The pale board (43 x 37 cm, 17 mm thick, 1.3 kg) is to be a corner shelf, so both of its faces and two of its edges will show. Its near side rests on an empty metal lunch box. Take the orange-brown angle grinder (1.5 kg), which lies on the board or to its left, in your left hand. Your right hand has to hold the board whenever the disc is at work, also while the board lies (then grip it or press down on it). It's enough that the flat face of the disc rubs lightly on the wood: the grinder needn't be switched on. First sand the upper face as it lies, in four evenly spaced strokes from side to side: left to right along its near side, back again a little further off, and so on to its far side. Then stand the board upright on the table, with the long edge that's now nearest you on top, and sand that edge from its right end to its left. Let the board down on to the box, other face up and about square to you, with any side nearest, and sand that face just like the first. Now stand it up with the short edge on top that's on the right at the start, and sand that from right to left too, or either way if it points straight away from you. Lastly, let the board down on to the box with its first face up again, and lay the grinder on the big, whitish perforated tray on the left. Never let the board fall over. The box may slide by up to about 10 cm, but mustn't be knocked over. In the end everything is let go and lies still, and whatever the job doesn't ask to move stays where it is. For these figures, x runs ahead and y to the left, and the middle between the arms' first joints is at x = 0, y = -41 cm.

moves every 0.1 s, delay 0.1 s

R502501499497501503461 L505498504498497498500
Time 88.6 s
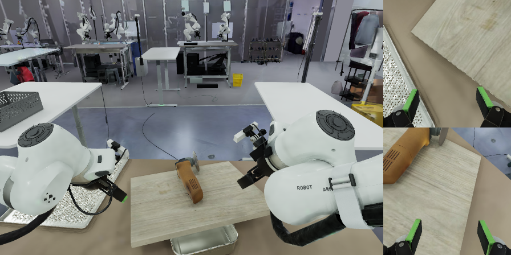C527 R544611388478579558580480557084e594516255 L438627390520587545581511443083e388515272

R504503498494502506461 L510497507496493496500
R507504497490502509463 L519493513493490494500
R509505496487502512473 L524492516491488493500
R512505494486502513482 L526489519490488493500
R512505494487502514491 L527488520490488492500
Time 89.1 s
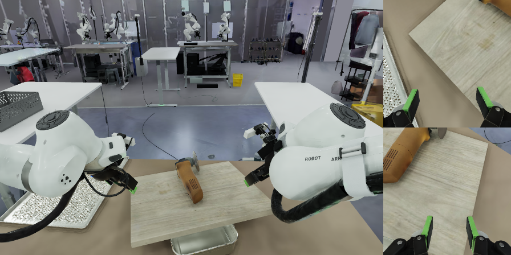C527 R548614386467584544584505554045e601517257 L447623396521590538591496459083e391516277

R512506494487502514500 L527487520490488492500
R512506495487502514500 L527487520490489492500
R514505496488502514500 L528487520490489491500
R514506495488502514500 L528487520489489490500
R514507495488503514500 L527489519489490491489
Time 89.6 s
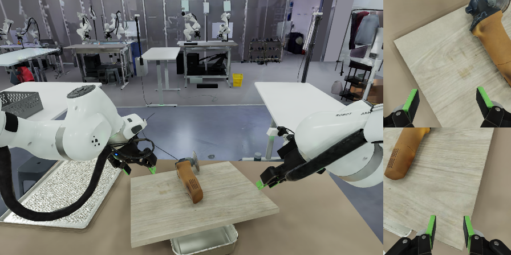C527 R555617383448581527582538544044e609518260 L461617405529592526595475483083e396518288

R514506496488503514500 L527489520489491491489
R513506497489503515500 L526490519489491490491
R513507496489502515500 L525491517488491490500
R513506497489502515500 L523493515488491490500
R511506497488503515500 L522495514488492490500
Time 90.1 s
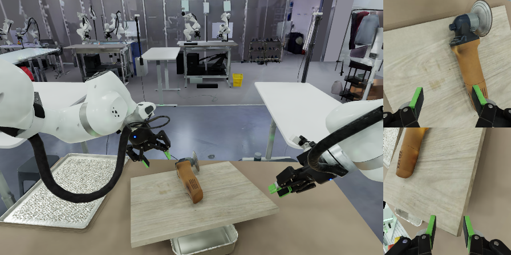C527 R562621379429569515570566528044e610518267 L474612414541590513590458507072e401522300

R511506498489503515500 L520500511488493489500
R510506498490502514500 L517502509488494490500
R506502500495501509500 L510501505493497494500
R504502500494502509500 L507501503495498495500
R504503498491503513500 L507503500494497494500
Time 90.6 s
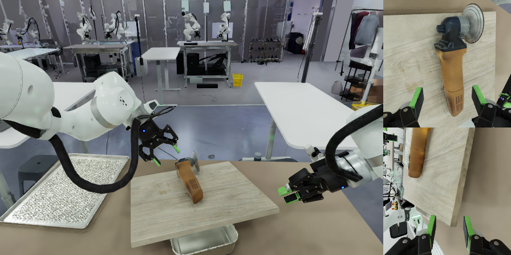C527 R566622378416553509554583512044e603518280 L481613417553585502582448523072e403526309

R508505498490503516500 L504504501495498496500
R506505501491503515500 L502501503
R499503500490503515500 L501497501
R501503499491503516500
R499501501492503517500
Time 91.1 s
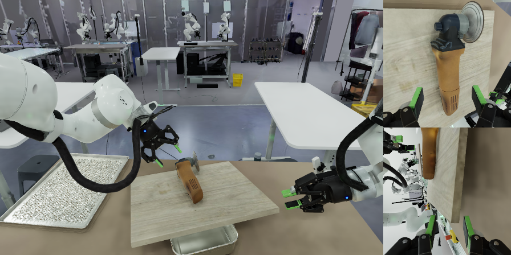C527 R568624376404528507528596492044e588522299 L482614417556583500580446527072e404527311

R496501502491503516500
R495501502493502512500
R495500502495502510500
R497498502498501505500
hold
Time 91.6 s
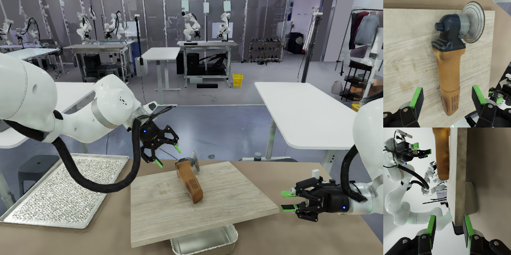C527 R566625377401509509507598481044e584530312 L482614417556583500580447527072e404527311

hold
hold
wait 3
R494509500499501501500 L509510500500500501500
R488518501 L517521500500500502500
R479518502 L524530502
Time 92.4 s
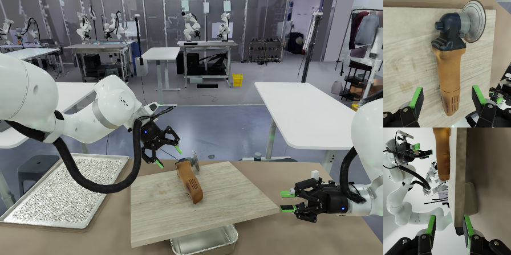C527 R564628377401508509506598480044e583530313 L485618417554584499581448527072e405528312

R474510504500500501500 L523531503500500502500
R482500504 L513518502
R483501503 L512517502
R481501502 L513520501
R483501502500500500460 L514523501
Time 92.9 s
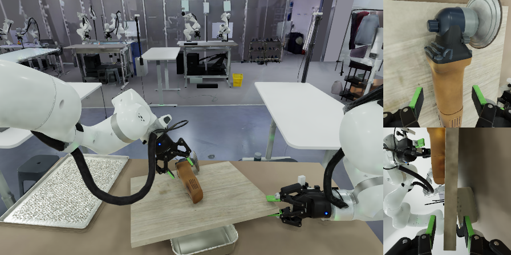C527 R553630378401507509505598480044e580531314 L493630417553585499582450527072e409533317

R493501502500500500460 L512517502
R504500502500501501460 L504504502501500499460
R503500501500501501468 L501501501501500499460
R499501500500500500476 L501501501500500500460
R498500501501499500482 L500501500500500500460
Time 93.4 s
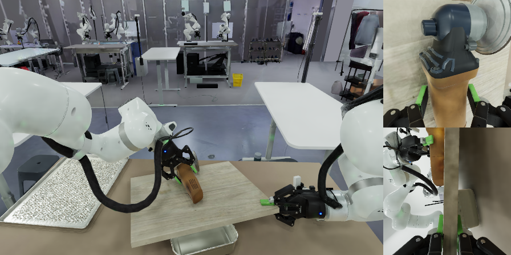C527 R552631378401508509506598480019e580531313 L496634417553585499582449527055e411535319

R498500500501499500482 L500501500500501500460
R498500501500500500482 L500501500500500500460
L500496500500500500460
L500491500
L489484501500502502490
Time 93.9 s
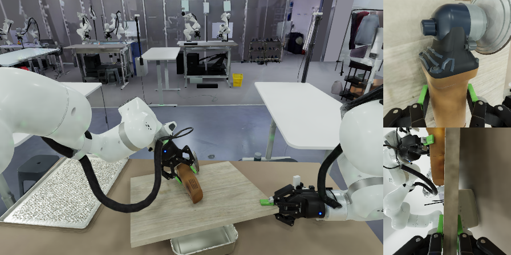C527 R552631378401508509506598480019e579531313 L496634417553585499582449527055e411535319

L478477501500503505490
L467475503499505509490
R502499500 L466477505500507512490
R502499500 L479485504500506510490
R502499500 L480488504501505510490
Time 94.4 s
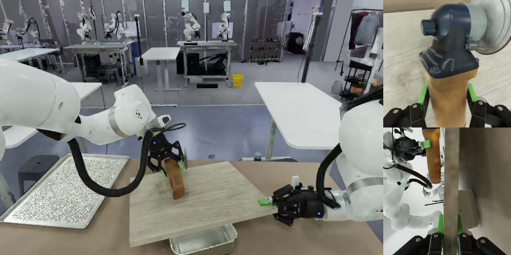C527 R551631378401508509506598480019e579531313 L481629418537593494592465518055e409533318

R502499500 L475487504501507511490
R502499500 L476486504500505510490
L474485506502505509490
L473489504503508511490
L477490502502506510490
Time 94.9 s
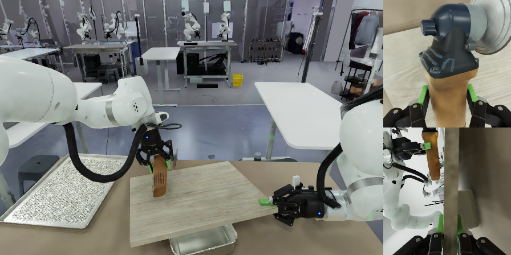C527 R551631378401508509506598480019e579531313 L467628419516598492599484505055e409533318

L475487504502505510490
L471487504503507512490
L475489502502506510490
L475488504503506509490
L471489504505508511490
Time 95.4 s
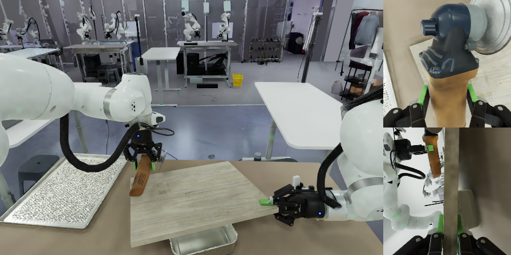C527 R552631378401508509506598480019e580531313 L454627421497600494600502494055e409533317

L474490502504506510490
L474490502504506509490
L471490505506508511490
L474491504505506510490
L474490502505506509490
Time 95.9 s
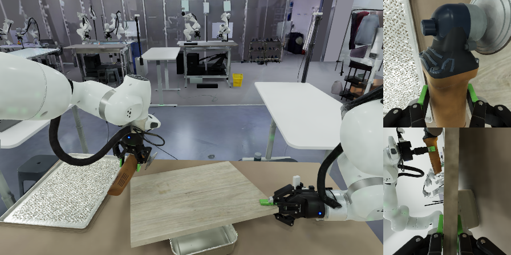C527 R552631378401508509506598480019e580531313 L439626423477597503596523483055e408531314

L470490504506508512490
L475491504506506510490
L474491503506506509490
L470491506508508511490
L474491504507506509490
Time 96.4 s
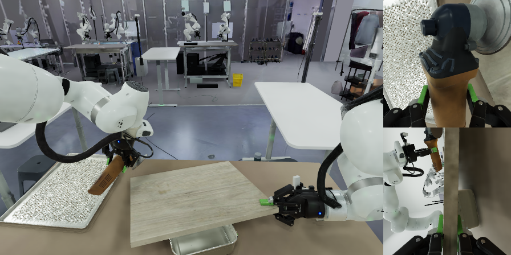C527 R552631378401508509506598480019e580531313 L425626425460590516586543474055e406528310

L474492502507506508490
L471490506509509511490
L475491504508506509490
L474493503507506508490
L472491507509509511490
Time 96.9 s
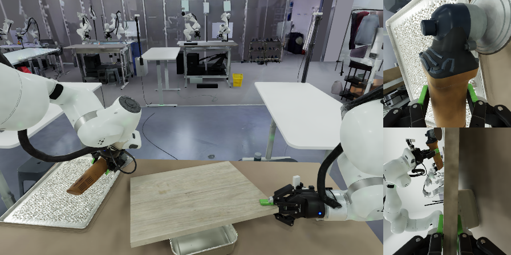C527 R552631378401508509506598480019e580531313 L411627426450581530576558470055e403524305

L477491505508506509490
L474493502508506508490
L473491507511509510490
L477491506510507508490
L475495503509506507490
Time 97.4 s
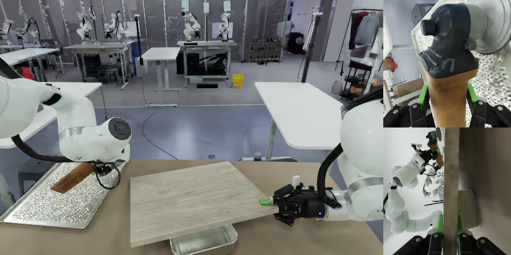C527 R552631378401508509506598480019e580531313 L397629427443567547561573471055e400523303

L478491508511508509490
L480491506510507508490
L482495503507505506490
L486491506508506506490
L485492506509506506490
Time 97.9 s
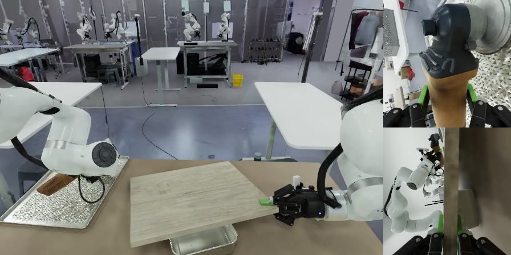C527 R552631378401508509506598480019e580531313 L388629429442552562549584475055e398522303

L486495504507504505490
L494492505505502503490
L497491506504502502490
L496493505504502502490
L494495505504502502490
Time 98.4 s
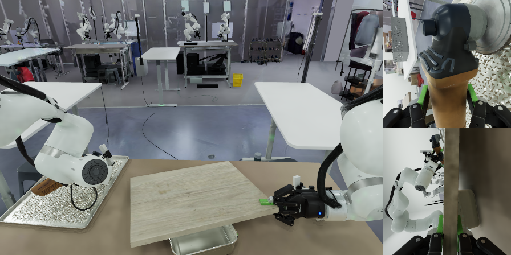C527 R552630378401508509506598480019e580531313 L384631429443546568544587478055e398523304

L494496504504502503490
L495494505504502503490
L495493505504501502490
L496492504503501501490
L499490505
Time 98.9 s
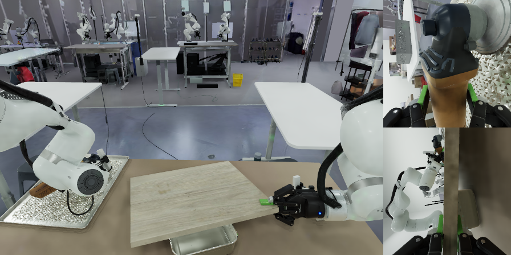C527 R552630378401508509506598480019e580531313 L382634429443543570542589480055e399523305

L500488504
L500488504
L500488504
L500489504
L500492503
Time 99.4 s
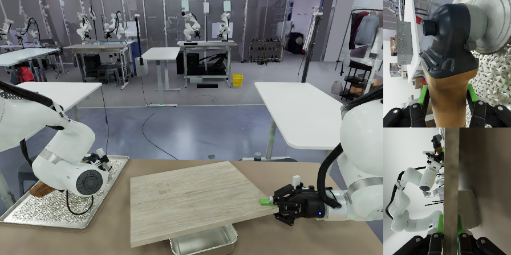C527 R552630378401508509506598480019e580531313 L382632430443542571541589481055e399523305

L500497501
hold
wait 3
L500509500500499499490
L500520500499499497490
L500521500
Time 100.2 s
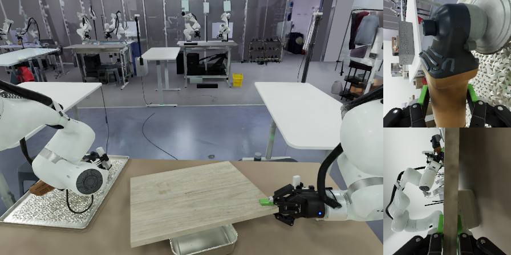C527 R552630378401508509506598480019e580531313 L382635430443542571542589481055e399524305

L500514501
L499502502
hold
L499502499
hold
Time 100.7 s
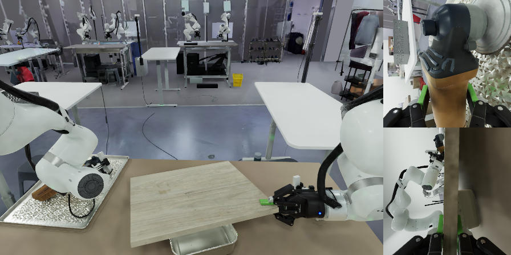C527 R552630378401508509506598480019e580531313 L382638431444543570543588481055e400525308

L500502499500500500514
L500501500500500500511
L500501500500500500511
L501503499499500499505
L508501488
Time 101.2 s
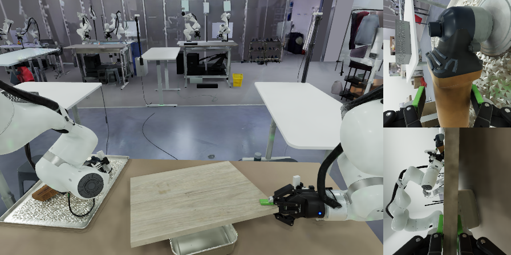C527 R552630378401508509506598480019e580531313 L382637431444542571543588481066e399524306

L514495480
L514478478495501496500
L509467483490502492500
L499465490487503487500
L496472491486504486500
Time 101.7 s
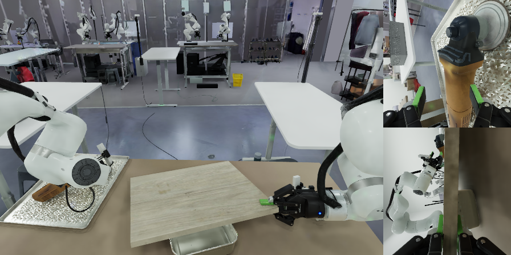C527 R552630378401508509506598480019e580531313 L386623424451555568551581471066e392519295

L498484491486504487509
L499485492486504487509
L497487492487505486507
L495489492487505485500
L495492493488506485500
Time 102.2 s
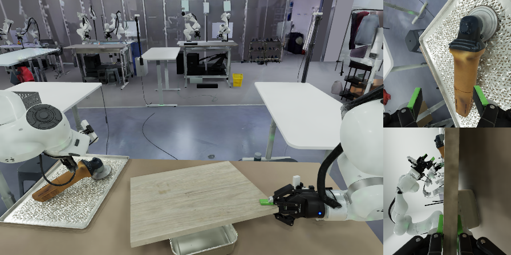C527 R552630378401508509506598480019e580531313 L383613421472578556564558451075e382516283

L497492494489506485500
L496494495490506484500
L493495495491506484500
L493498497493507483500
L493501497495506483500
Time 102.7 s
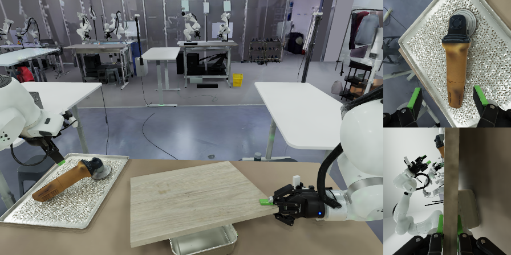C527 R552630378401508509506598480019e580531313 L380609418501590543570530435075e375516279

L493504498498506482500
L493505499499505482500
L492510500502504482500
L492512502504504483500
L495517503506503483500
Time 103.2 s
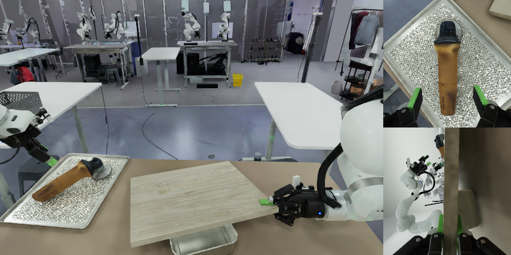C527 R552630378401508509506598480019e580531313 L376612417533585541570508429075e367519280

L495519503508502483500
L497524505510501484500
L498528506511500485500
L500529508509500488500
L501525509508500491500
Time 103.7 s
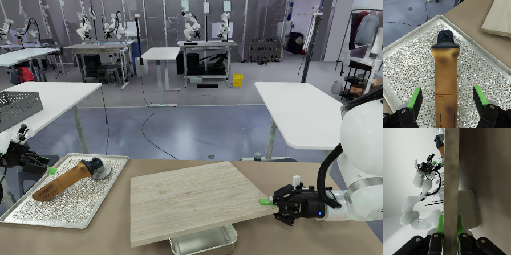C527 R552631378401508509506598480019e580531313 L375624419556564552568499427075e350526284

L501520508506499494500
L501516506505499495500
L501514504503499497500
L500511503
L501509503501499499500
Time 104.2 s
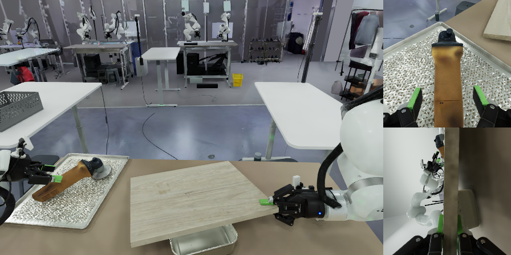C527 R552631378401508509506598480019e580531313 L376631422562555556568499427075e333538287

L501508503
L499509503502499498500
L499509503
L500508503501499499500
L499506502
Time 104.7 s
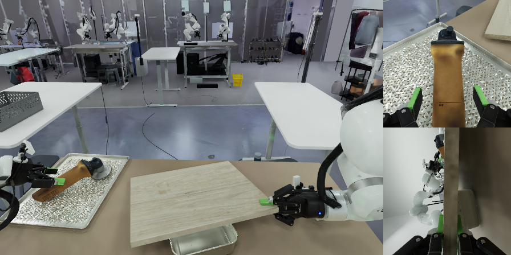C527 R552631378401508509506598480019e580531313 L378635422563551558568498427075e329542288

L499503502
L498502501
L498502500
L498502500
L498502500
hold
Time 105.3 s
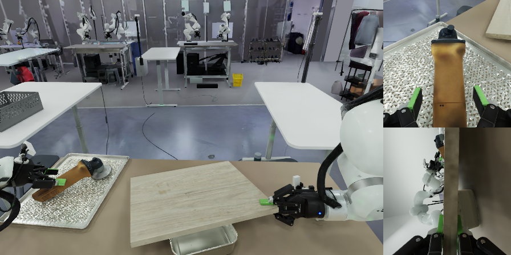C527 R552631378401508509506598480019e580531313 L377635423563551558568499427075e328543289

hold
hold
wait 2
L506504503
L512507507501500501500
L515510511
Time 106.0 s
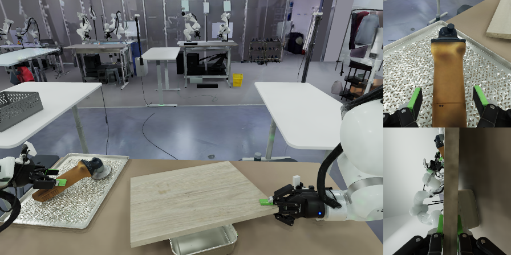C527 R552631378401508509506598480019e580531313 L380637424563552558568499427075e328544291

L513510513
L510510513
L510509513
L506505508501500500460
L501501503501500500460
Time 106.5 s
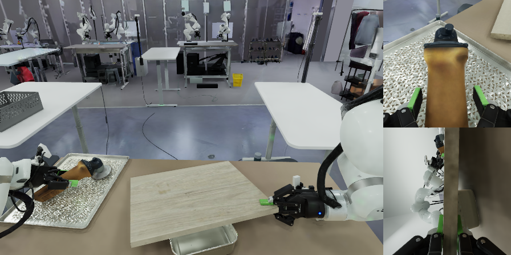C527 R552631378401508509506598480019e580531313 L386642429562552558569500427073e326549297

L497499500501500499460
L499499499500501499460
L501499500500501499460
L501499500500500500460
L500495500500500500460
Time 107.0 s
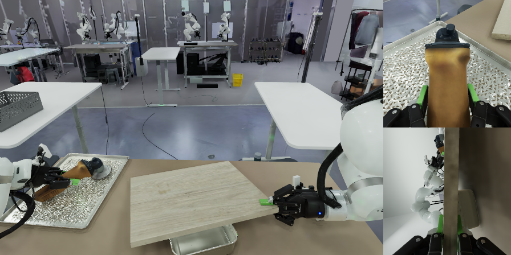C527 R552631378401508509506598480019e580531313 L385641429563552558568500427057e326549297

L500489500
L502476498
L503465496500500500460
L512453488499504499460
L517452480497507499460
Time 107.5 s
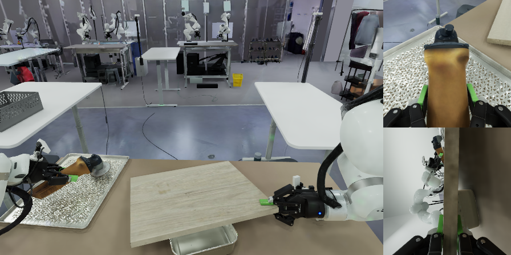C527 R552631378401508509506598480019e580531313 L387632426563553557567500426056e331542292

L522458469496509500490
L523463467496509501490
L523472468496509500490
L520477473497508500490
L517480479498506500490
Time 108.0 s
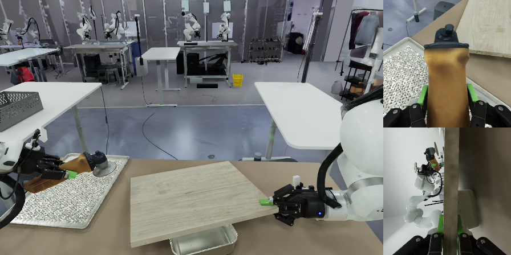C527 R552631378401508509506598480019e580531313 L399619409570558541554494416056e343529279

L519481477497506499490
L520482475497506500490
L519483476497506500490
L519484476498506500490
L520484475498507500490
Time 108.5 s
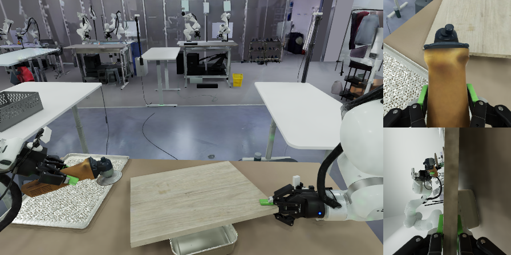C527 R552631378401508509506598480019e580531313 L408615395573562528543490410056e347526270

L520485475498506500490
L519486475497506500490
L520487475497507500490
L520487475498507500490
L520488475498506500490
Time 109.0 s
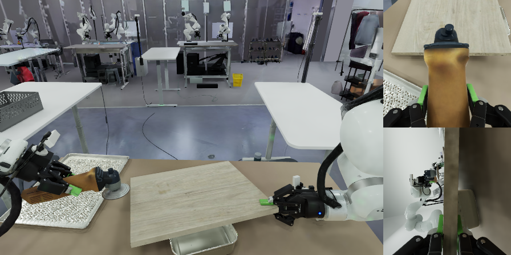C527 R552631378401508509506598480019e580531313 L419613380574566514531486406056e347526262

L520489474498506500490
L520490474497506500490
L520491476497505500490
L518492479498505500490
L516492482499505500490
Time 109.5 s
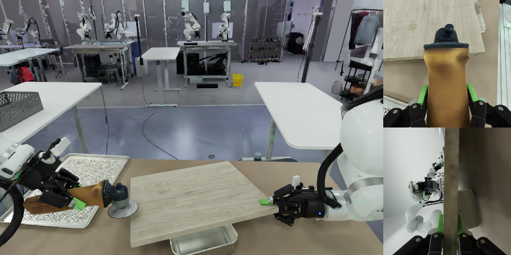C527 R552631378401508509506598480019e580531313 L428613365573568502520482404056e347527257

L512491487499503499490
L507491493
L506492494500501499490
L506493495
L508492494500501499490
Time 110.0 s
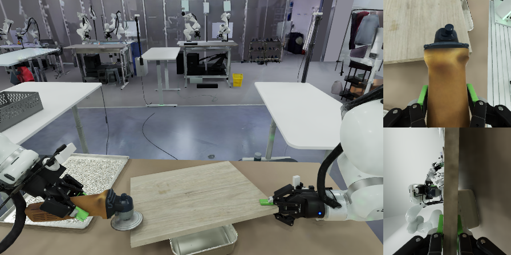C527 R552631378401508509506598480019e580531313 L432614360572570498516481403056e346528255

L507492496
L506491497500500499490
L505492497
L506492497500501499490
L505492498
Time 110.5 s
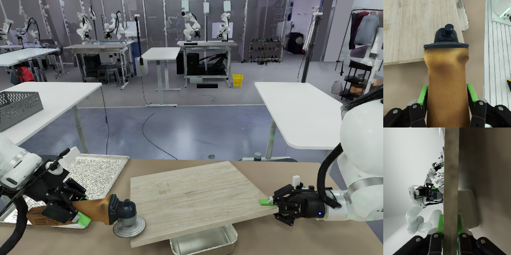C527 R552631378401508509506598480019e580531313 L434615356571570497515480403056e346528254

L504491501
L502490502
L502490503
L502490503
L502490503
L502490503
L502492501
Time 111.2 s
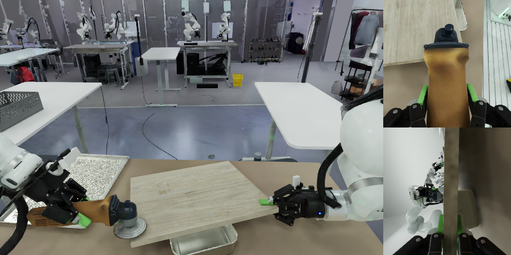C527 R552631378401508509506598480019e580531313 L435614356572570497515480403056e346528254

L502497500
hold
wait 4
L501505499
L503510499502501500490
L505511500501501502490
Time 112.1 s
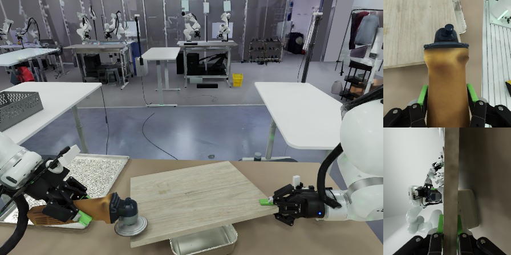C527 R552631378401508509506598480019e580531313 L436614356572569497514481403056e346528255

L507507501500501504490
L519501504499499504490
L531500506499497504490
L538502507500497503490
L536502508500498503490
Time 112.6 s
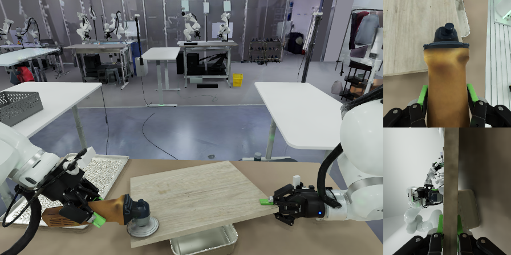C527 R552630378401508509506598480019e580531313 L447616357568573498517481403056e351525262

L533501509500498502490
L533500509500498502490
L534500510
L533500511500498502490
L532500511
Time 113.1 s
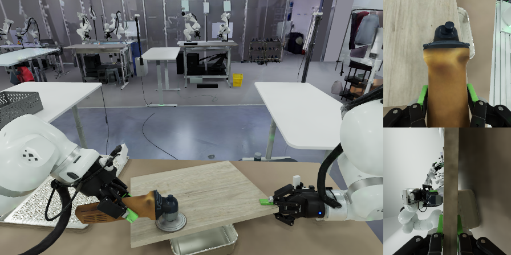C527 R552630378401508509506598480019e580531313 L465616361566575499521481404056e362520273

L533501510500498502490
L534501510
L533501511500498502490
L533501511
L532500512501498502490
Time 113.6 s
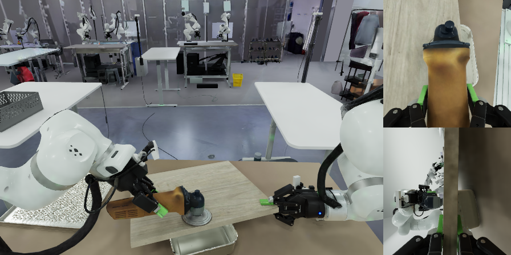C527 R552631378401508509506598480019e580531313 L484615365564577500523480405056e377517281

L532501512501498502490
L532501512501497502490
L532500512
L532501512500498502490
L531501513
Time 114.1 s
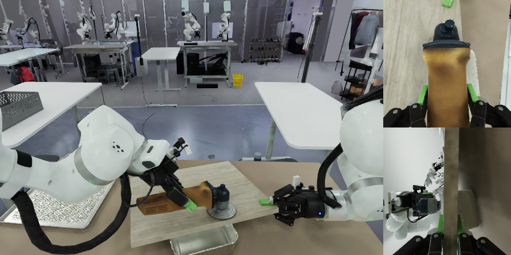C527 R552631378401508509506598480019e580531313 L502615368563578502527481406056e395517285

L531500513500498502490
L531501513
L520504523501498502490
L509507536501498502490
L500508543500497503490
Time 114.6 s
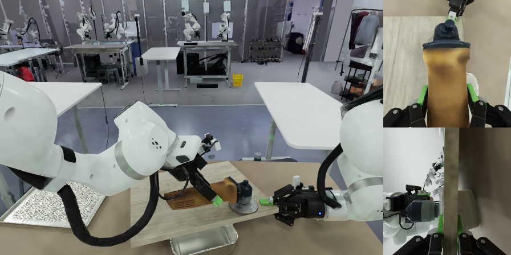C527 R552631378401508509506598480019e580531313 L516616376561579504531481407056e411521288

L506508539
L515506533500499502490
L518507533501498502490
L492506524500497502490
L468505514500497503490
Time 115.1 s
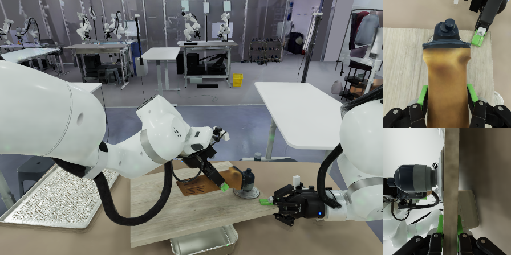C527 R552631378401508509506598480019e580531313 L523619392558581505534481408056e422526293

L452504506499497503490
L455502499500498503490
L461502494500498502490
L461502490501498502490
L459502491501498502490
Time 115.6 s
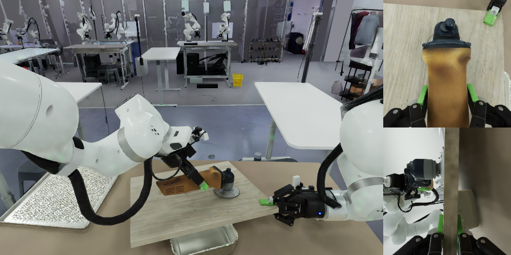C527 R552631378401508509506598480019e580531313 L504619390556583506538480410056e412522292

L459502492501498503490
L461502491500498503490
L460502491500498502490
L459502492500498502490
L459501492
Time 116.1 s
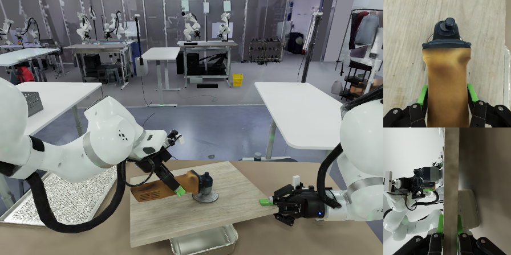C527 R552631378401508509506598480019e580531313 L485619385554584507541480411056e397518287

L461501491501499503490
L461501490500498502490
L461502490500498502490
L461502490501499502490
L462501490501498503490
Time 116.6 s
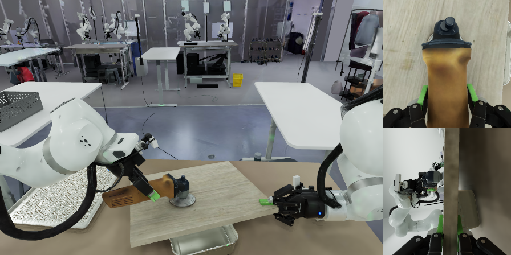C527 R552631378401508509506598480019e580531313 L467619380552585507544481412056e381516282

L463501490500498502490
L463501489500499502490
L462501489500499502490
L462501489
L463501490500499502490
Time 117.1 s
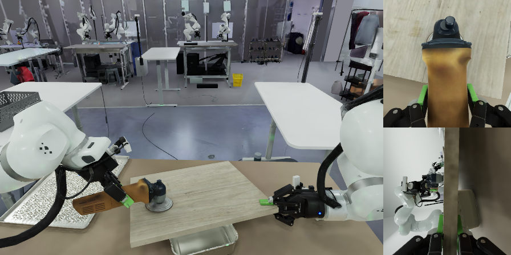C527 R552631378401508509506598480019e580531313 L449619374550586508547481414056e368518273

L463501491500498502490
L463501491500498503490
L471504507
L479507524500499502490
L485510537500499502490
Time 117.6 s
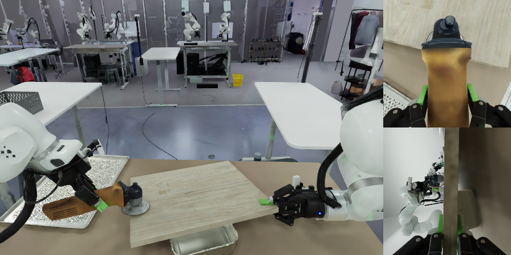C527 R552630378401508509506598480019e580531313 L433620376548587509550482416056e364519268

L494509537499499502490
L500508534499498502490
L504507535
L516505526500499502490
L527503515
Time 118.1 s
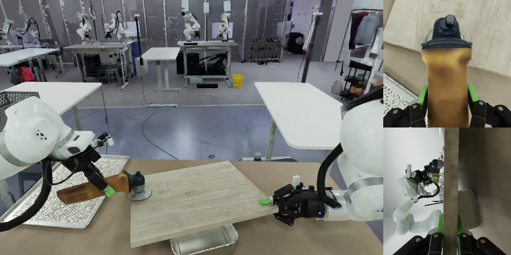C527 R552630378401508509506598480019e580531313 L435624393545589510554482418056e377517282

L534500507499499501490
L532501509499498502490
L528502512500498503490
L530501511
L531501510500498501490
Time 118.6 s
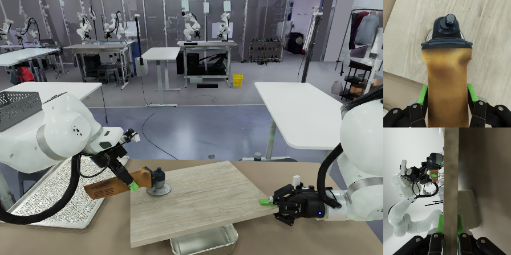C527 R552630378401508509506598480019e580531313 L455623396543590509555482419056e391517288

L529501511500498502490
L528501512500498503490
L530502511
L530502511500498502490
L528501512
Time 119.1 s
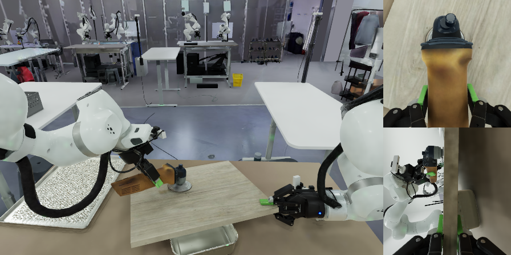C527 R552631378401508509506598480019e580531313 L473623400541591510559482421056e403520293

L529501511499498502490
L529502511
L529501513500498502490
L529501513500498502490
L528502512500498503490
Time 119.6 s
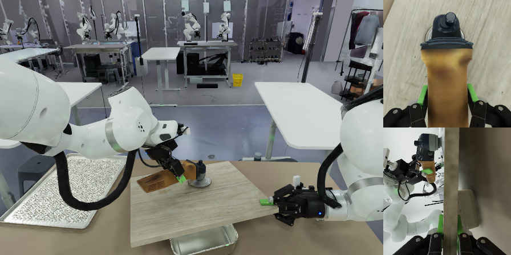C527 R552631378401508509506598480019e580531313 L491623404539591510561482423056e416525297

L528502513500498503490
L527501513
L527501512499499502490
L527501513499498502490
L528502515500498502490
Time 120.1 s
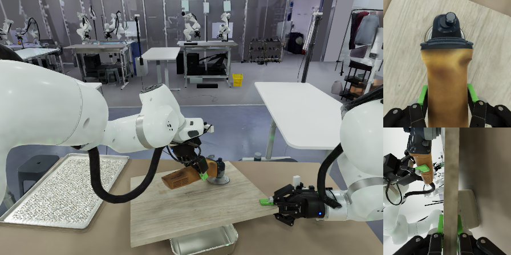C527 R552631378401508509506598480019e580531313 L509623407537592509563482425056e427533302

L529503515500498503490
L527503514500498503490
L514505526500498503490
L502508538500498502490
L494510545499498503490
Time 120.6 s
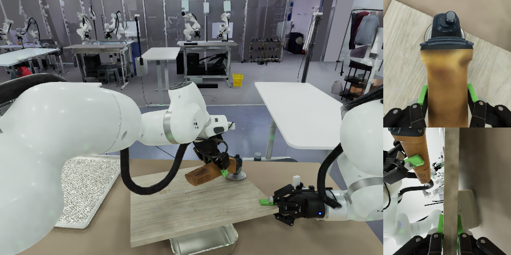C527 R552631378401508509506598480019e580531313 L523624415535593510566483427056e436544309

L490509542
L488508536
L482509536
L469508524499500502490
L462506508
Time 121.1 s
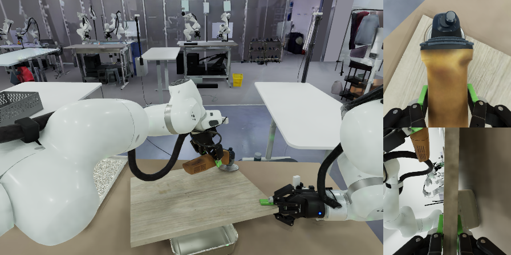C527 R552630378401508509506598480019e580531313 L517628432533594509567483428056e436553320

L458503495
L456502493
L456505495500500502490
L457506494
L458504493500500503490
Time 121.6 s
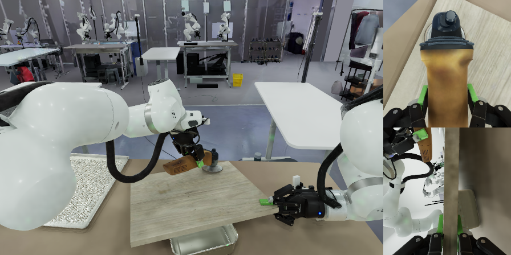C527 R552630378401508509506598480019e580531313 L500627428533594507567482428056e429543316

L457503493
L456503492
L457504492
L457504492500500502490
L458503493
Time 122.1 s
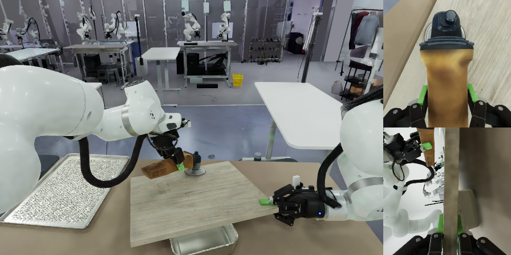C527 R552630378401508509506598480019e580531313 L481627424531595506567483428056e421534311

L457503492499501502490
L457503492
L458503491
L458503491500500503490
L458503491
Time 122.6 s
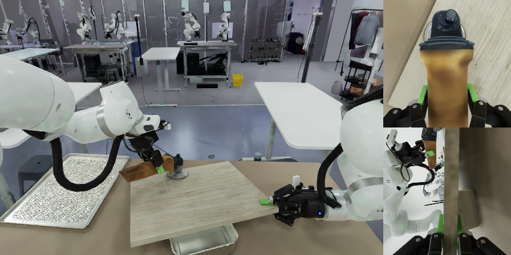C527 R552630378401508509506598480019e580531313 L463628419530595505567483428056e413528307

L458503491
L458503491
L458503490499500502490
L459502491
L461502491
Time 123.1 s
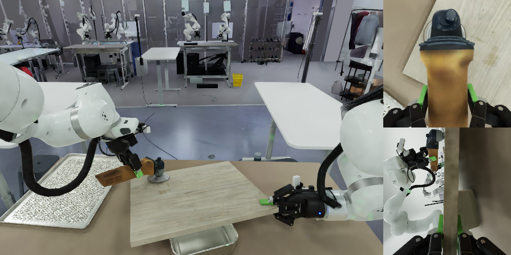C527 R552630378401508509506598480019e580531313 L445628415529596504567483428056e405523302

L464503491
L470503492500501502490
L476502495
L480502496
L485502497
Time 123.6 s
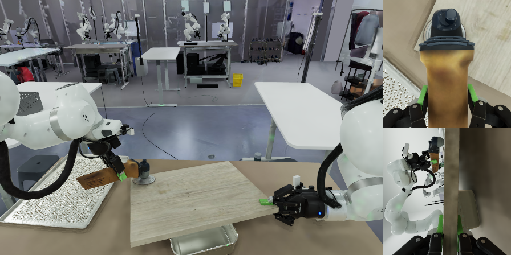C527 R552630378401508509506598480019e580531313 L434628412528596504567483428056e399521300

L486502497
L487502497
L485502497
L485502497
L486502498
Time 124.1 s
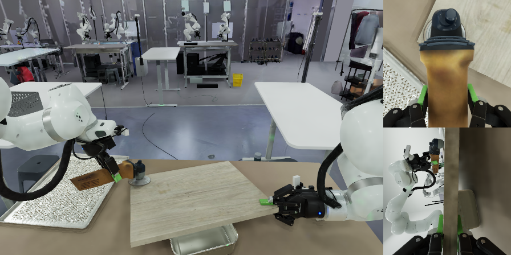C527 R552631378401508509506598480019e580531313 L430628411528596504567483428056e398521299

L487502497499500502490
L487502497
L490502498
L492502499
L494502499
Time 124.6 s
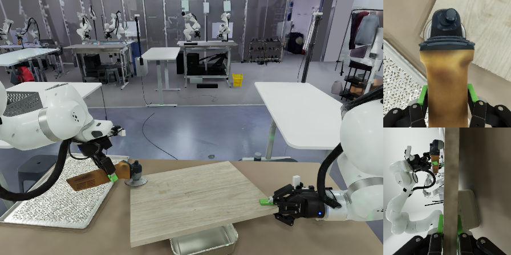C527 R552631378401508509506598480019e580531313 L428628411527596503567483428056e397520298

L494502499
L494502499
L494502499
L495501499
L498501499
hold
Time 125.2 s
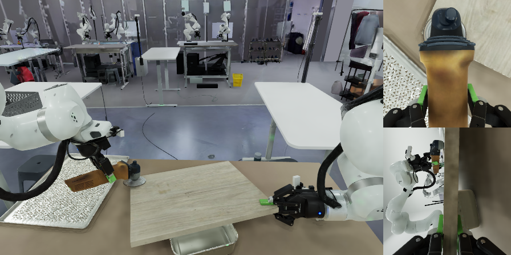C527 R552631378401508509506598480019e580531313 L426628410526596503567484428056e396520298

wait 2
L499492500
L498484500
R499488503496500499490 L498468500501500500490
R498475506492500498490 L498458500502500500490
R496459513487500496490 L498451499503499500490
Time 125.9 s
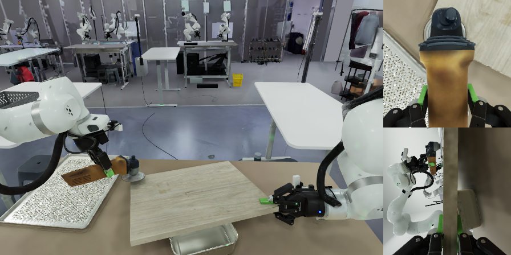C527 R551626379401509509507596474019e581528309 L425617410526596505567485427056e393519294

R495452518484500496490 L498449498503499501490
R494451522483500496490 L498448499503499501490
R493454524483499496490 L498448499503500501490
R491456526484500495490 L498448500503500501490
R490456527484500494490 L499448500503499501490
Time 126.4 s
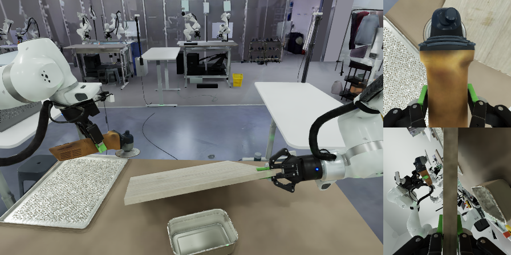C527 R548602391402518505513583446019e589520294 L423591409525596511568490427056e384516285

R486457522484503494490 L500447500503499500490
R483459518483504495490 L499447500504499500490
R480464507484508496490 L498448500503499501490
R478467500485510496490 L499448501503499501490
R480475493488510497490 L501454501503500501490
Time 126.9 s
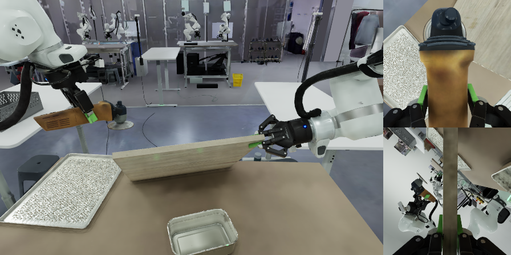C527 R540582398404528508511561422019e595518284 L422564408525595517569495428056e381516280

R484481493490509498490 L501460502503500501490
R487485495491508499490 L501467501
R486485495492509498490 L505466501502500500490
R486485495491509498490 L510464502503500500490
R488488495492509499490 L512466502503499500490
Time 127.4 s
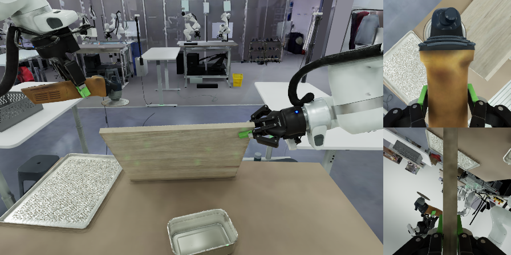C527 R532573395407532518498545411019e605517271 L422545407524595521569498428056e382516281

R490490498492509500490 L521473500
R490490499491509500490 L530480499502500501490
R490489500491508501490 L535484498
R492490503491508501490 L535490498
R495492506491508502490 L534495499
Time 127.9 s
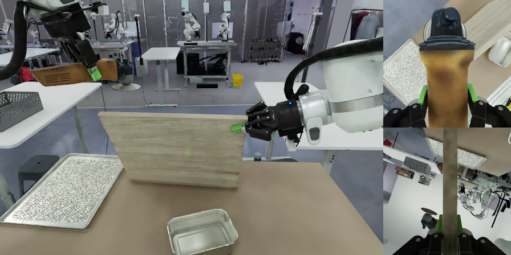C527 R528569394410534526484529406019e608517265 L435535404524595523570500428056e386516283

R496493507491507502490 L537499499
R500494515490505502490 L539499499
R503495523489504503490 L537499499
R505496526490503503490 L535500499
R505498524492502502490 L538500499
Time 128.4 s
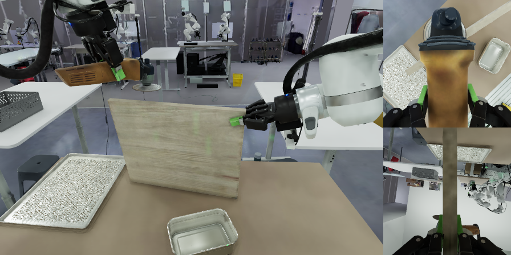C527 R529567402410534528474509404019e604517269 L452536401523595522570500428056e391516285

R505500522493501502490 L539500499
R506501522494500502490 L537500499
R503501514497499501490 L537500499
R501501505 L537500499
L538499498
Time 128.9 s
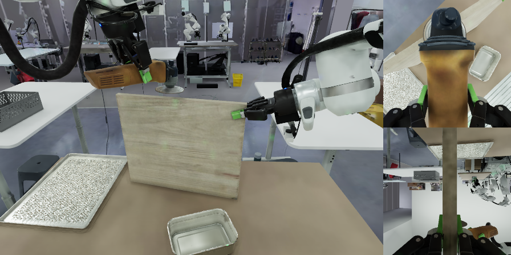C527 R532566409409534525473499404019e599516276 L470536398523595522570500428056e397518288

L538500498
L537500498
L536500499
L537500498
L538500498
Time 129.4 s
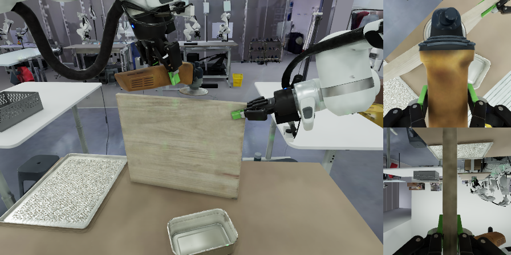C527 R531566409409534525473500404019e599516276 L488537395523595523570500428056e405520292

L537501498
L536503499
L532505500
L528505501
L523504501
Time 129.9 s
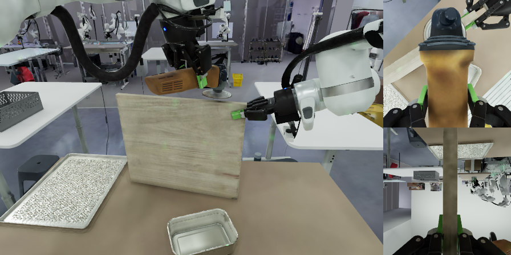C527 R531566409410534525473500404019e598516276 L504539392523595523570500428056e413524297

L514501502
L511502502
L512503502
L514504502
L514503503
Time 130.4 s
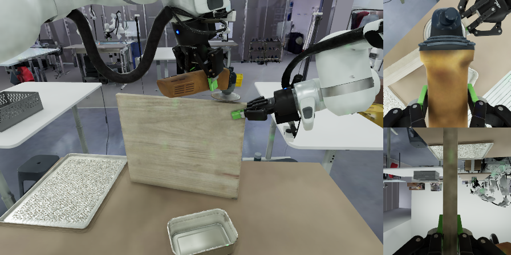C527 R532566409410534525473500404019e598516276 L509540392523595523570500428056e417526299

L510502503
L509502502
L510503501
L511502502
L508501503
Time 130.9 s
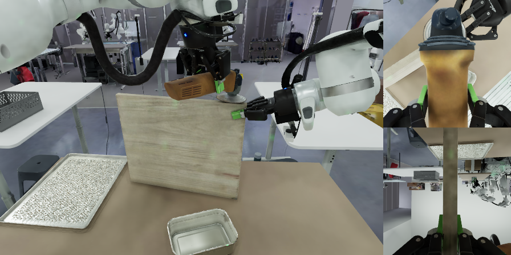C527 R532566409410534525473500404019e598516276 L513541391523595523570500428056e420527300

L504501503
L502501503
L502500502
L503501502
L503501502
L503501502
L502500501
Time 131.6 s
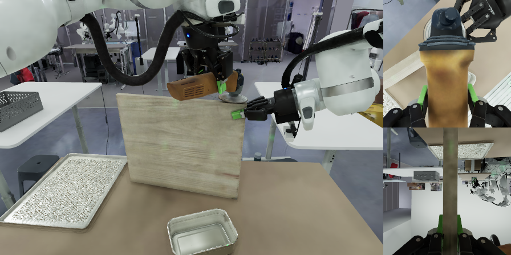C527 R532566409410534525473500404019e598516276 L514542392523595523570500428056e421528300

hold
hold
hold
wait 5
R500502500 L500506498501500500490
R501503500 L500511496502500500490
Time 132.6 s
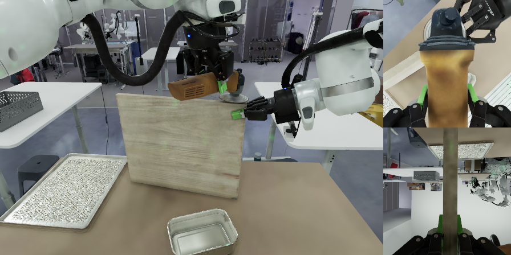C527 R532566409410534525473500404019e598516276 L514542392523594523570501428056e420528300

R501503500 L497511497500500501490
R501503500 L494506498498500503490
R501503500 L483501504498500503490
R501503499 L475502507
R501503499 L465502509498499501490
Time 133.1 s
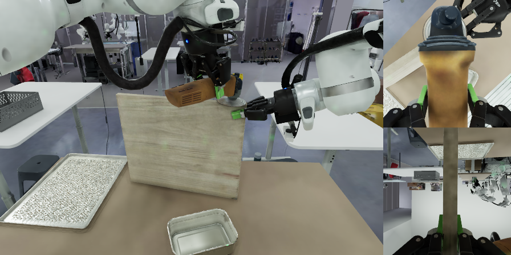C527 R532566409410534526473500404019e598516277 L509545393520595522569502428056e417526298

R501503499 L463501508
R501503499 L471501505499500501490
R501503499 L472501505
R501503499 L469501506499501501490
R501503499 L469501507
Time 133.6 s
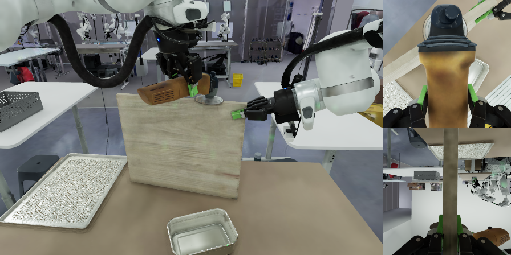C527 R532566409410534526473500404019e598516277 L492545397519596521570502428056e409522296

R501503499 L468501507
R501503499 L470501505499500500490
R501503499 L472501505
R501503499 L469500507499500501490
R501503499 L470501506
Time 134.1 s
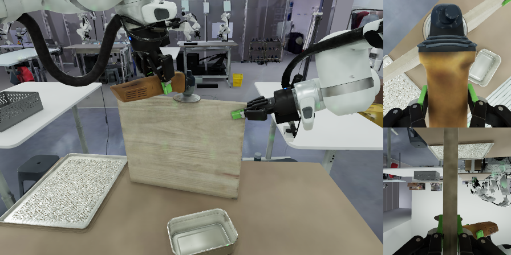C527 R532566409410534526473500404019e598516277 L476545402518596520570502428056e403520293

R501503499 L472501505
R501503499 L469501506
R501503499 L468501506499500500490
R501503499 L472501506
R501503499 L471501506499500501490
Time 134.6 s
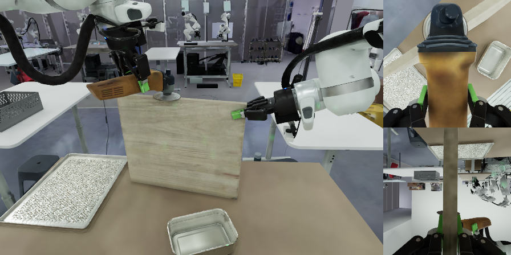C527 R532566409410534526473500404019e598516277 L459545406517597519570502429056e398519292

R501503499 L470501505
R501503499 L471500506499500501490
R501503499 L469500506
R501503499 L470500506498501500490
R501503499 L472501505
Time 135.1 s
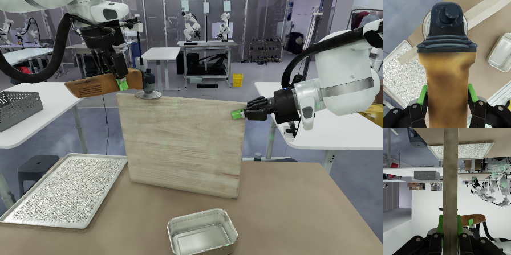C527 R532566409410534526473500404019e598516277 L444545410515597518570502428056e395518292

R501503499 L470500506
R501503499 L471500507499500501490
R501503499 L472500506
R501503499 L470500507
R501503499 L471500507
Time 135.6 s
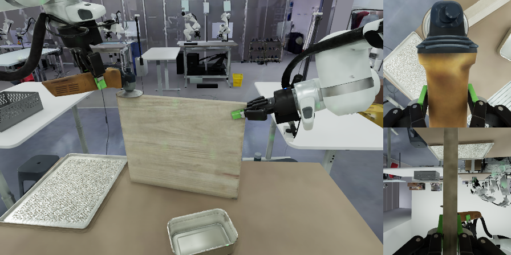C527 R532566409410534526473500404019e598516277 L428545414514598516570502428056e393518293

R501503499 L472500506
R501503499 L474494495
R501503499 L477488485
R501503499 L479486481
R501503499 L475493479
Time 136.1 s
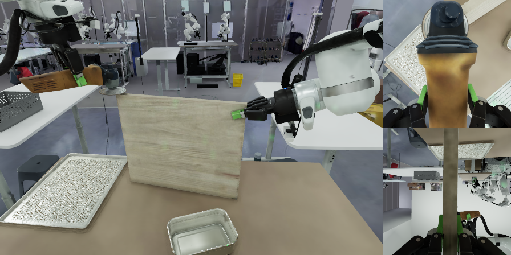C527 R532566409410534526473500404019e598516277 L414540412514598516570502428056e389518290

R501503499 L476502478
R501503499 L477504476499501500490
R497497505498500499490 L480510476500504499490
R494492511496500498490 L484519478500506498490
R491487514495500497490 L488527478500506498490
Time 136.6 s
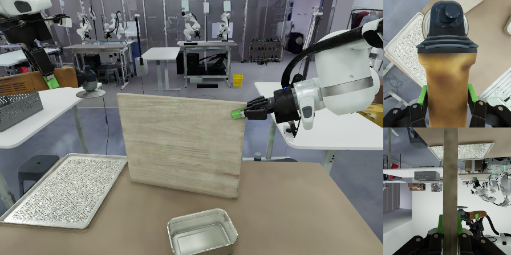C527 R531566412411537525472498404019e596517279 L402544401516598515566501425056e381516278

R487480518494500498490 L491528480501506498490
R487475522492500498490 L493528481502507498490
R488473525492500498490 L496531482501508497490
R489476528491500498490 L495532483501508497490
R491479529490500499490 L495530483501508497490
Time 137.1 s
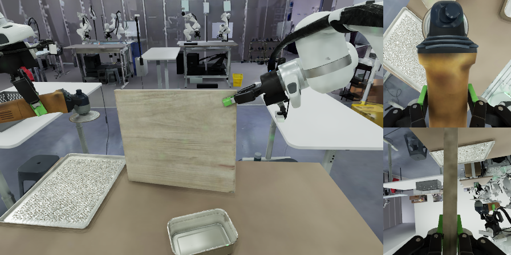C527 R525560423413545521470486405019e586520291 L397559392521597513555499417056e373517265

R491480530490500499490 L496529481501507497490
R492482531490501499490 L496530480501507497490
R493484531489502499490 L495530481501508497490
R494486532489501500490 L495530482501508497490
R497489528490502501490 L495530481501508498490
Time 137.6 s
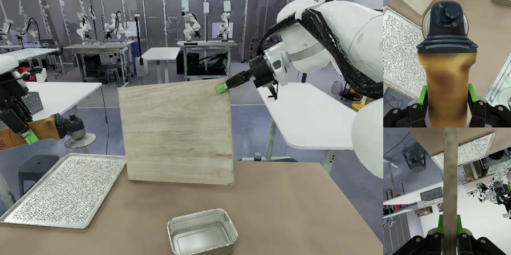C527 R523556440415551513467469411019e577530310 L393574383528595511543498410056e366520255

R499491522490504501490 L496529481501508498490
R500491517490505500490 L497529480500507497490
R503493509490505499490 L496529481501507497490
R507496503490505499490 L496530482501508497490
R509497497491506499490 L497529480500508497490
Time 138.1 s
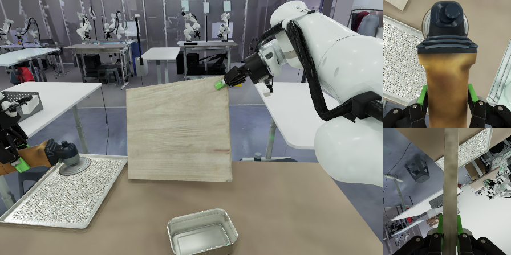C527 R525559449417555511458452422019e577540323 L390590374533594509530499405056e361523248

R510497493490506498490 L497529481500508497490
R512499491490506498490 L497528481501508497490
R513500489490506499490 L497529480501508497490
R514502486490506500490 L496529480501508497490
R516503482490506500490 L497529481501508497490
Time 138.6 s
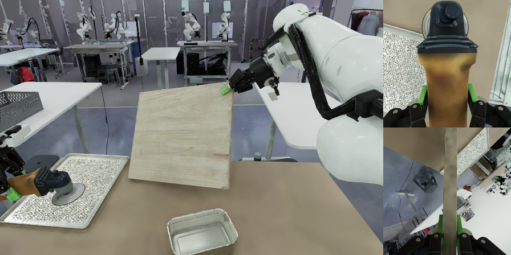C527 R531565447420560509449440438019e577538321 L386605365537593505516499401056e357527243

R516503480491506500490 L498528481500508497490
R515503478491506500490 L498529481500507497490
R515504476490507501490 L498530482500507497490
R516506475490506501490 L498530482501507497490
R515507472490506502490 L500532485500506497490
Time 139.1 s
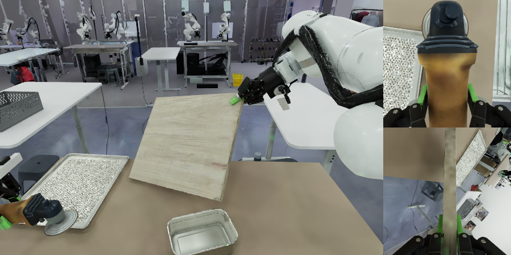C527 R538572437421561506443430457019e579531313 L382621357541591500503499400056e354529241

R513507470490506502490 L501532489500504498490
R513507470491505502490 L502533491500504498490
R511507469491505502490 L504528495
R510508468491505503490 L506523497
R509508468492505503490 L506520498
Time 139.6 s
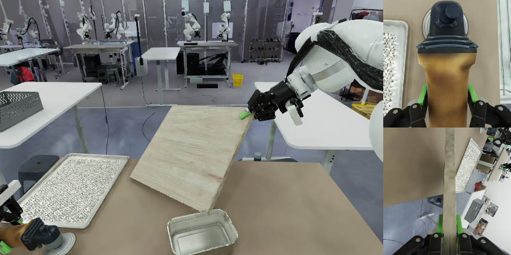C527 R544580422419559503442422477019e583524302 L381636354543590500498500400056e353528245

R507508467492504504490 L506516497
R506508467492504504490 L506512497
R505508467492504504490 L506508498
R503507467493504504490 L506505497
R502508466493503505490 L506502497
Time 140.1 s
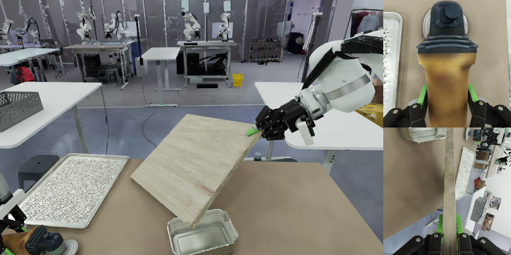C527 R546588407415553502447416493019e590519291 L381643354543590499498500400056e353526249

R501508467493503505490 L506499497
R499508467494503505490 L506499497
R497508467494504506490 L506499496
R497509466494503506490 L506499496
R496509468495503506490 L505499497499500499514
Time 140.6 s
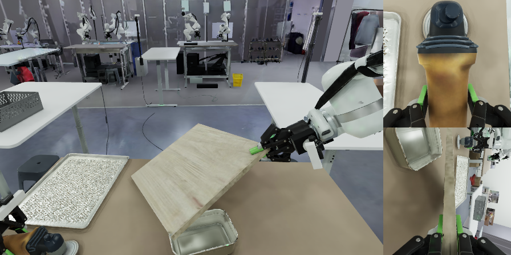C527 R545596391411545502455411507019e597517280 L381643354543590499498500400056e353526249

R494508468495502506490 L503499499500500500513
R493508468495503506490 L501500499500500500513
R492509468496503507490 L500504496499500501507
R491509469496503507490 L499507496
R490510469496502507490 L500504499
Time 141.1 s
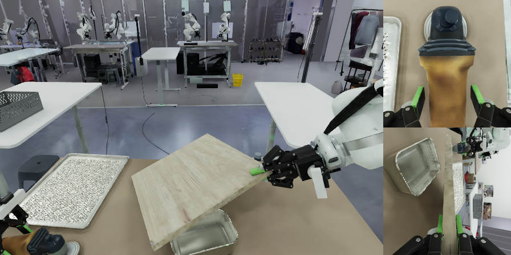C527 R542604375407536504465408516019e603517271 L382642353544590499498500400069e353527248

R489510471497502507490 L500502500500500498500
R488510471498502508490 L500501500500500496500
R487511471498502508490 L501500500500500496500
R487512472499502508490 L501499500499501495500
R486512473499502508490 L502499500499501493500
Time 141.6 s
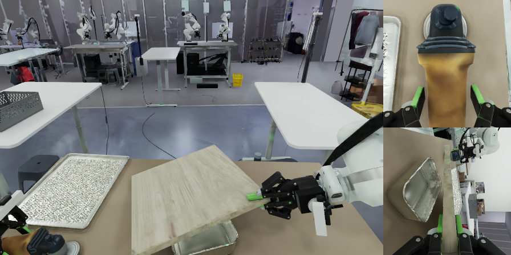C527 R536613361404526507476405521019e606517268 L382642353548588499498500400069e351527249

R485512474499502508490 L501499501500500492500
R489516479499501509490 L501500500500500492500
R494521484500501511490 L502499500500500490500
R496518490500501509490 L501498500500500492500
R497512494501500507490 L502498500500500491500
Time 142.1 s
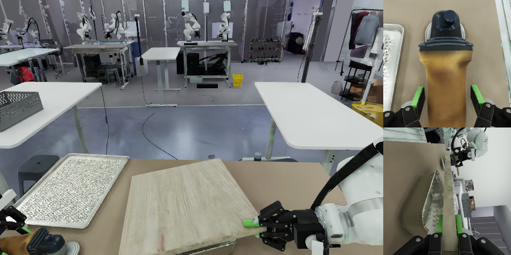C527 R533626351401512511490403523019e601517276 L382642353560580499498500400069e347529251

R498508498502500505490 L503498500499500489500
R499505499502500504490 L502499501500501487500
R499503499 L501498501500501488500
R500499499499500499524 L502498500500500488500
R500498498500500499524 L501499500500500488500
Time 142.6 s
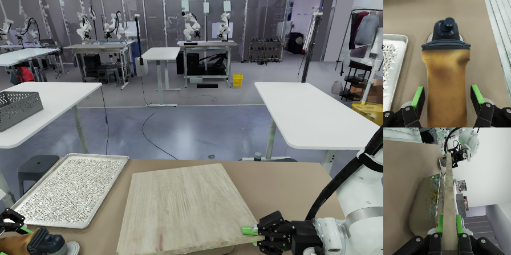C527 R532628351401508511495402521019e594518285 L383642353575566498498499400069e340533254

R501497498500499500524 L502499500500500488500
R500495498500499501516 L502499501499500489500
R509493501500500501507 L501498501500500491500
R517494500 L500499501500501493500
R526493499 L501499500500501496500
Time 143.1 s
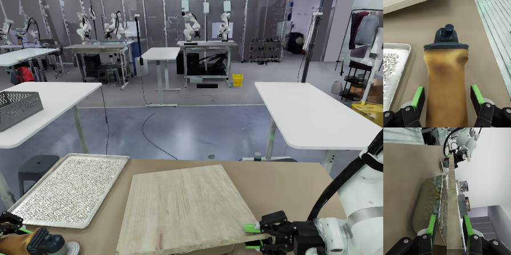C527 R536628350401510510493403522043e596517284 L384641353585553497498499400069e333538255

R525492498
R521494499
R512494500
R507490500
R506488500
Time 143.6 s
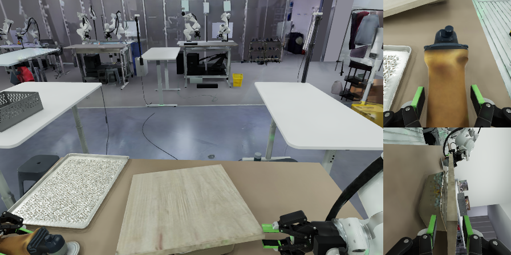C527 R544627349401509510493403522042e600517281 L384641353586552497497499400069e332539256

R507486501
R506489500
R504491500
R504491501
R505490501
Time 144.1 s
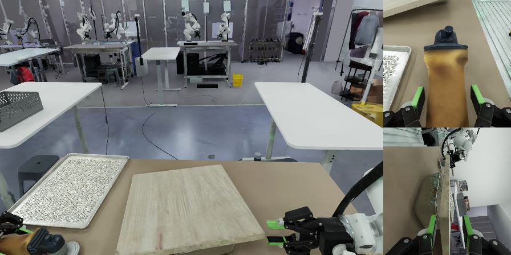C527 R547623349401509510494403522042e603517276 L384641353586551497497499400069e332539256

R504490501
R503493500
R501495500
R500496500
R500496501
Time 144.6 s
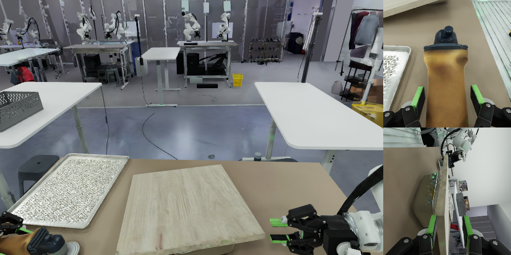C527 R548621349401509510494403522042e605517273 L384641353586551497497499400069e332539256

R500496501
R500496501
R500497501
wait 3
R500500500523498498500 L500502501
R500500500546497496500 L500504502
R499501499552496496500 L500503502500500501460
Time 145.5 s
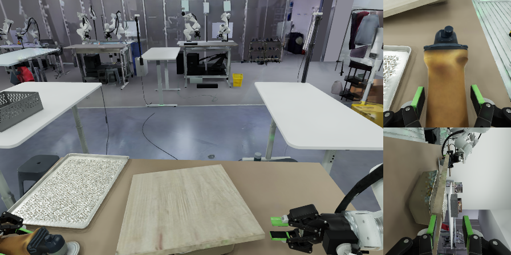C527 R549620349401508510490401488042e606517272 L384642353586551497497499400069e332539256

R499501499552496496500 L500502502500500501460
R499500500553496496500 L500500500500500501460
R500501500554496496500 L499501500500500500460
R500501500554496496500 L499501500500500500460
R499501500554496495500 L499501500500500500460
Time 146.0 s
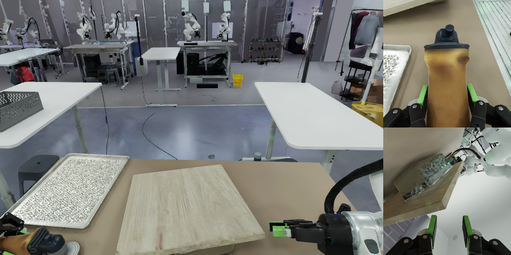C527 R548619349401508511487455412042e606517273 L384642353586552497497499400056e332539256

R500501500555496495500 L499496500
R500501500555496495500 L499491500
R500501500554496495500 L500479500
R499501500555496495500 L502467500
R499501500549497496500 L509458500499500499490
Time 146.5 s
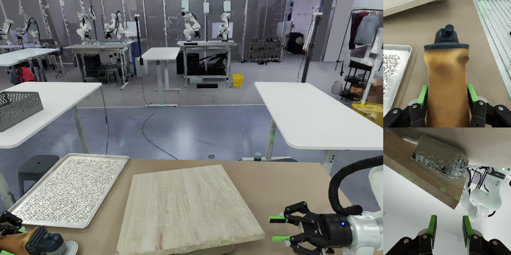C527 R548619349401508511495549413042e606517273 L384637353585553497497499400056e334538253

R500501499543497497500 L513457500499499500490
R500501499534498497500 L514461500499498501490
R499500500533498497500 L518463499498498501490
R499500500537497497500 L522465498497497502490
R499501499534497497500 L525466499497498502490
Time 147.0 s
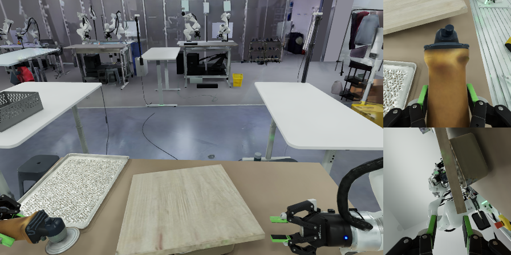C527 R548619348401507511503595468042e605517274 L391622352582557497500495400056e340536244

R498506504517498499500 L528470498497497502490
R497511509503500500500 L530474498497496503490
R496513512 L531476498497497503490
R492512512 L533480498497497503490
R490510512 L534483498496496503490
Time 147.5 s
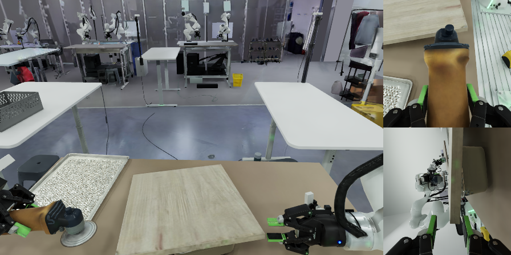C527 R547624352401507511505598481042e599518283 L405613350577563497506488401056e345536238

R489511511500499501500 L534485498497496503490
R486507508 L533488497497497502490
R485503505 L528491499497497502490
R486499502 L527492500498497501490
R489501501 L523492500499498501490
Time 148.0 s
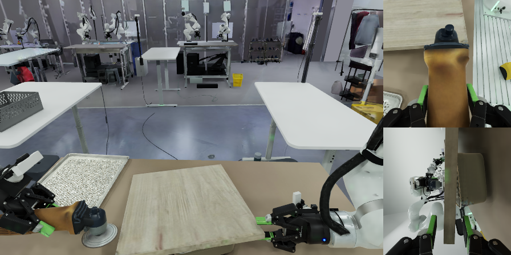C527 R540627355401506509505598481042e591519292 L420612348573569497512483402056e347535237

R493501502 L513491501
R493501502 L511492501
R493501501 L511493502500499498490
R492501501 L513494501499499499490
R493501501 L512493501
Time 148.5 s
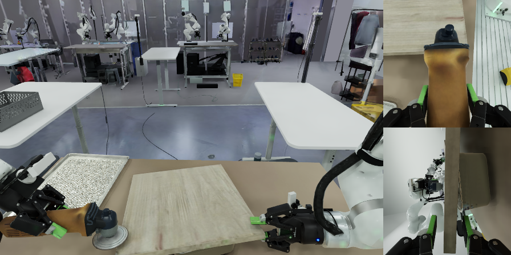C527 R537627355401506509504598481042e591519291 L426613347572570497514481403056e347534238

R494501502 L510492502
R494501501 L509492502e504497501
R494501501 L510493502500499499490e505496501
R495501501 L508493502
R497500501501501500460 L504492502
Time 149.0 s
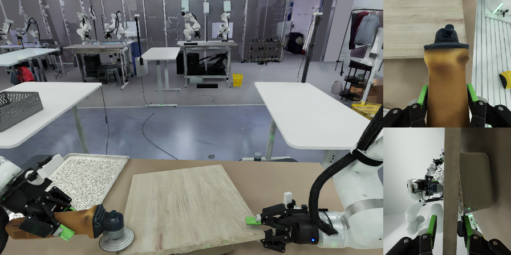C527 R535627355401506509504598481042e590519291 L429614347571571497515481403056e349532240

R498501501501501500460 L502491502
R499500500500500500461 L502490502
R499500500500500500470 L502490502
R499500501500500500479 L503490502
R499500501500500500482 L502492501
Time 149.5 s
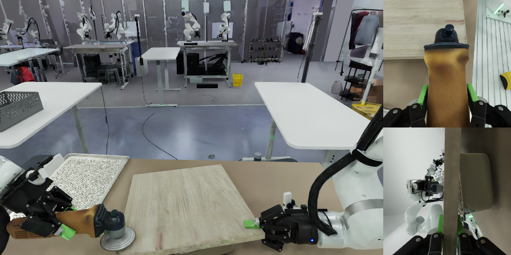C527 R534627355401506510504598482019e590519291 L429613347572570497515481403056e349532240

R499500501500500500482 L502496501
R499500501500500500482 L501498501
hold
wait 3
L502505499501500500490
L503511499503501501490
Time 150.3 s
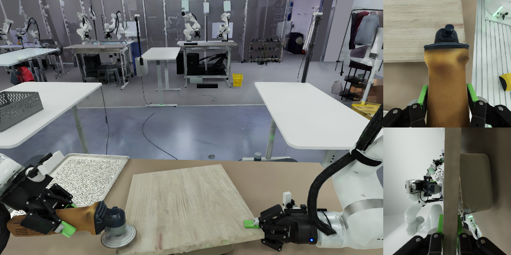C527 R534627356401506510505598482019e590519291 L430612348572570497515481403056e349532240

L506511499502501502490
L507507500500500504490
L519501503499499504490
L531501504500499503490
L539501504500499502490
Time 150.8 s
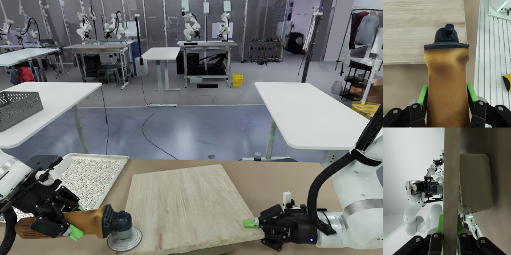C527 R534627356401506510504598481019e590519291 L438615348569573498515483403056e350530244

L536501506
L533500507500499502490
L533499508e517485524
L535500507500499502490
L535501506
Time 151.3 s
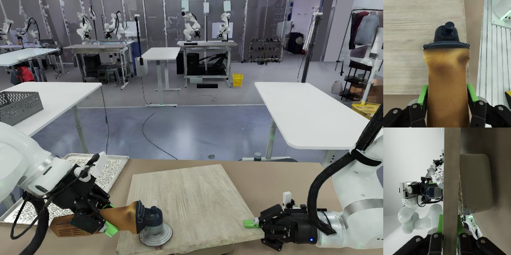C527 R534627356401506510504598481019e590519291 L457614349567574498517483403056e355523257

L534501507501499502490
L534500507
L533500508500499502490
L533500509
L533500509501499502490
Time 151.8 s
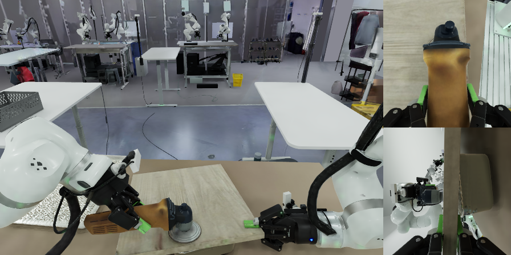C527 R534627356401506510504598482019e590519291 L475614352565576498518482403056e367518268

L533500508
L532500508501498502490
L532501510
L532501514
L531501515500499501490
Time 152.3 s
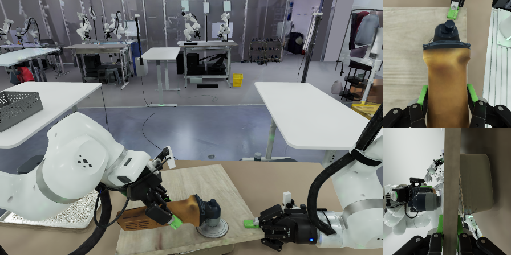C527 R534627356401506510504598482019e590519291 L494614354564577499520483404056e381516276

L520504525
L508506535501499502490
L500509541
L507507538501499502490
L516505532
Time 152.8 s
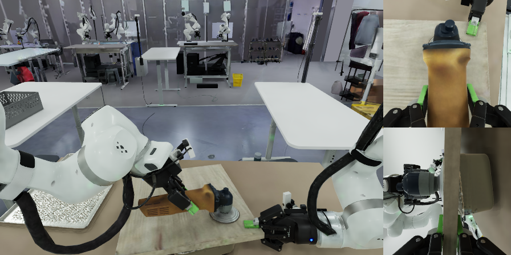C527 R534627356401506510504598482019e590519291 L501616369562578500522483404056e396517284

L519505532500499502490
L494507527
L470507521500499503490
L455506514
L456503505500499503490
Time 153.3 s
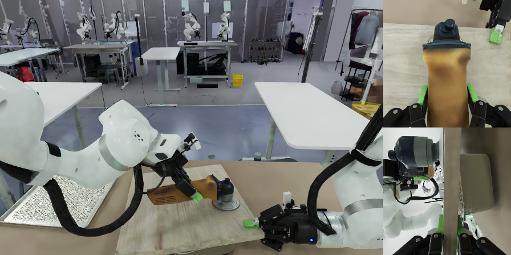C527 R534627356401506510504598482019e590519291 L498618380560580500524482405056e402518288

L461503498
L461503493
L459502495
L458503496501499502490
L459503495
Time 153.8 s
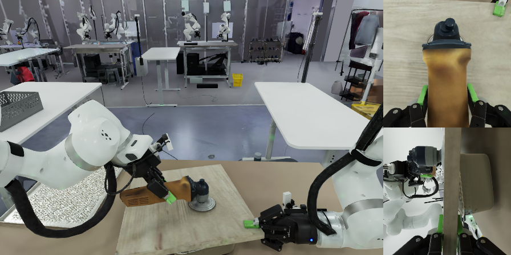C527 R534627356401506510504598482019e590519291 L480619378559581501526482405056e390516284

L460502494501499503490
L459502495
L460502495
L460503494500500502490
L460503494
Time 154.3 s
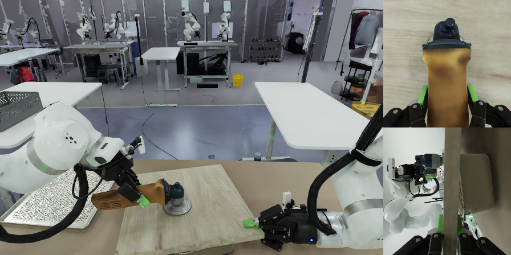C527 R534627356401506510504598482019e590519291 L462619375557582502527483405056e378516277

L460502494500499502490
L461502493
L461503492500500502490
L461502493
L461502496500500502490
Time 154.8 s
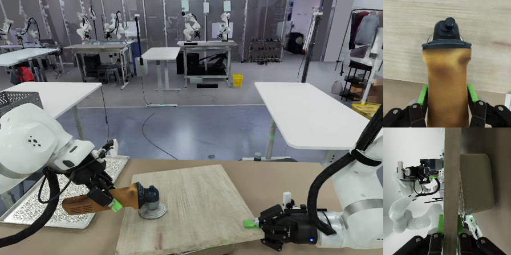C527 R534627356401506510504598482019e590519291 L443619372555583502529483406056e370517270

L460503498
L462504498500499502490
L473506512
L484507526500500502490
L491509537
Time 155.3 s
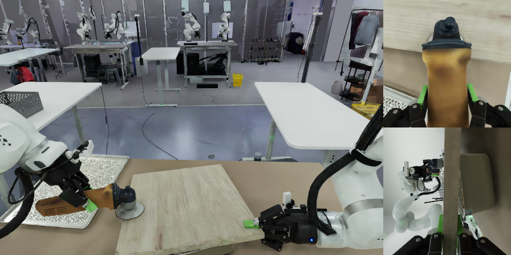C527 R534627356401506510504598482019e590519291 L428621376554584503531483406056e369518269

L494509539499500502490
L493508535
L493508534500500502490
L510505526
L525503516
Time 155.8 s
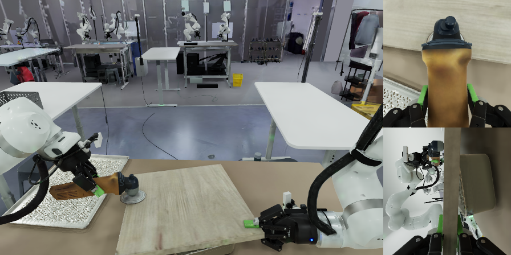C527 R534627356401506510504598482019e590519291 L428624394551586503532484407056e382517285

L534502510499499501490
L530502509
L527501509
L530501505500499502490
L530501506
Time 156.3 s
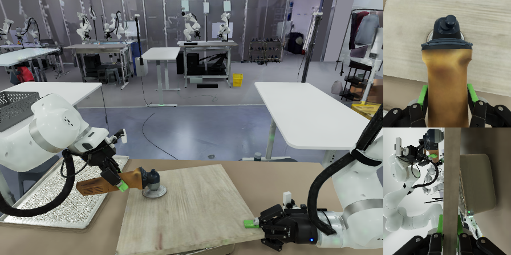C527 R534627356401506510504598482019e590519291 L448624397550586502533483407056e392518291

L529501507
L528501507500499502490
L528502508
L529501508500499502490
L529501508
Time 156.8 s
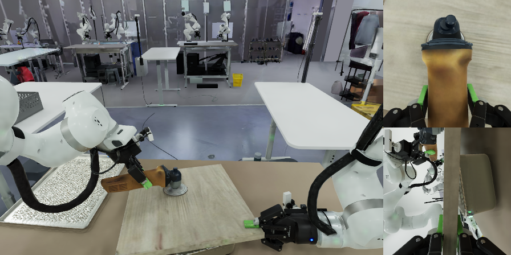C527 R534627356401506510504598482019e590519291 L466623400549587502535483408056e401520294

L529502507500499503490
L529501508
L528501509
L528502508500499502490
L528502508
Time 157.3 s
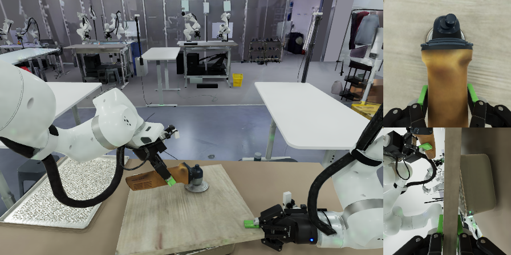C527 R534627356401506510504598482019e590519291 L485623401547588502536483408056e411523298

L529501509500499502490
L528501510
L528502510500499502490e515512513
L528502509500499502490e514512513
L516504522500499503490
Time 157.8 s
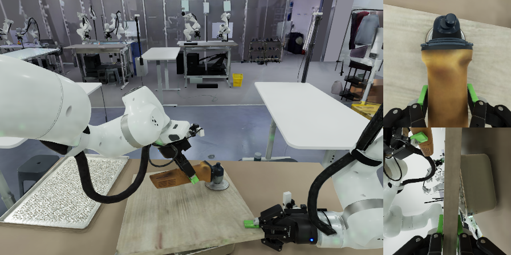C527 R534627356401506510504598482019e590519291 L504623403546589502537483409056e420530303

L505507535500499503490
L498510543500499503490
L494509542
L492509538
L488509538499500502490
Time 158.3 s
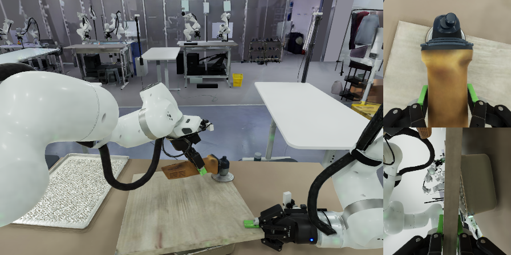C527 R534627356401506510504598482019e590519291 L507626420544590502539483409056e427539313

L474508530
L465506520
L457506512500500502490
L456505504
L458505499
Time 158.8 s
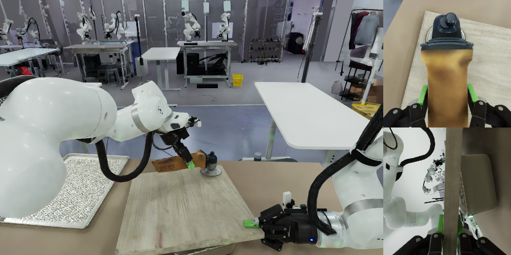C527 R534627356401506510504598482019e590519291 L493628429542591500539483409056e425542319

L458504495500500502490
L456504495
L455504497e480486495
L455505496500500502490e480486495
L456504495
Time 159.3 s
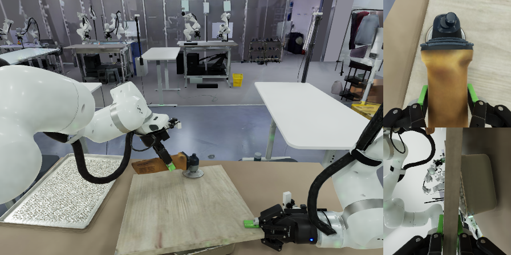C527 R534627356401506510504598482019e590519291 L475628427541591500539482410056e418535316

L457504495500500503490
L458504494
L457504495
L456504495
L456504495500501502490
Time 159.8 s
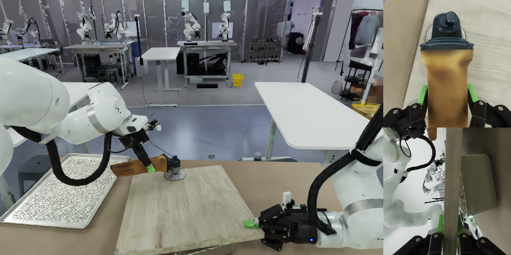C527 R534627356401506510504598482019e590519291 L457629424540592500539483410056e411530313

L457503494
L457504493
L457504493500500502490
L459504493
L465503494499500503490
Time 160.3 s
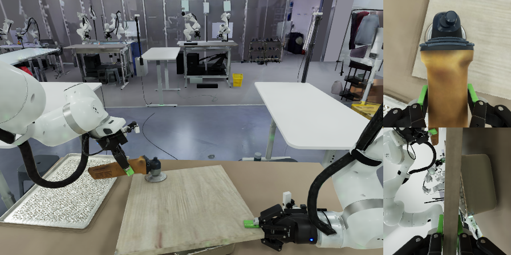C527 R534627356401506510504598482019e590519291 L438629422538593499539484409056e405527310

L470503495
L475503496
L477503496
L483502496
L485502497
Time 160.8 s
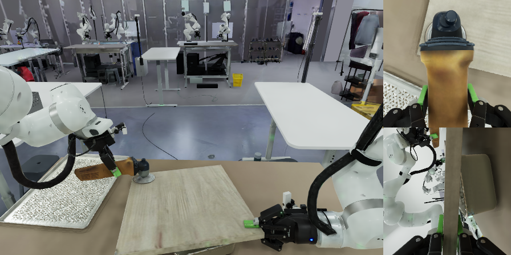C527 R534627356401506510504598482019e590519291 L429629421537593499539483410056e402526309

L486502497
L484503497
L483503496
L485502496
L485502497
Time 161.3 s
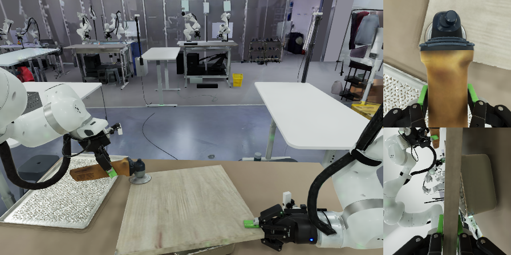C527 R534627356401506510504598482019e590519291 L426630420537593499539483410056e401526309

L487502498
L490502498
L493502498
L493502498
L492502498
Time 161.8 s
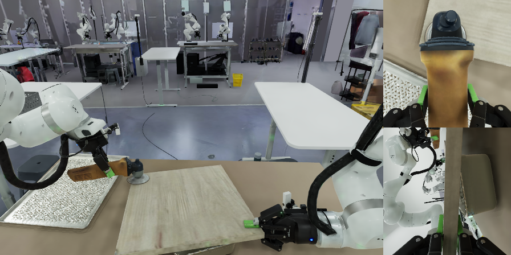C527 R534627356401506510504598482019e590519291 L425630420537593499539483409056e401525309

L492502498
L494502498
L497502499
L499501499
hold
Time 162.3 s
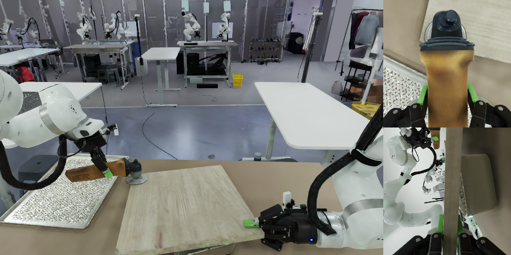C527 R534627356401506510504598482019e590519291 L423630420536593499539483410056e400525308

hold
L498493499
L498484499
L499470498501498500490
L501462497502496501490
L502471497501497501490
R499488503496500499490 L502467495501496500490
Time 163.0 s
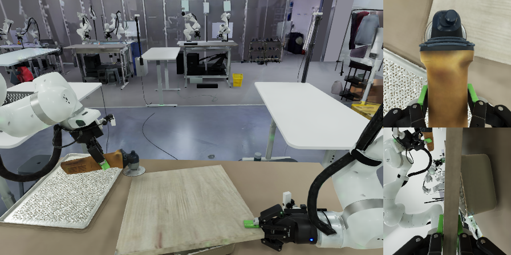C527 R534627356401506510504598482019e592519288 L422617418535594502542486410056e395521301

R499476506493500499490 L501459496502494500490
R498457514488501499490 L502443495504493501490
R498445519485501501490 L503442492503494501490
R497444524485501500490 L502450494503494501490
R497446525485501500490 L503451497503494501490
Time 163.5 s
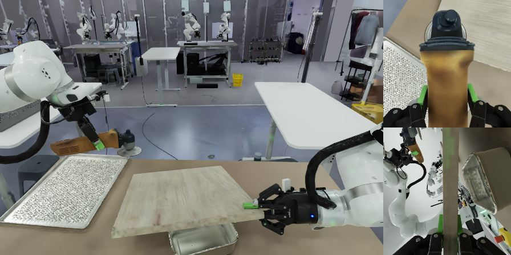C527 R534610362401511508507591460019e603517275 L422593415533594510552490415056e388517290

R495448527485501499490 L504446495503493501490
R493448528485501499490 L503445494503493501490
R491449530486501498490 L503446495504494501490
R490451530486502498490 L504448496503494500490
R485451528485504498490 L504447496503494501490
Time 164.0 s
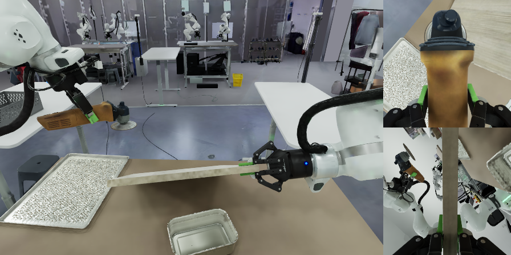C527 R530587376402517506509576436019e607517268 L422566411531593519562495421056e382516281

R481451525484506498490 L504446497503494501490
R477453521484508499490 L505446496503493501490
R476456519484510499490 L505446496503494500490
R478461519484511501490 L507446496504494501490
R480464519485511501490 L509446496504494501490
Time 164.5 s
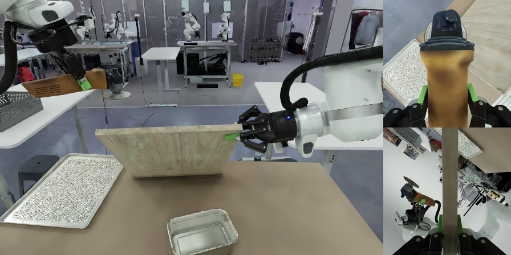C527 R520567386404523514500553415019e605517266 L423539408527592527570500429056e382516279

R485471520487510502490 L519458497503495501490
R489475519489508502490 L528470499502497500490
R493479519490507502490 L531480502502497501490
R495481522490507503490 L534485502502498500490
R497482525489506503490 L535490499
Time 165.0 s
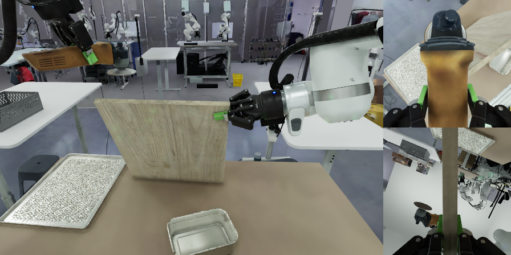C527 R516558396406525523486532406019e602516269 L434524405524592531575503434056e386516282

R499483526490506504490 L538495500
R503486530489504504490 L540497502
R506488532489503504490 L539497502
R508489535489501504490 L538498501
R507492529492501503490 L538499501
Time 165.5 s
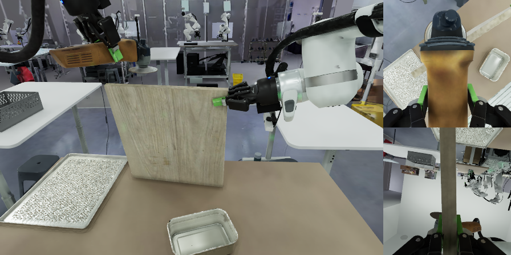C527 R517554411406525524479512403019e595516278 L452523402524592531575503433056e391516285

R507495523494501503490 L539499502
R507496520495501502490 L540499502
R506497513497500502490 L540499501
R504498506 L539499502
R503498500 L538499501
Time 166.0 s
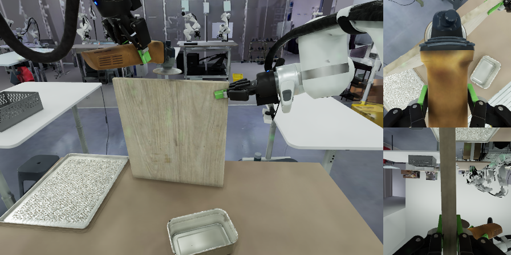C527 R519553418406524522479504402019e589518286 L470524400524592531575503434056e398518289

R502498500 L539499501
R502498500 L539499500
R502498500 L539499500
R502498500 L538501502
R502498500 L534503503
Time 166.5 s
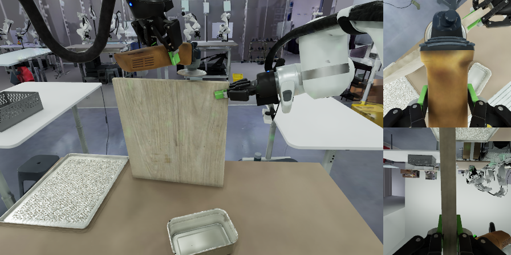C527 R519553418405524522478505402019e589518286 L488525399524592531575503434056e407521295

R502498501 L529504503
R501498500 L524503502
R500498500 L515500502
R500498500 L513500503
R500498500 L513501504
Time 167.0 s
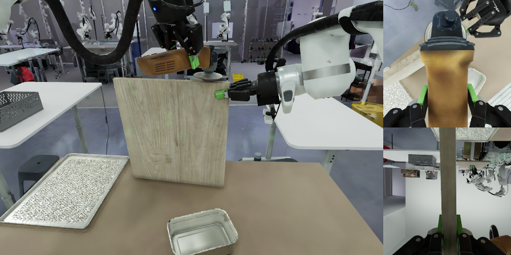C527 R520553418406524522478505403019e589518286 L497527398524592531575503434056e413524298

R500498500 L515502503
L514503503
R499498500 L511501503
R499498500 L511500503
L512501503
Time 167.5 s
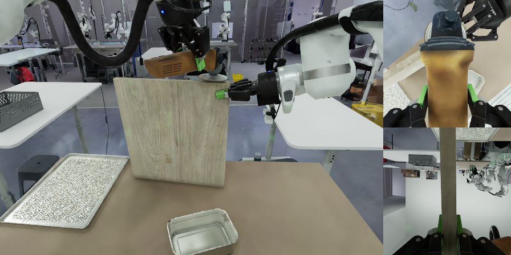C527 R520553418406524522478505403019e589518286 L501528399524592531575503434056e416526300

L512502502
L508500503
L505499503
L504499503
L504500503
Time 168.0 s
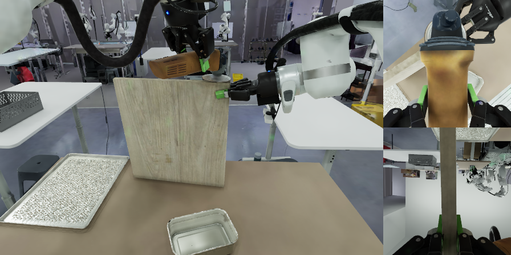C527 R520553418406524522478505403019e589518286 L503529399524592531575503434056e417527301

L504499503
L504499503
L504500502
L502500501
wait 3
R502501500 L500506497503500500490
R503503500 L500513495505500499490
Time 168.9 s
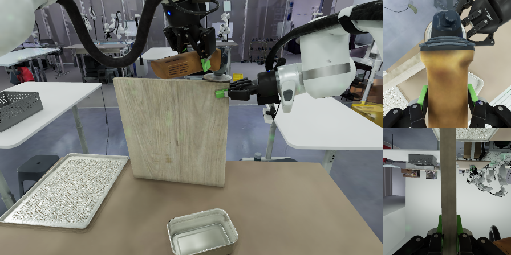C527 R520553418406524522478505403019e589518286 L504529399525591533575504433056e417526300

R503503499 L497514494502500501490
R502502499 L493509497497499503490
R501501499 L484501506497499503490
R501501500 L475501507
L465501506499500501490
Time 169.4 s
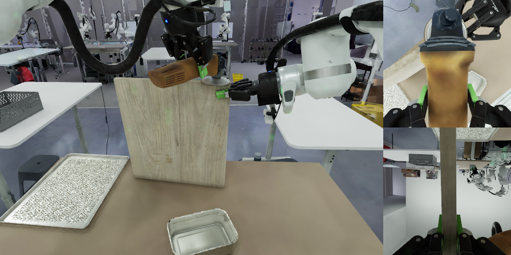C527 R520553418405524523478504403019e590518286 L499533399522592533575505434056e412523296

L462501504498500502490
L473501503
L475502504
L471502505
L469501504
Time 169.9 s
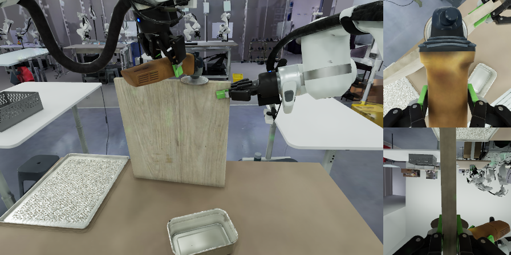C527 R520553418405524522478505403019e590518286 L482533402521593531575506434056e405520293

L469500505499500501490
L472501504
L475502504
L469501504499500500490
L469501504
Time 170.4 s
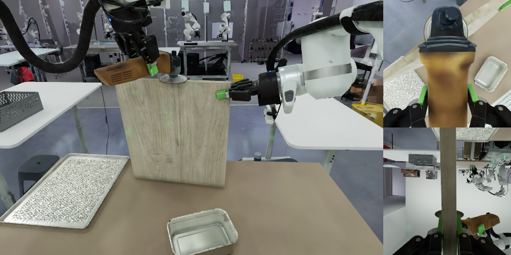C527 R520553418405524522478505403019e590518286 L466533405520593531575506434056e398518290

L473501504498500501490
L472501504
L471500503
L472500504
L470501503
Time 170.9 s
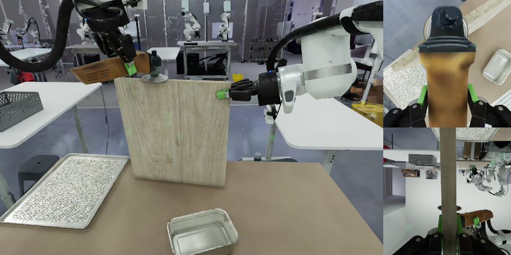C527 R520553418405524522478505403019e590518286 L450533408518594529575506434056e394517288

L472501503499500501490
L475501504
L471500505
L470500504498500500490
L473501503
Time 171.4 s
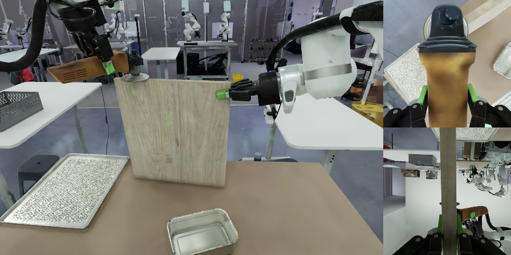C527 R520553418405524522478505403019e590518286 L436533411517594528575506434056e390517287

L472500504
L472500505499501501490
L474500503
L475493493
L479488483
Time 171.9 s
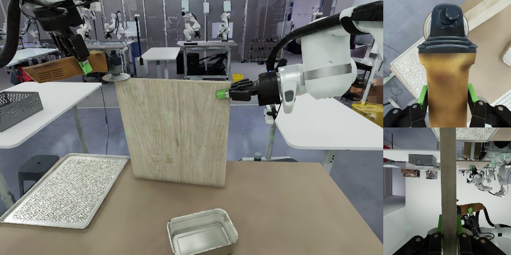C527 R520553418405524522478505403019e590518286 L421532413516595527575506434056e387517286

L480486478
L475494477
L476503479
L476505478
R496496506498500499490 L480515488501499499490
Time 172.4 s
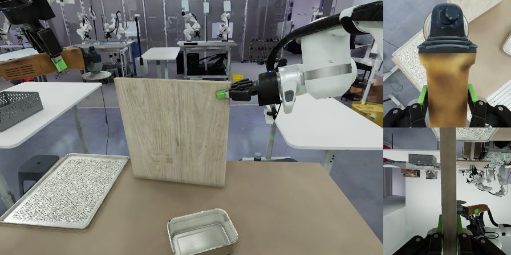C527 R520553418405524522478505403019e589518287 L408529402517595527575505434056e380516278

R492492512496500498490 L485527498
R490489515496500497490 L490536505501499498490
R488488519495500497490 L492533507
R487487524493500497490 L492528507502499498490
R485485529492500496490 L494531508
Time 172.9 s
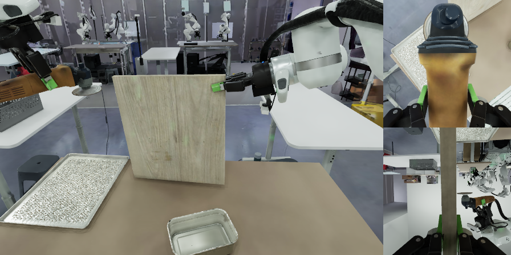C527 R516548427407530521477497403019e584521294 L400544403519594529576505436056e375516270

R486487530492500496490 L496535510501500498490
R488490530492501497490 L495534510501500498490
R490491531491501497490 L494532510502499497490
R491493530491502498490 L494532509
R492494527490504498490 L495532509501500498490e504499501
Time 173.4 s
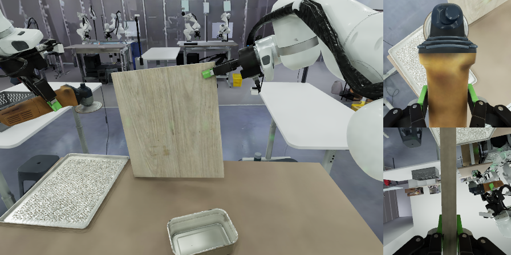C527 R510543442409538517475482405019e576530310 L397562409521593531577504437056e374516270

R493495525490505498490 L495531509501499498490
R496497523489508498490 L496526509
R500500524487511499490 L499520505
R507504519487513500490 L499516504500500498490
R511506515487513500490 L498517505
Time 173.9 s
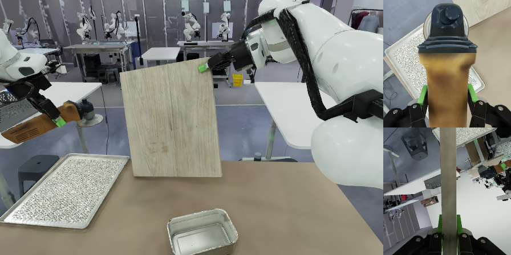C527 R510543455413544523459463417019e573539321 L394575413522592533578503438056e375516272

R516510510486512498490 L497520506
R520512506485511497490 L499519506501500499490
R524515501485510498490 L499517506
R527518498485510499490 L498518504501500498490
R528519491486510500490 L498518504
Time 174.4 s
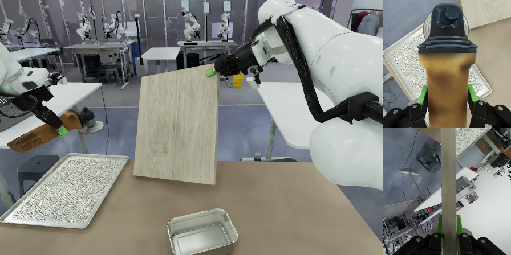C527 R520552458420553527443444440019e574538321 L391585416523591534579503438056e376516274

R527519487487509500490 L499516505500499498490
R519512488491506500490 L501510503
R518513487491505501490 L500510503
R520516484489506502490 L500511503501500498490
R521517482490505502490 L500513503
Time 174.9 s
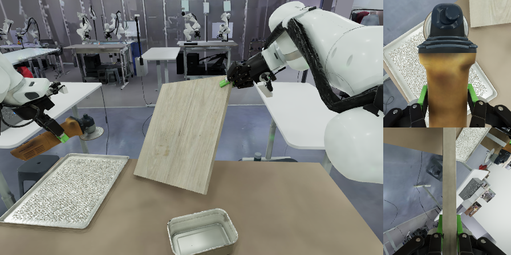C527 R531561452422557526437433461019e576533315 L390591418524591535579502439056e377516277

R519516479490504502490 L500513503
R518516478490505503490 L500511503
R519518476490505503490 L500511504
R517518475491504504490 L500512503
R515517475491504504490 L500512503500500498490
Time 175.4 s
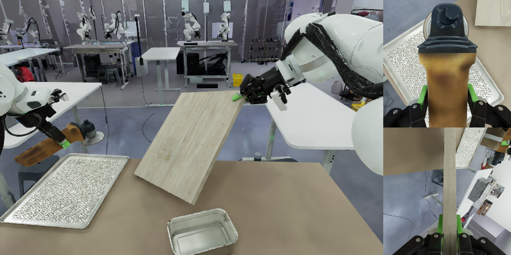C527 R541571441421558522438424479019e580527307 L388598420524590535579502439056e379516281

R514517474491504504490 L499511503
R512517472491504504490 L499512503
R511517472492504504490 L500513503500500499490
R510517472493503505490 L501512503
R509517471493502505490 L500512503501499498490
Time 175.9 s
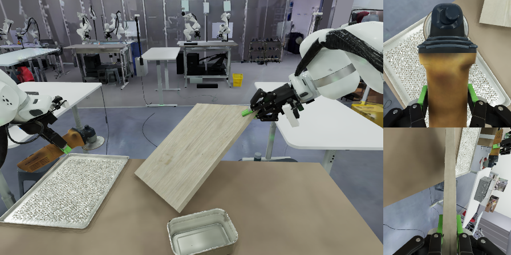C527 R547582428418555519444417496019e585522299 L387605422525590536580502440056e381517285

R507517471493502506490 L499512503
R506516471493502506490 L499512503
R505518469494502506490 L500512503
R504517469495502506490 L501511504
R503517470495502506490 L500511504501500498490
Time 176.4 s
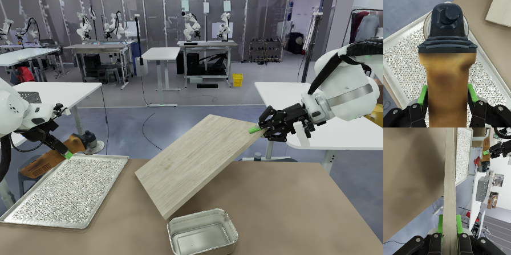C527 R550591414414548516453412509019e590519291 L386612424526589537580502440056e383517289

R501518470495502506490 L499512503
R500518470495502507490 L499512503
R500518469495502507490 L500511502
R498519469496501506490 L500511503500500498490
R497518469497501506490 L499512503
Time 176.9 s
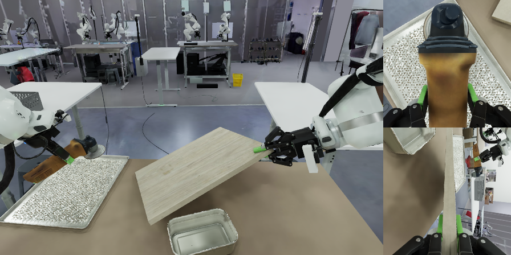C527 R550601400409539516464409519019e595518285 L384618426527589538580501441056e387518294

R496519470497501507490 L499512503
R495520470497501507490 L499521504500499499490
R494520471497501507490 L499529504
R493520469498501507490 L499536504501500498490
R492521469498500507490 L500530503
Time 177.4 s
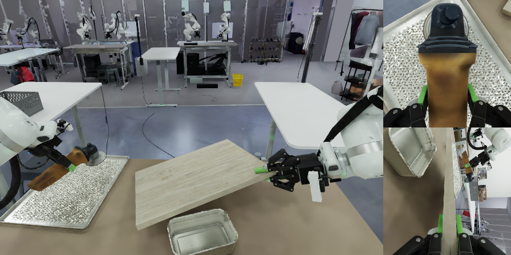C527 R548611386406528518476406524019e597517282 L383632428527589538581501441056e391521302

R491522470498500507490 L501521502
R491521472499500507490 L502516501
R494527477499501508490 L502515499
R496531481500501509490 L501513500
R498526488500501507490 L501506500
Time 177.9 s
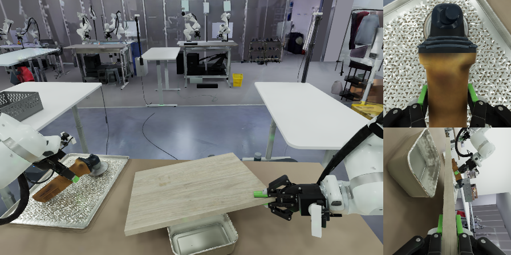C527 R546624375403515521490404526019e594519287 L383642428528588538581500441056e395524308

R498520491500500505490
R498515494500499504490 L501500498
R498511495500499503490 L502499498
R498506497 L502499498
R498499497500499499524 L501500498500499499521
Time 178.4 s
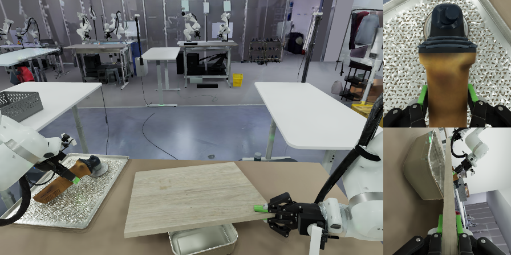C527 R546631373403509521497403525019e588523300 L383642429528588539581501441056e395525309

R498498497500500499524 L501500498500499499521
R498498497500500500524 L501500498500500499521
R499499497499500500516 L501506495498501500514
R508501494499499500507 L496500492498500501505
R516500493 L494485492
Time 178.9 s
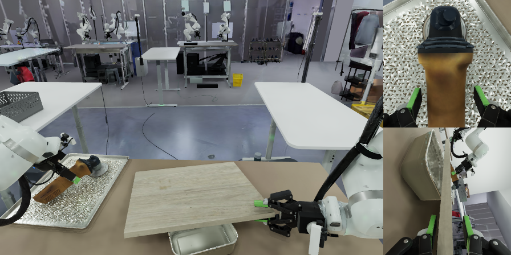C527 R546630373403509521496403525043e589522299 L383642428528588539581500441077e394524307

R526498492 L492472487
R528498491 L492472483
R520499492 L494480488
R513498494 L497483492
R507497495 L498486494
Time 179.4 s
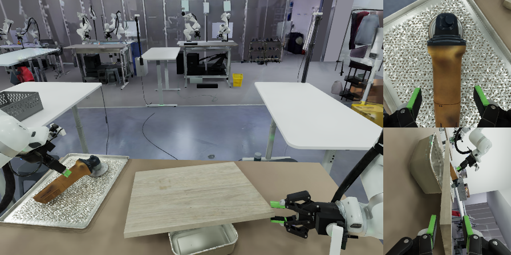C527 R557629370403509521496403525042e593522298 L379629424528587539581500441077e388519297

R508496495 L499484494
R508495495 L498488493
R506497495 L498492495
R503498496 L499494496
R503499496 L499494497
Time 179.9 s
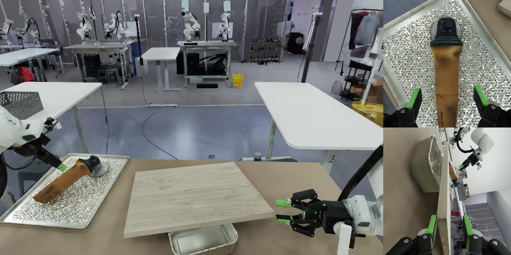C527 R560627370403509521496403525042e594521296 L378622422528588539581500441077e384518292

R503498496 L499494497
R504498496 L499494497
R504498496 L499494496
R502499496 L499497497
R500500496 L500500498
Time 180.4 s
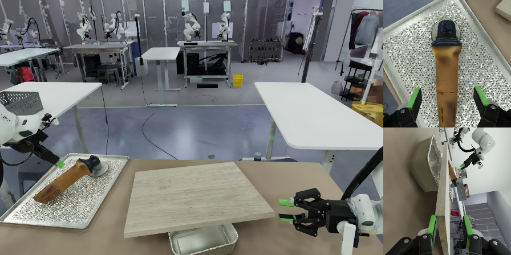C527 R562625370403509521496403525042e595521296 L377618421528587539581500441077e383517290

R499501496 L501502498
R499501496 L501502499
R500501497 L501502499
L500502499
hold
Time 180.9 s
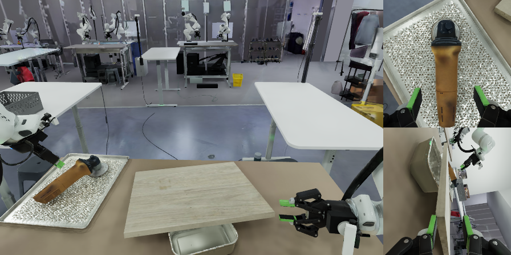C527 R562625369403509520496403526042e595521295 L377618421528588539581500441077e382517289

hold
hold
hold
hold
hold
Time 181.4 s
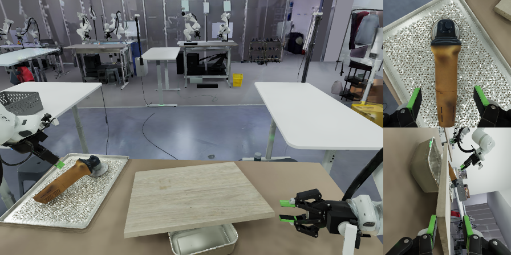C527 R562626369403509520496403526042e595521295 L377618421528588539581500441077e382517289

hold
hold
hold
hold
hold
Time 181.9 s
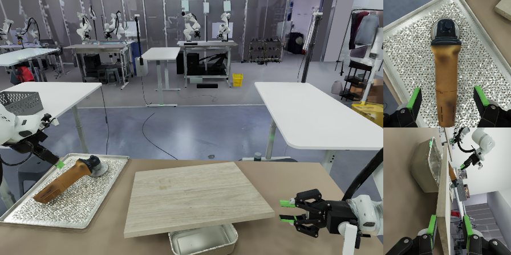C527 R562626369403509520496403526042e595521295 L377618421528588539581500441077e383517289

hold
hold
hold
hold
hold
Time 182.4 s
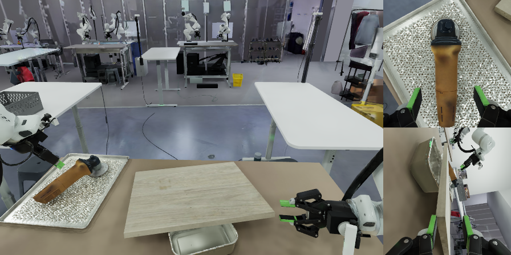C527 R562626369403509520496403526042e595521295 L377618421528588539581500441077e383517289

done
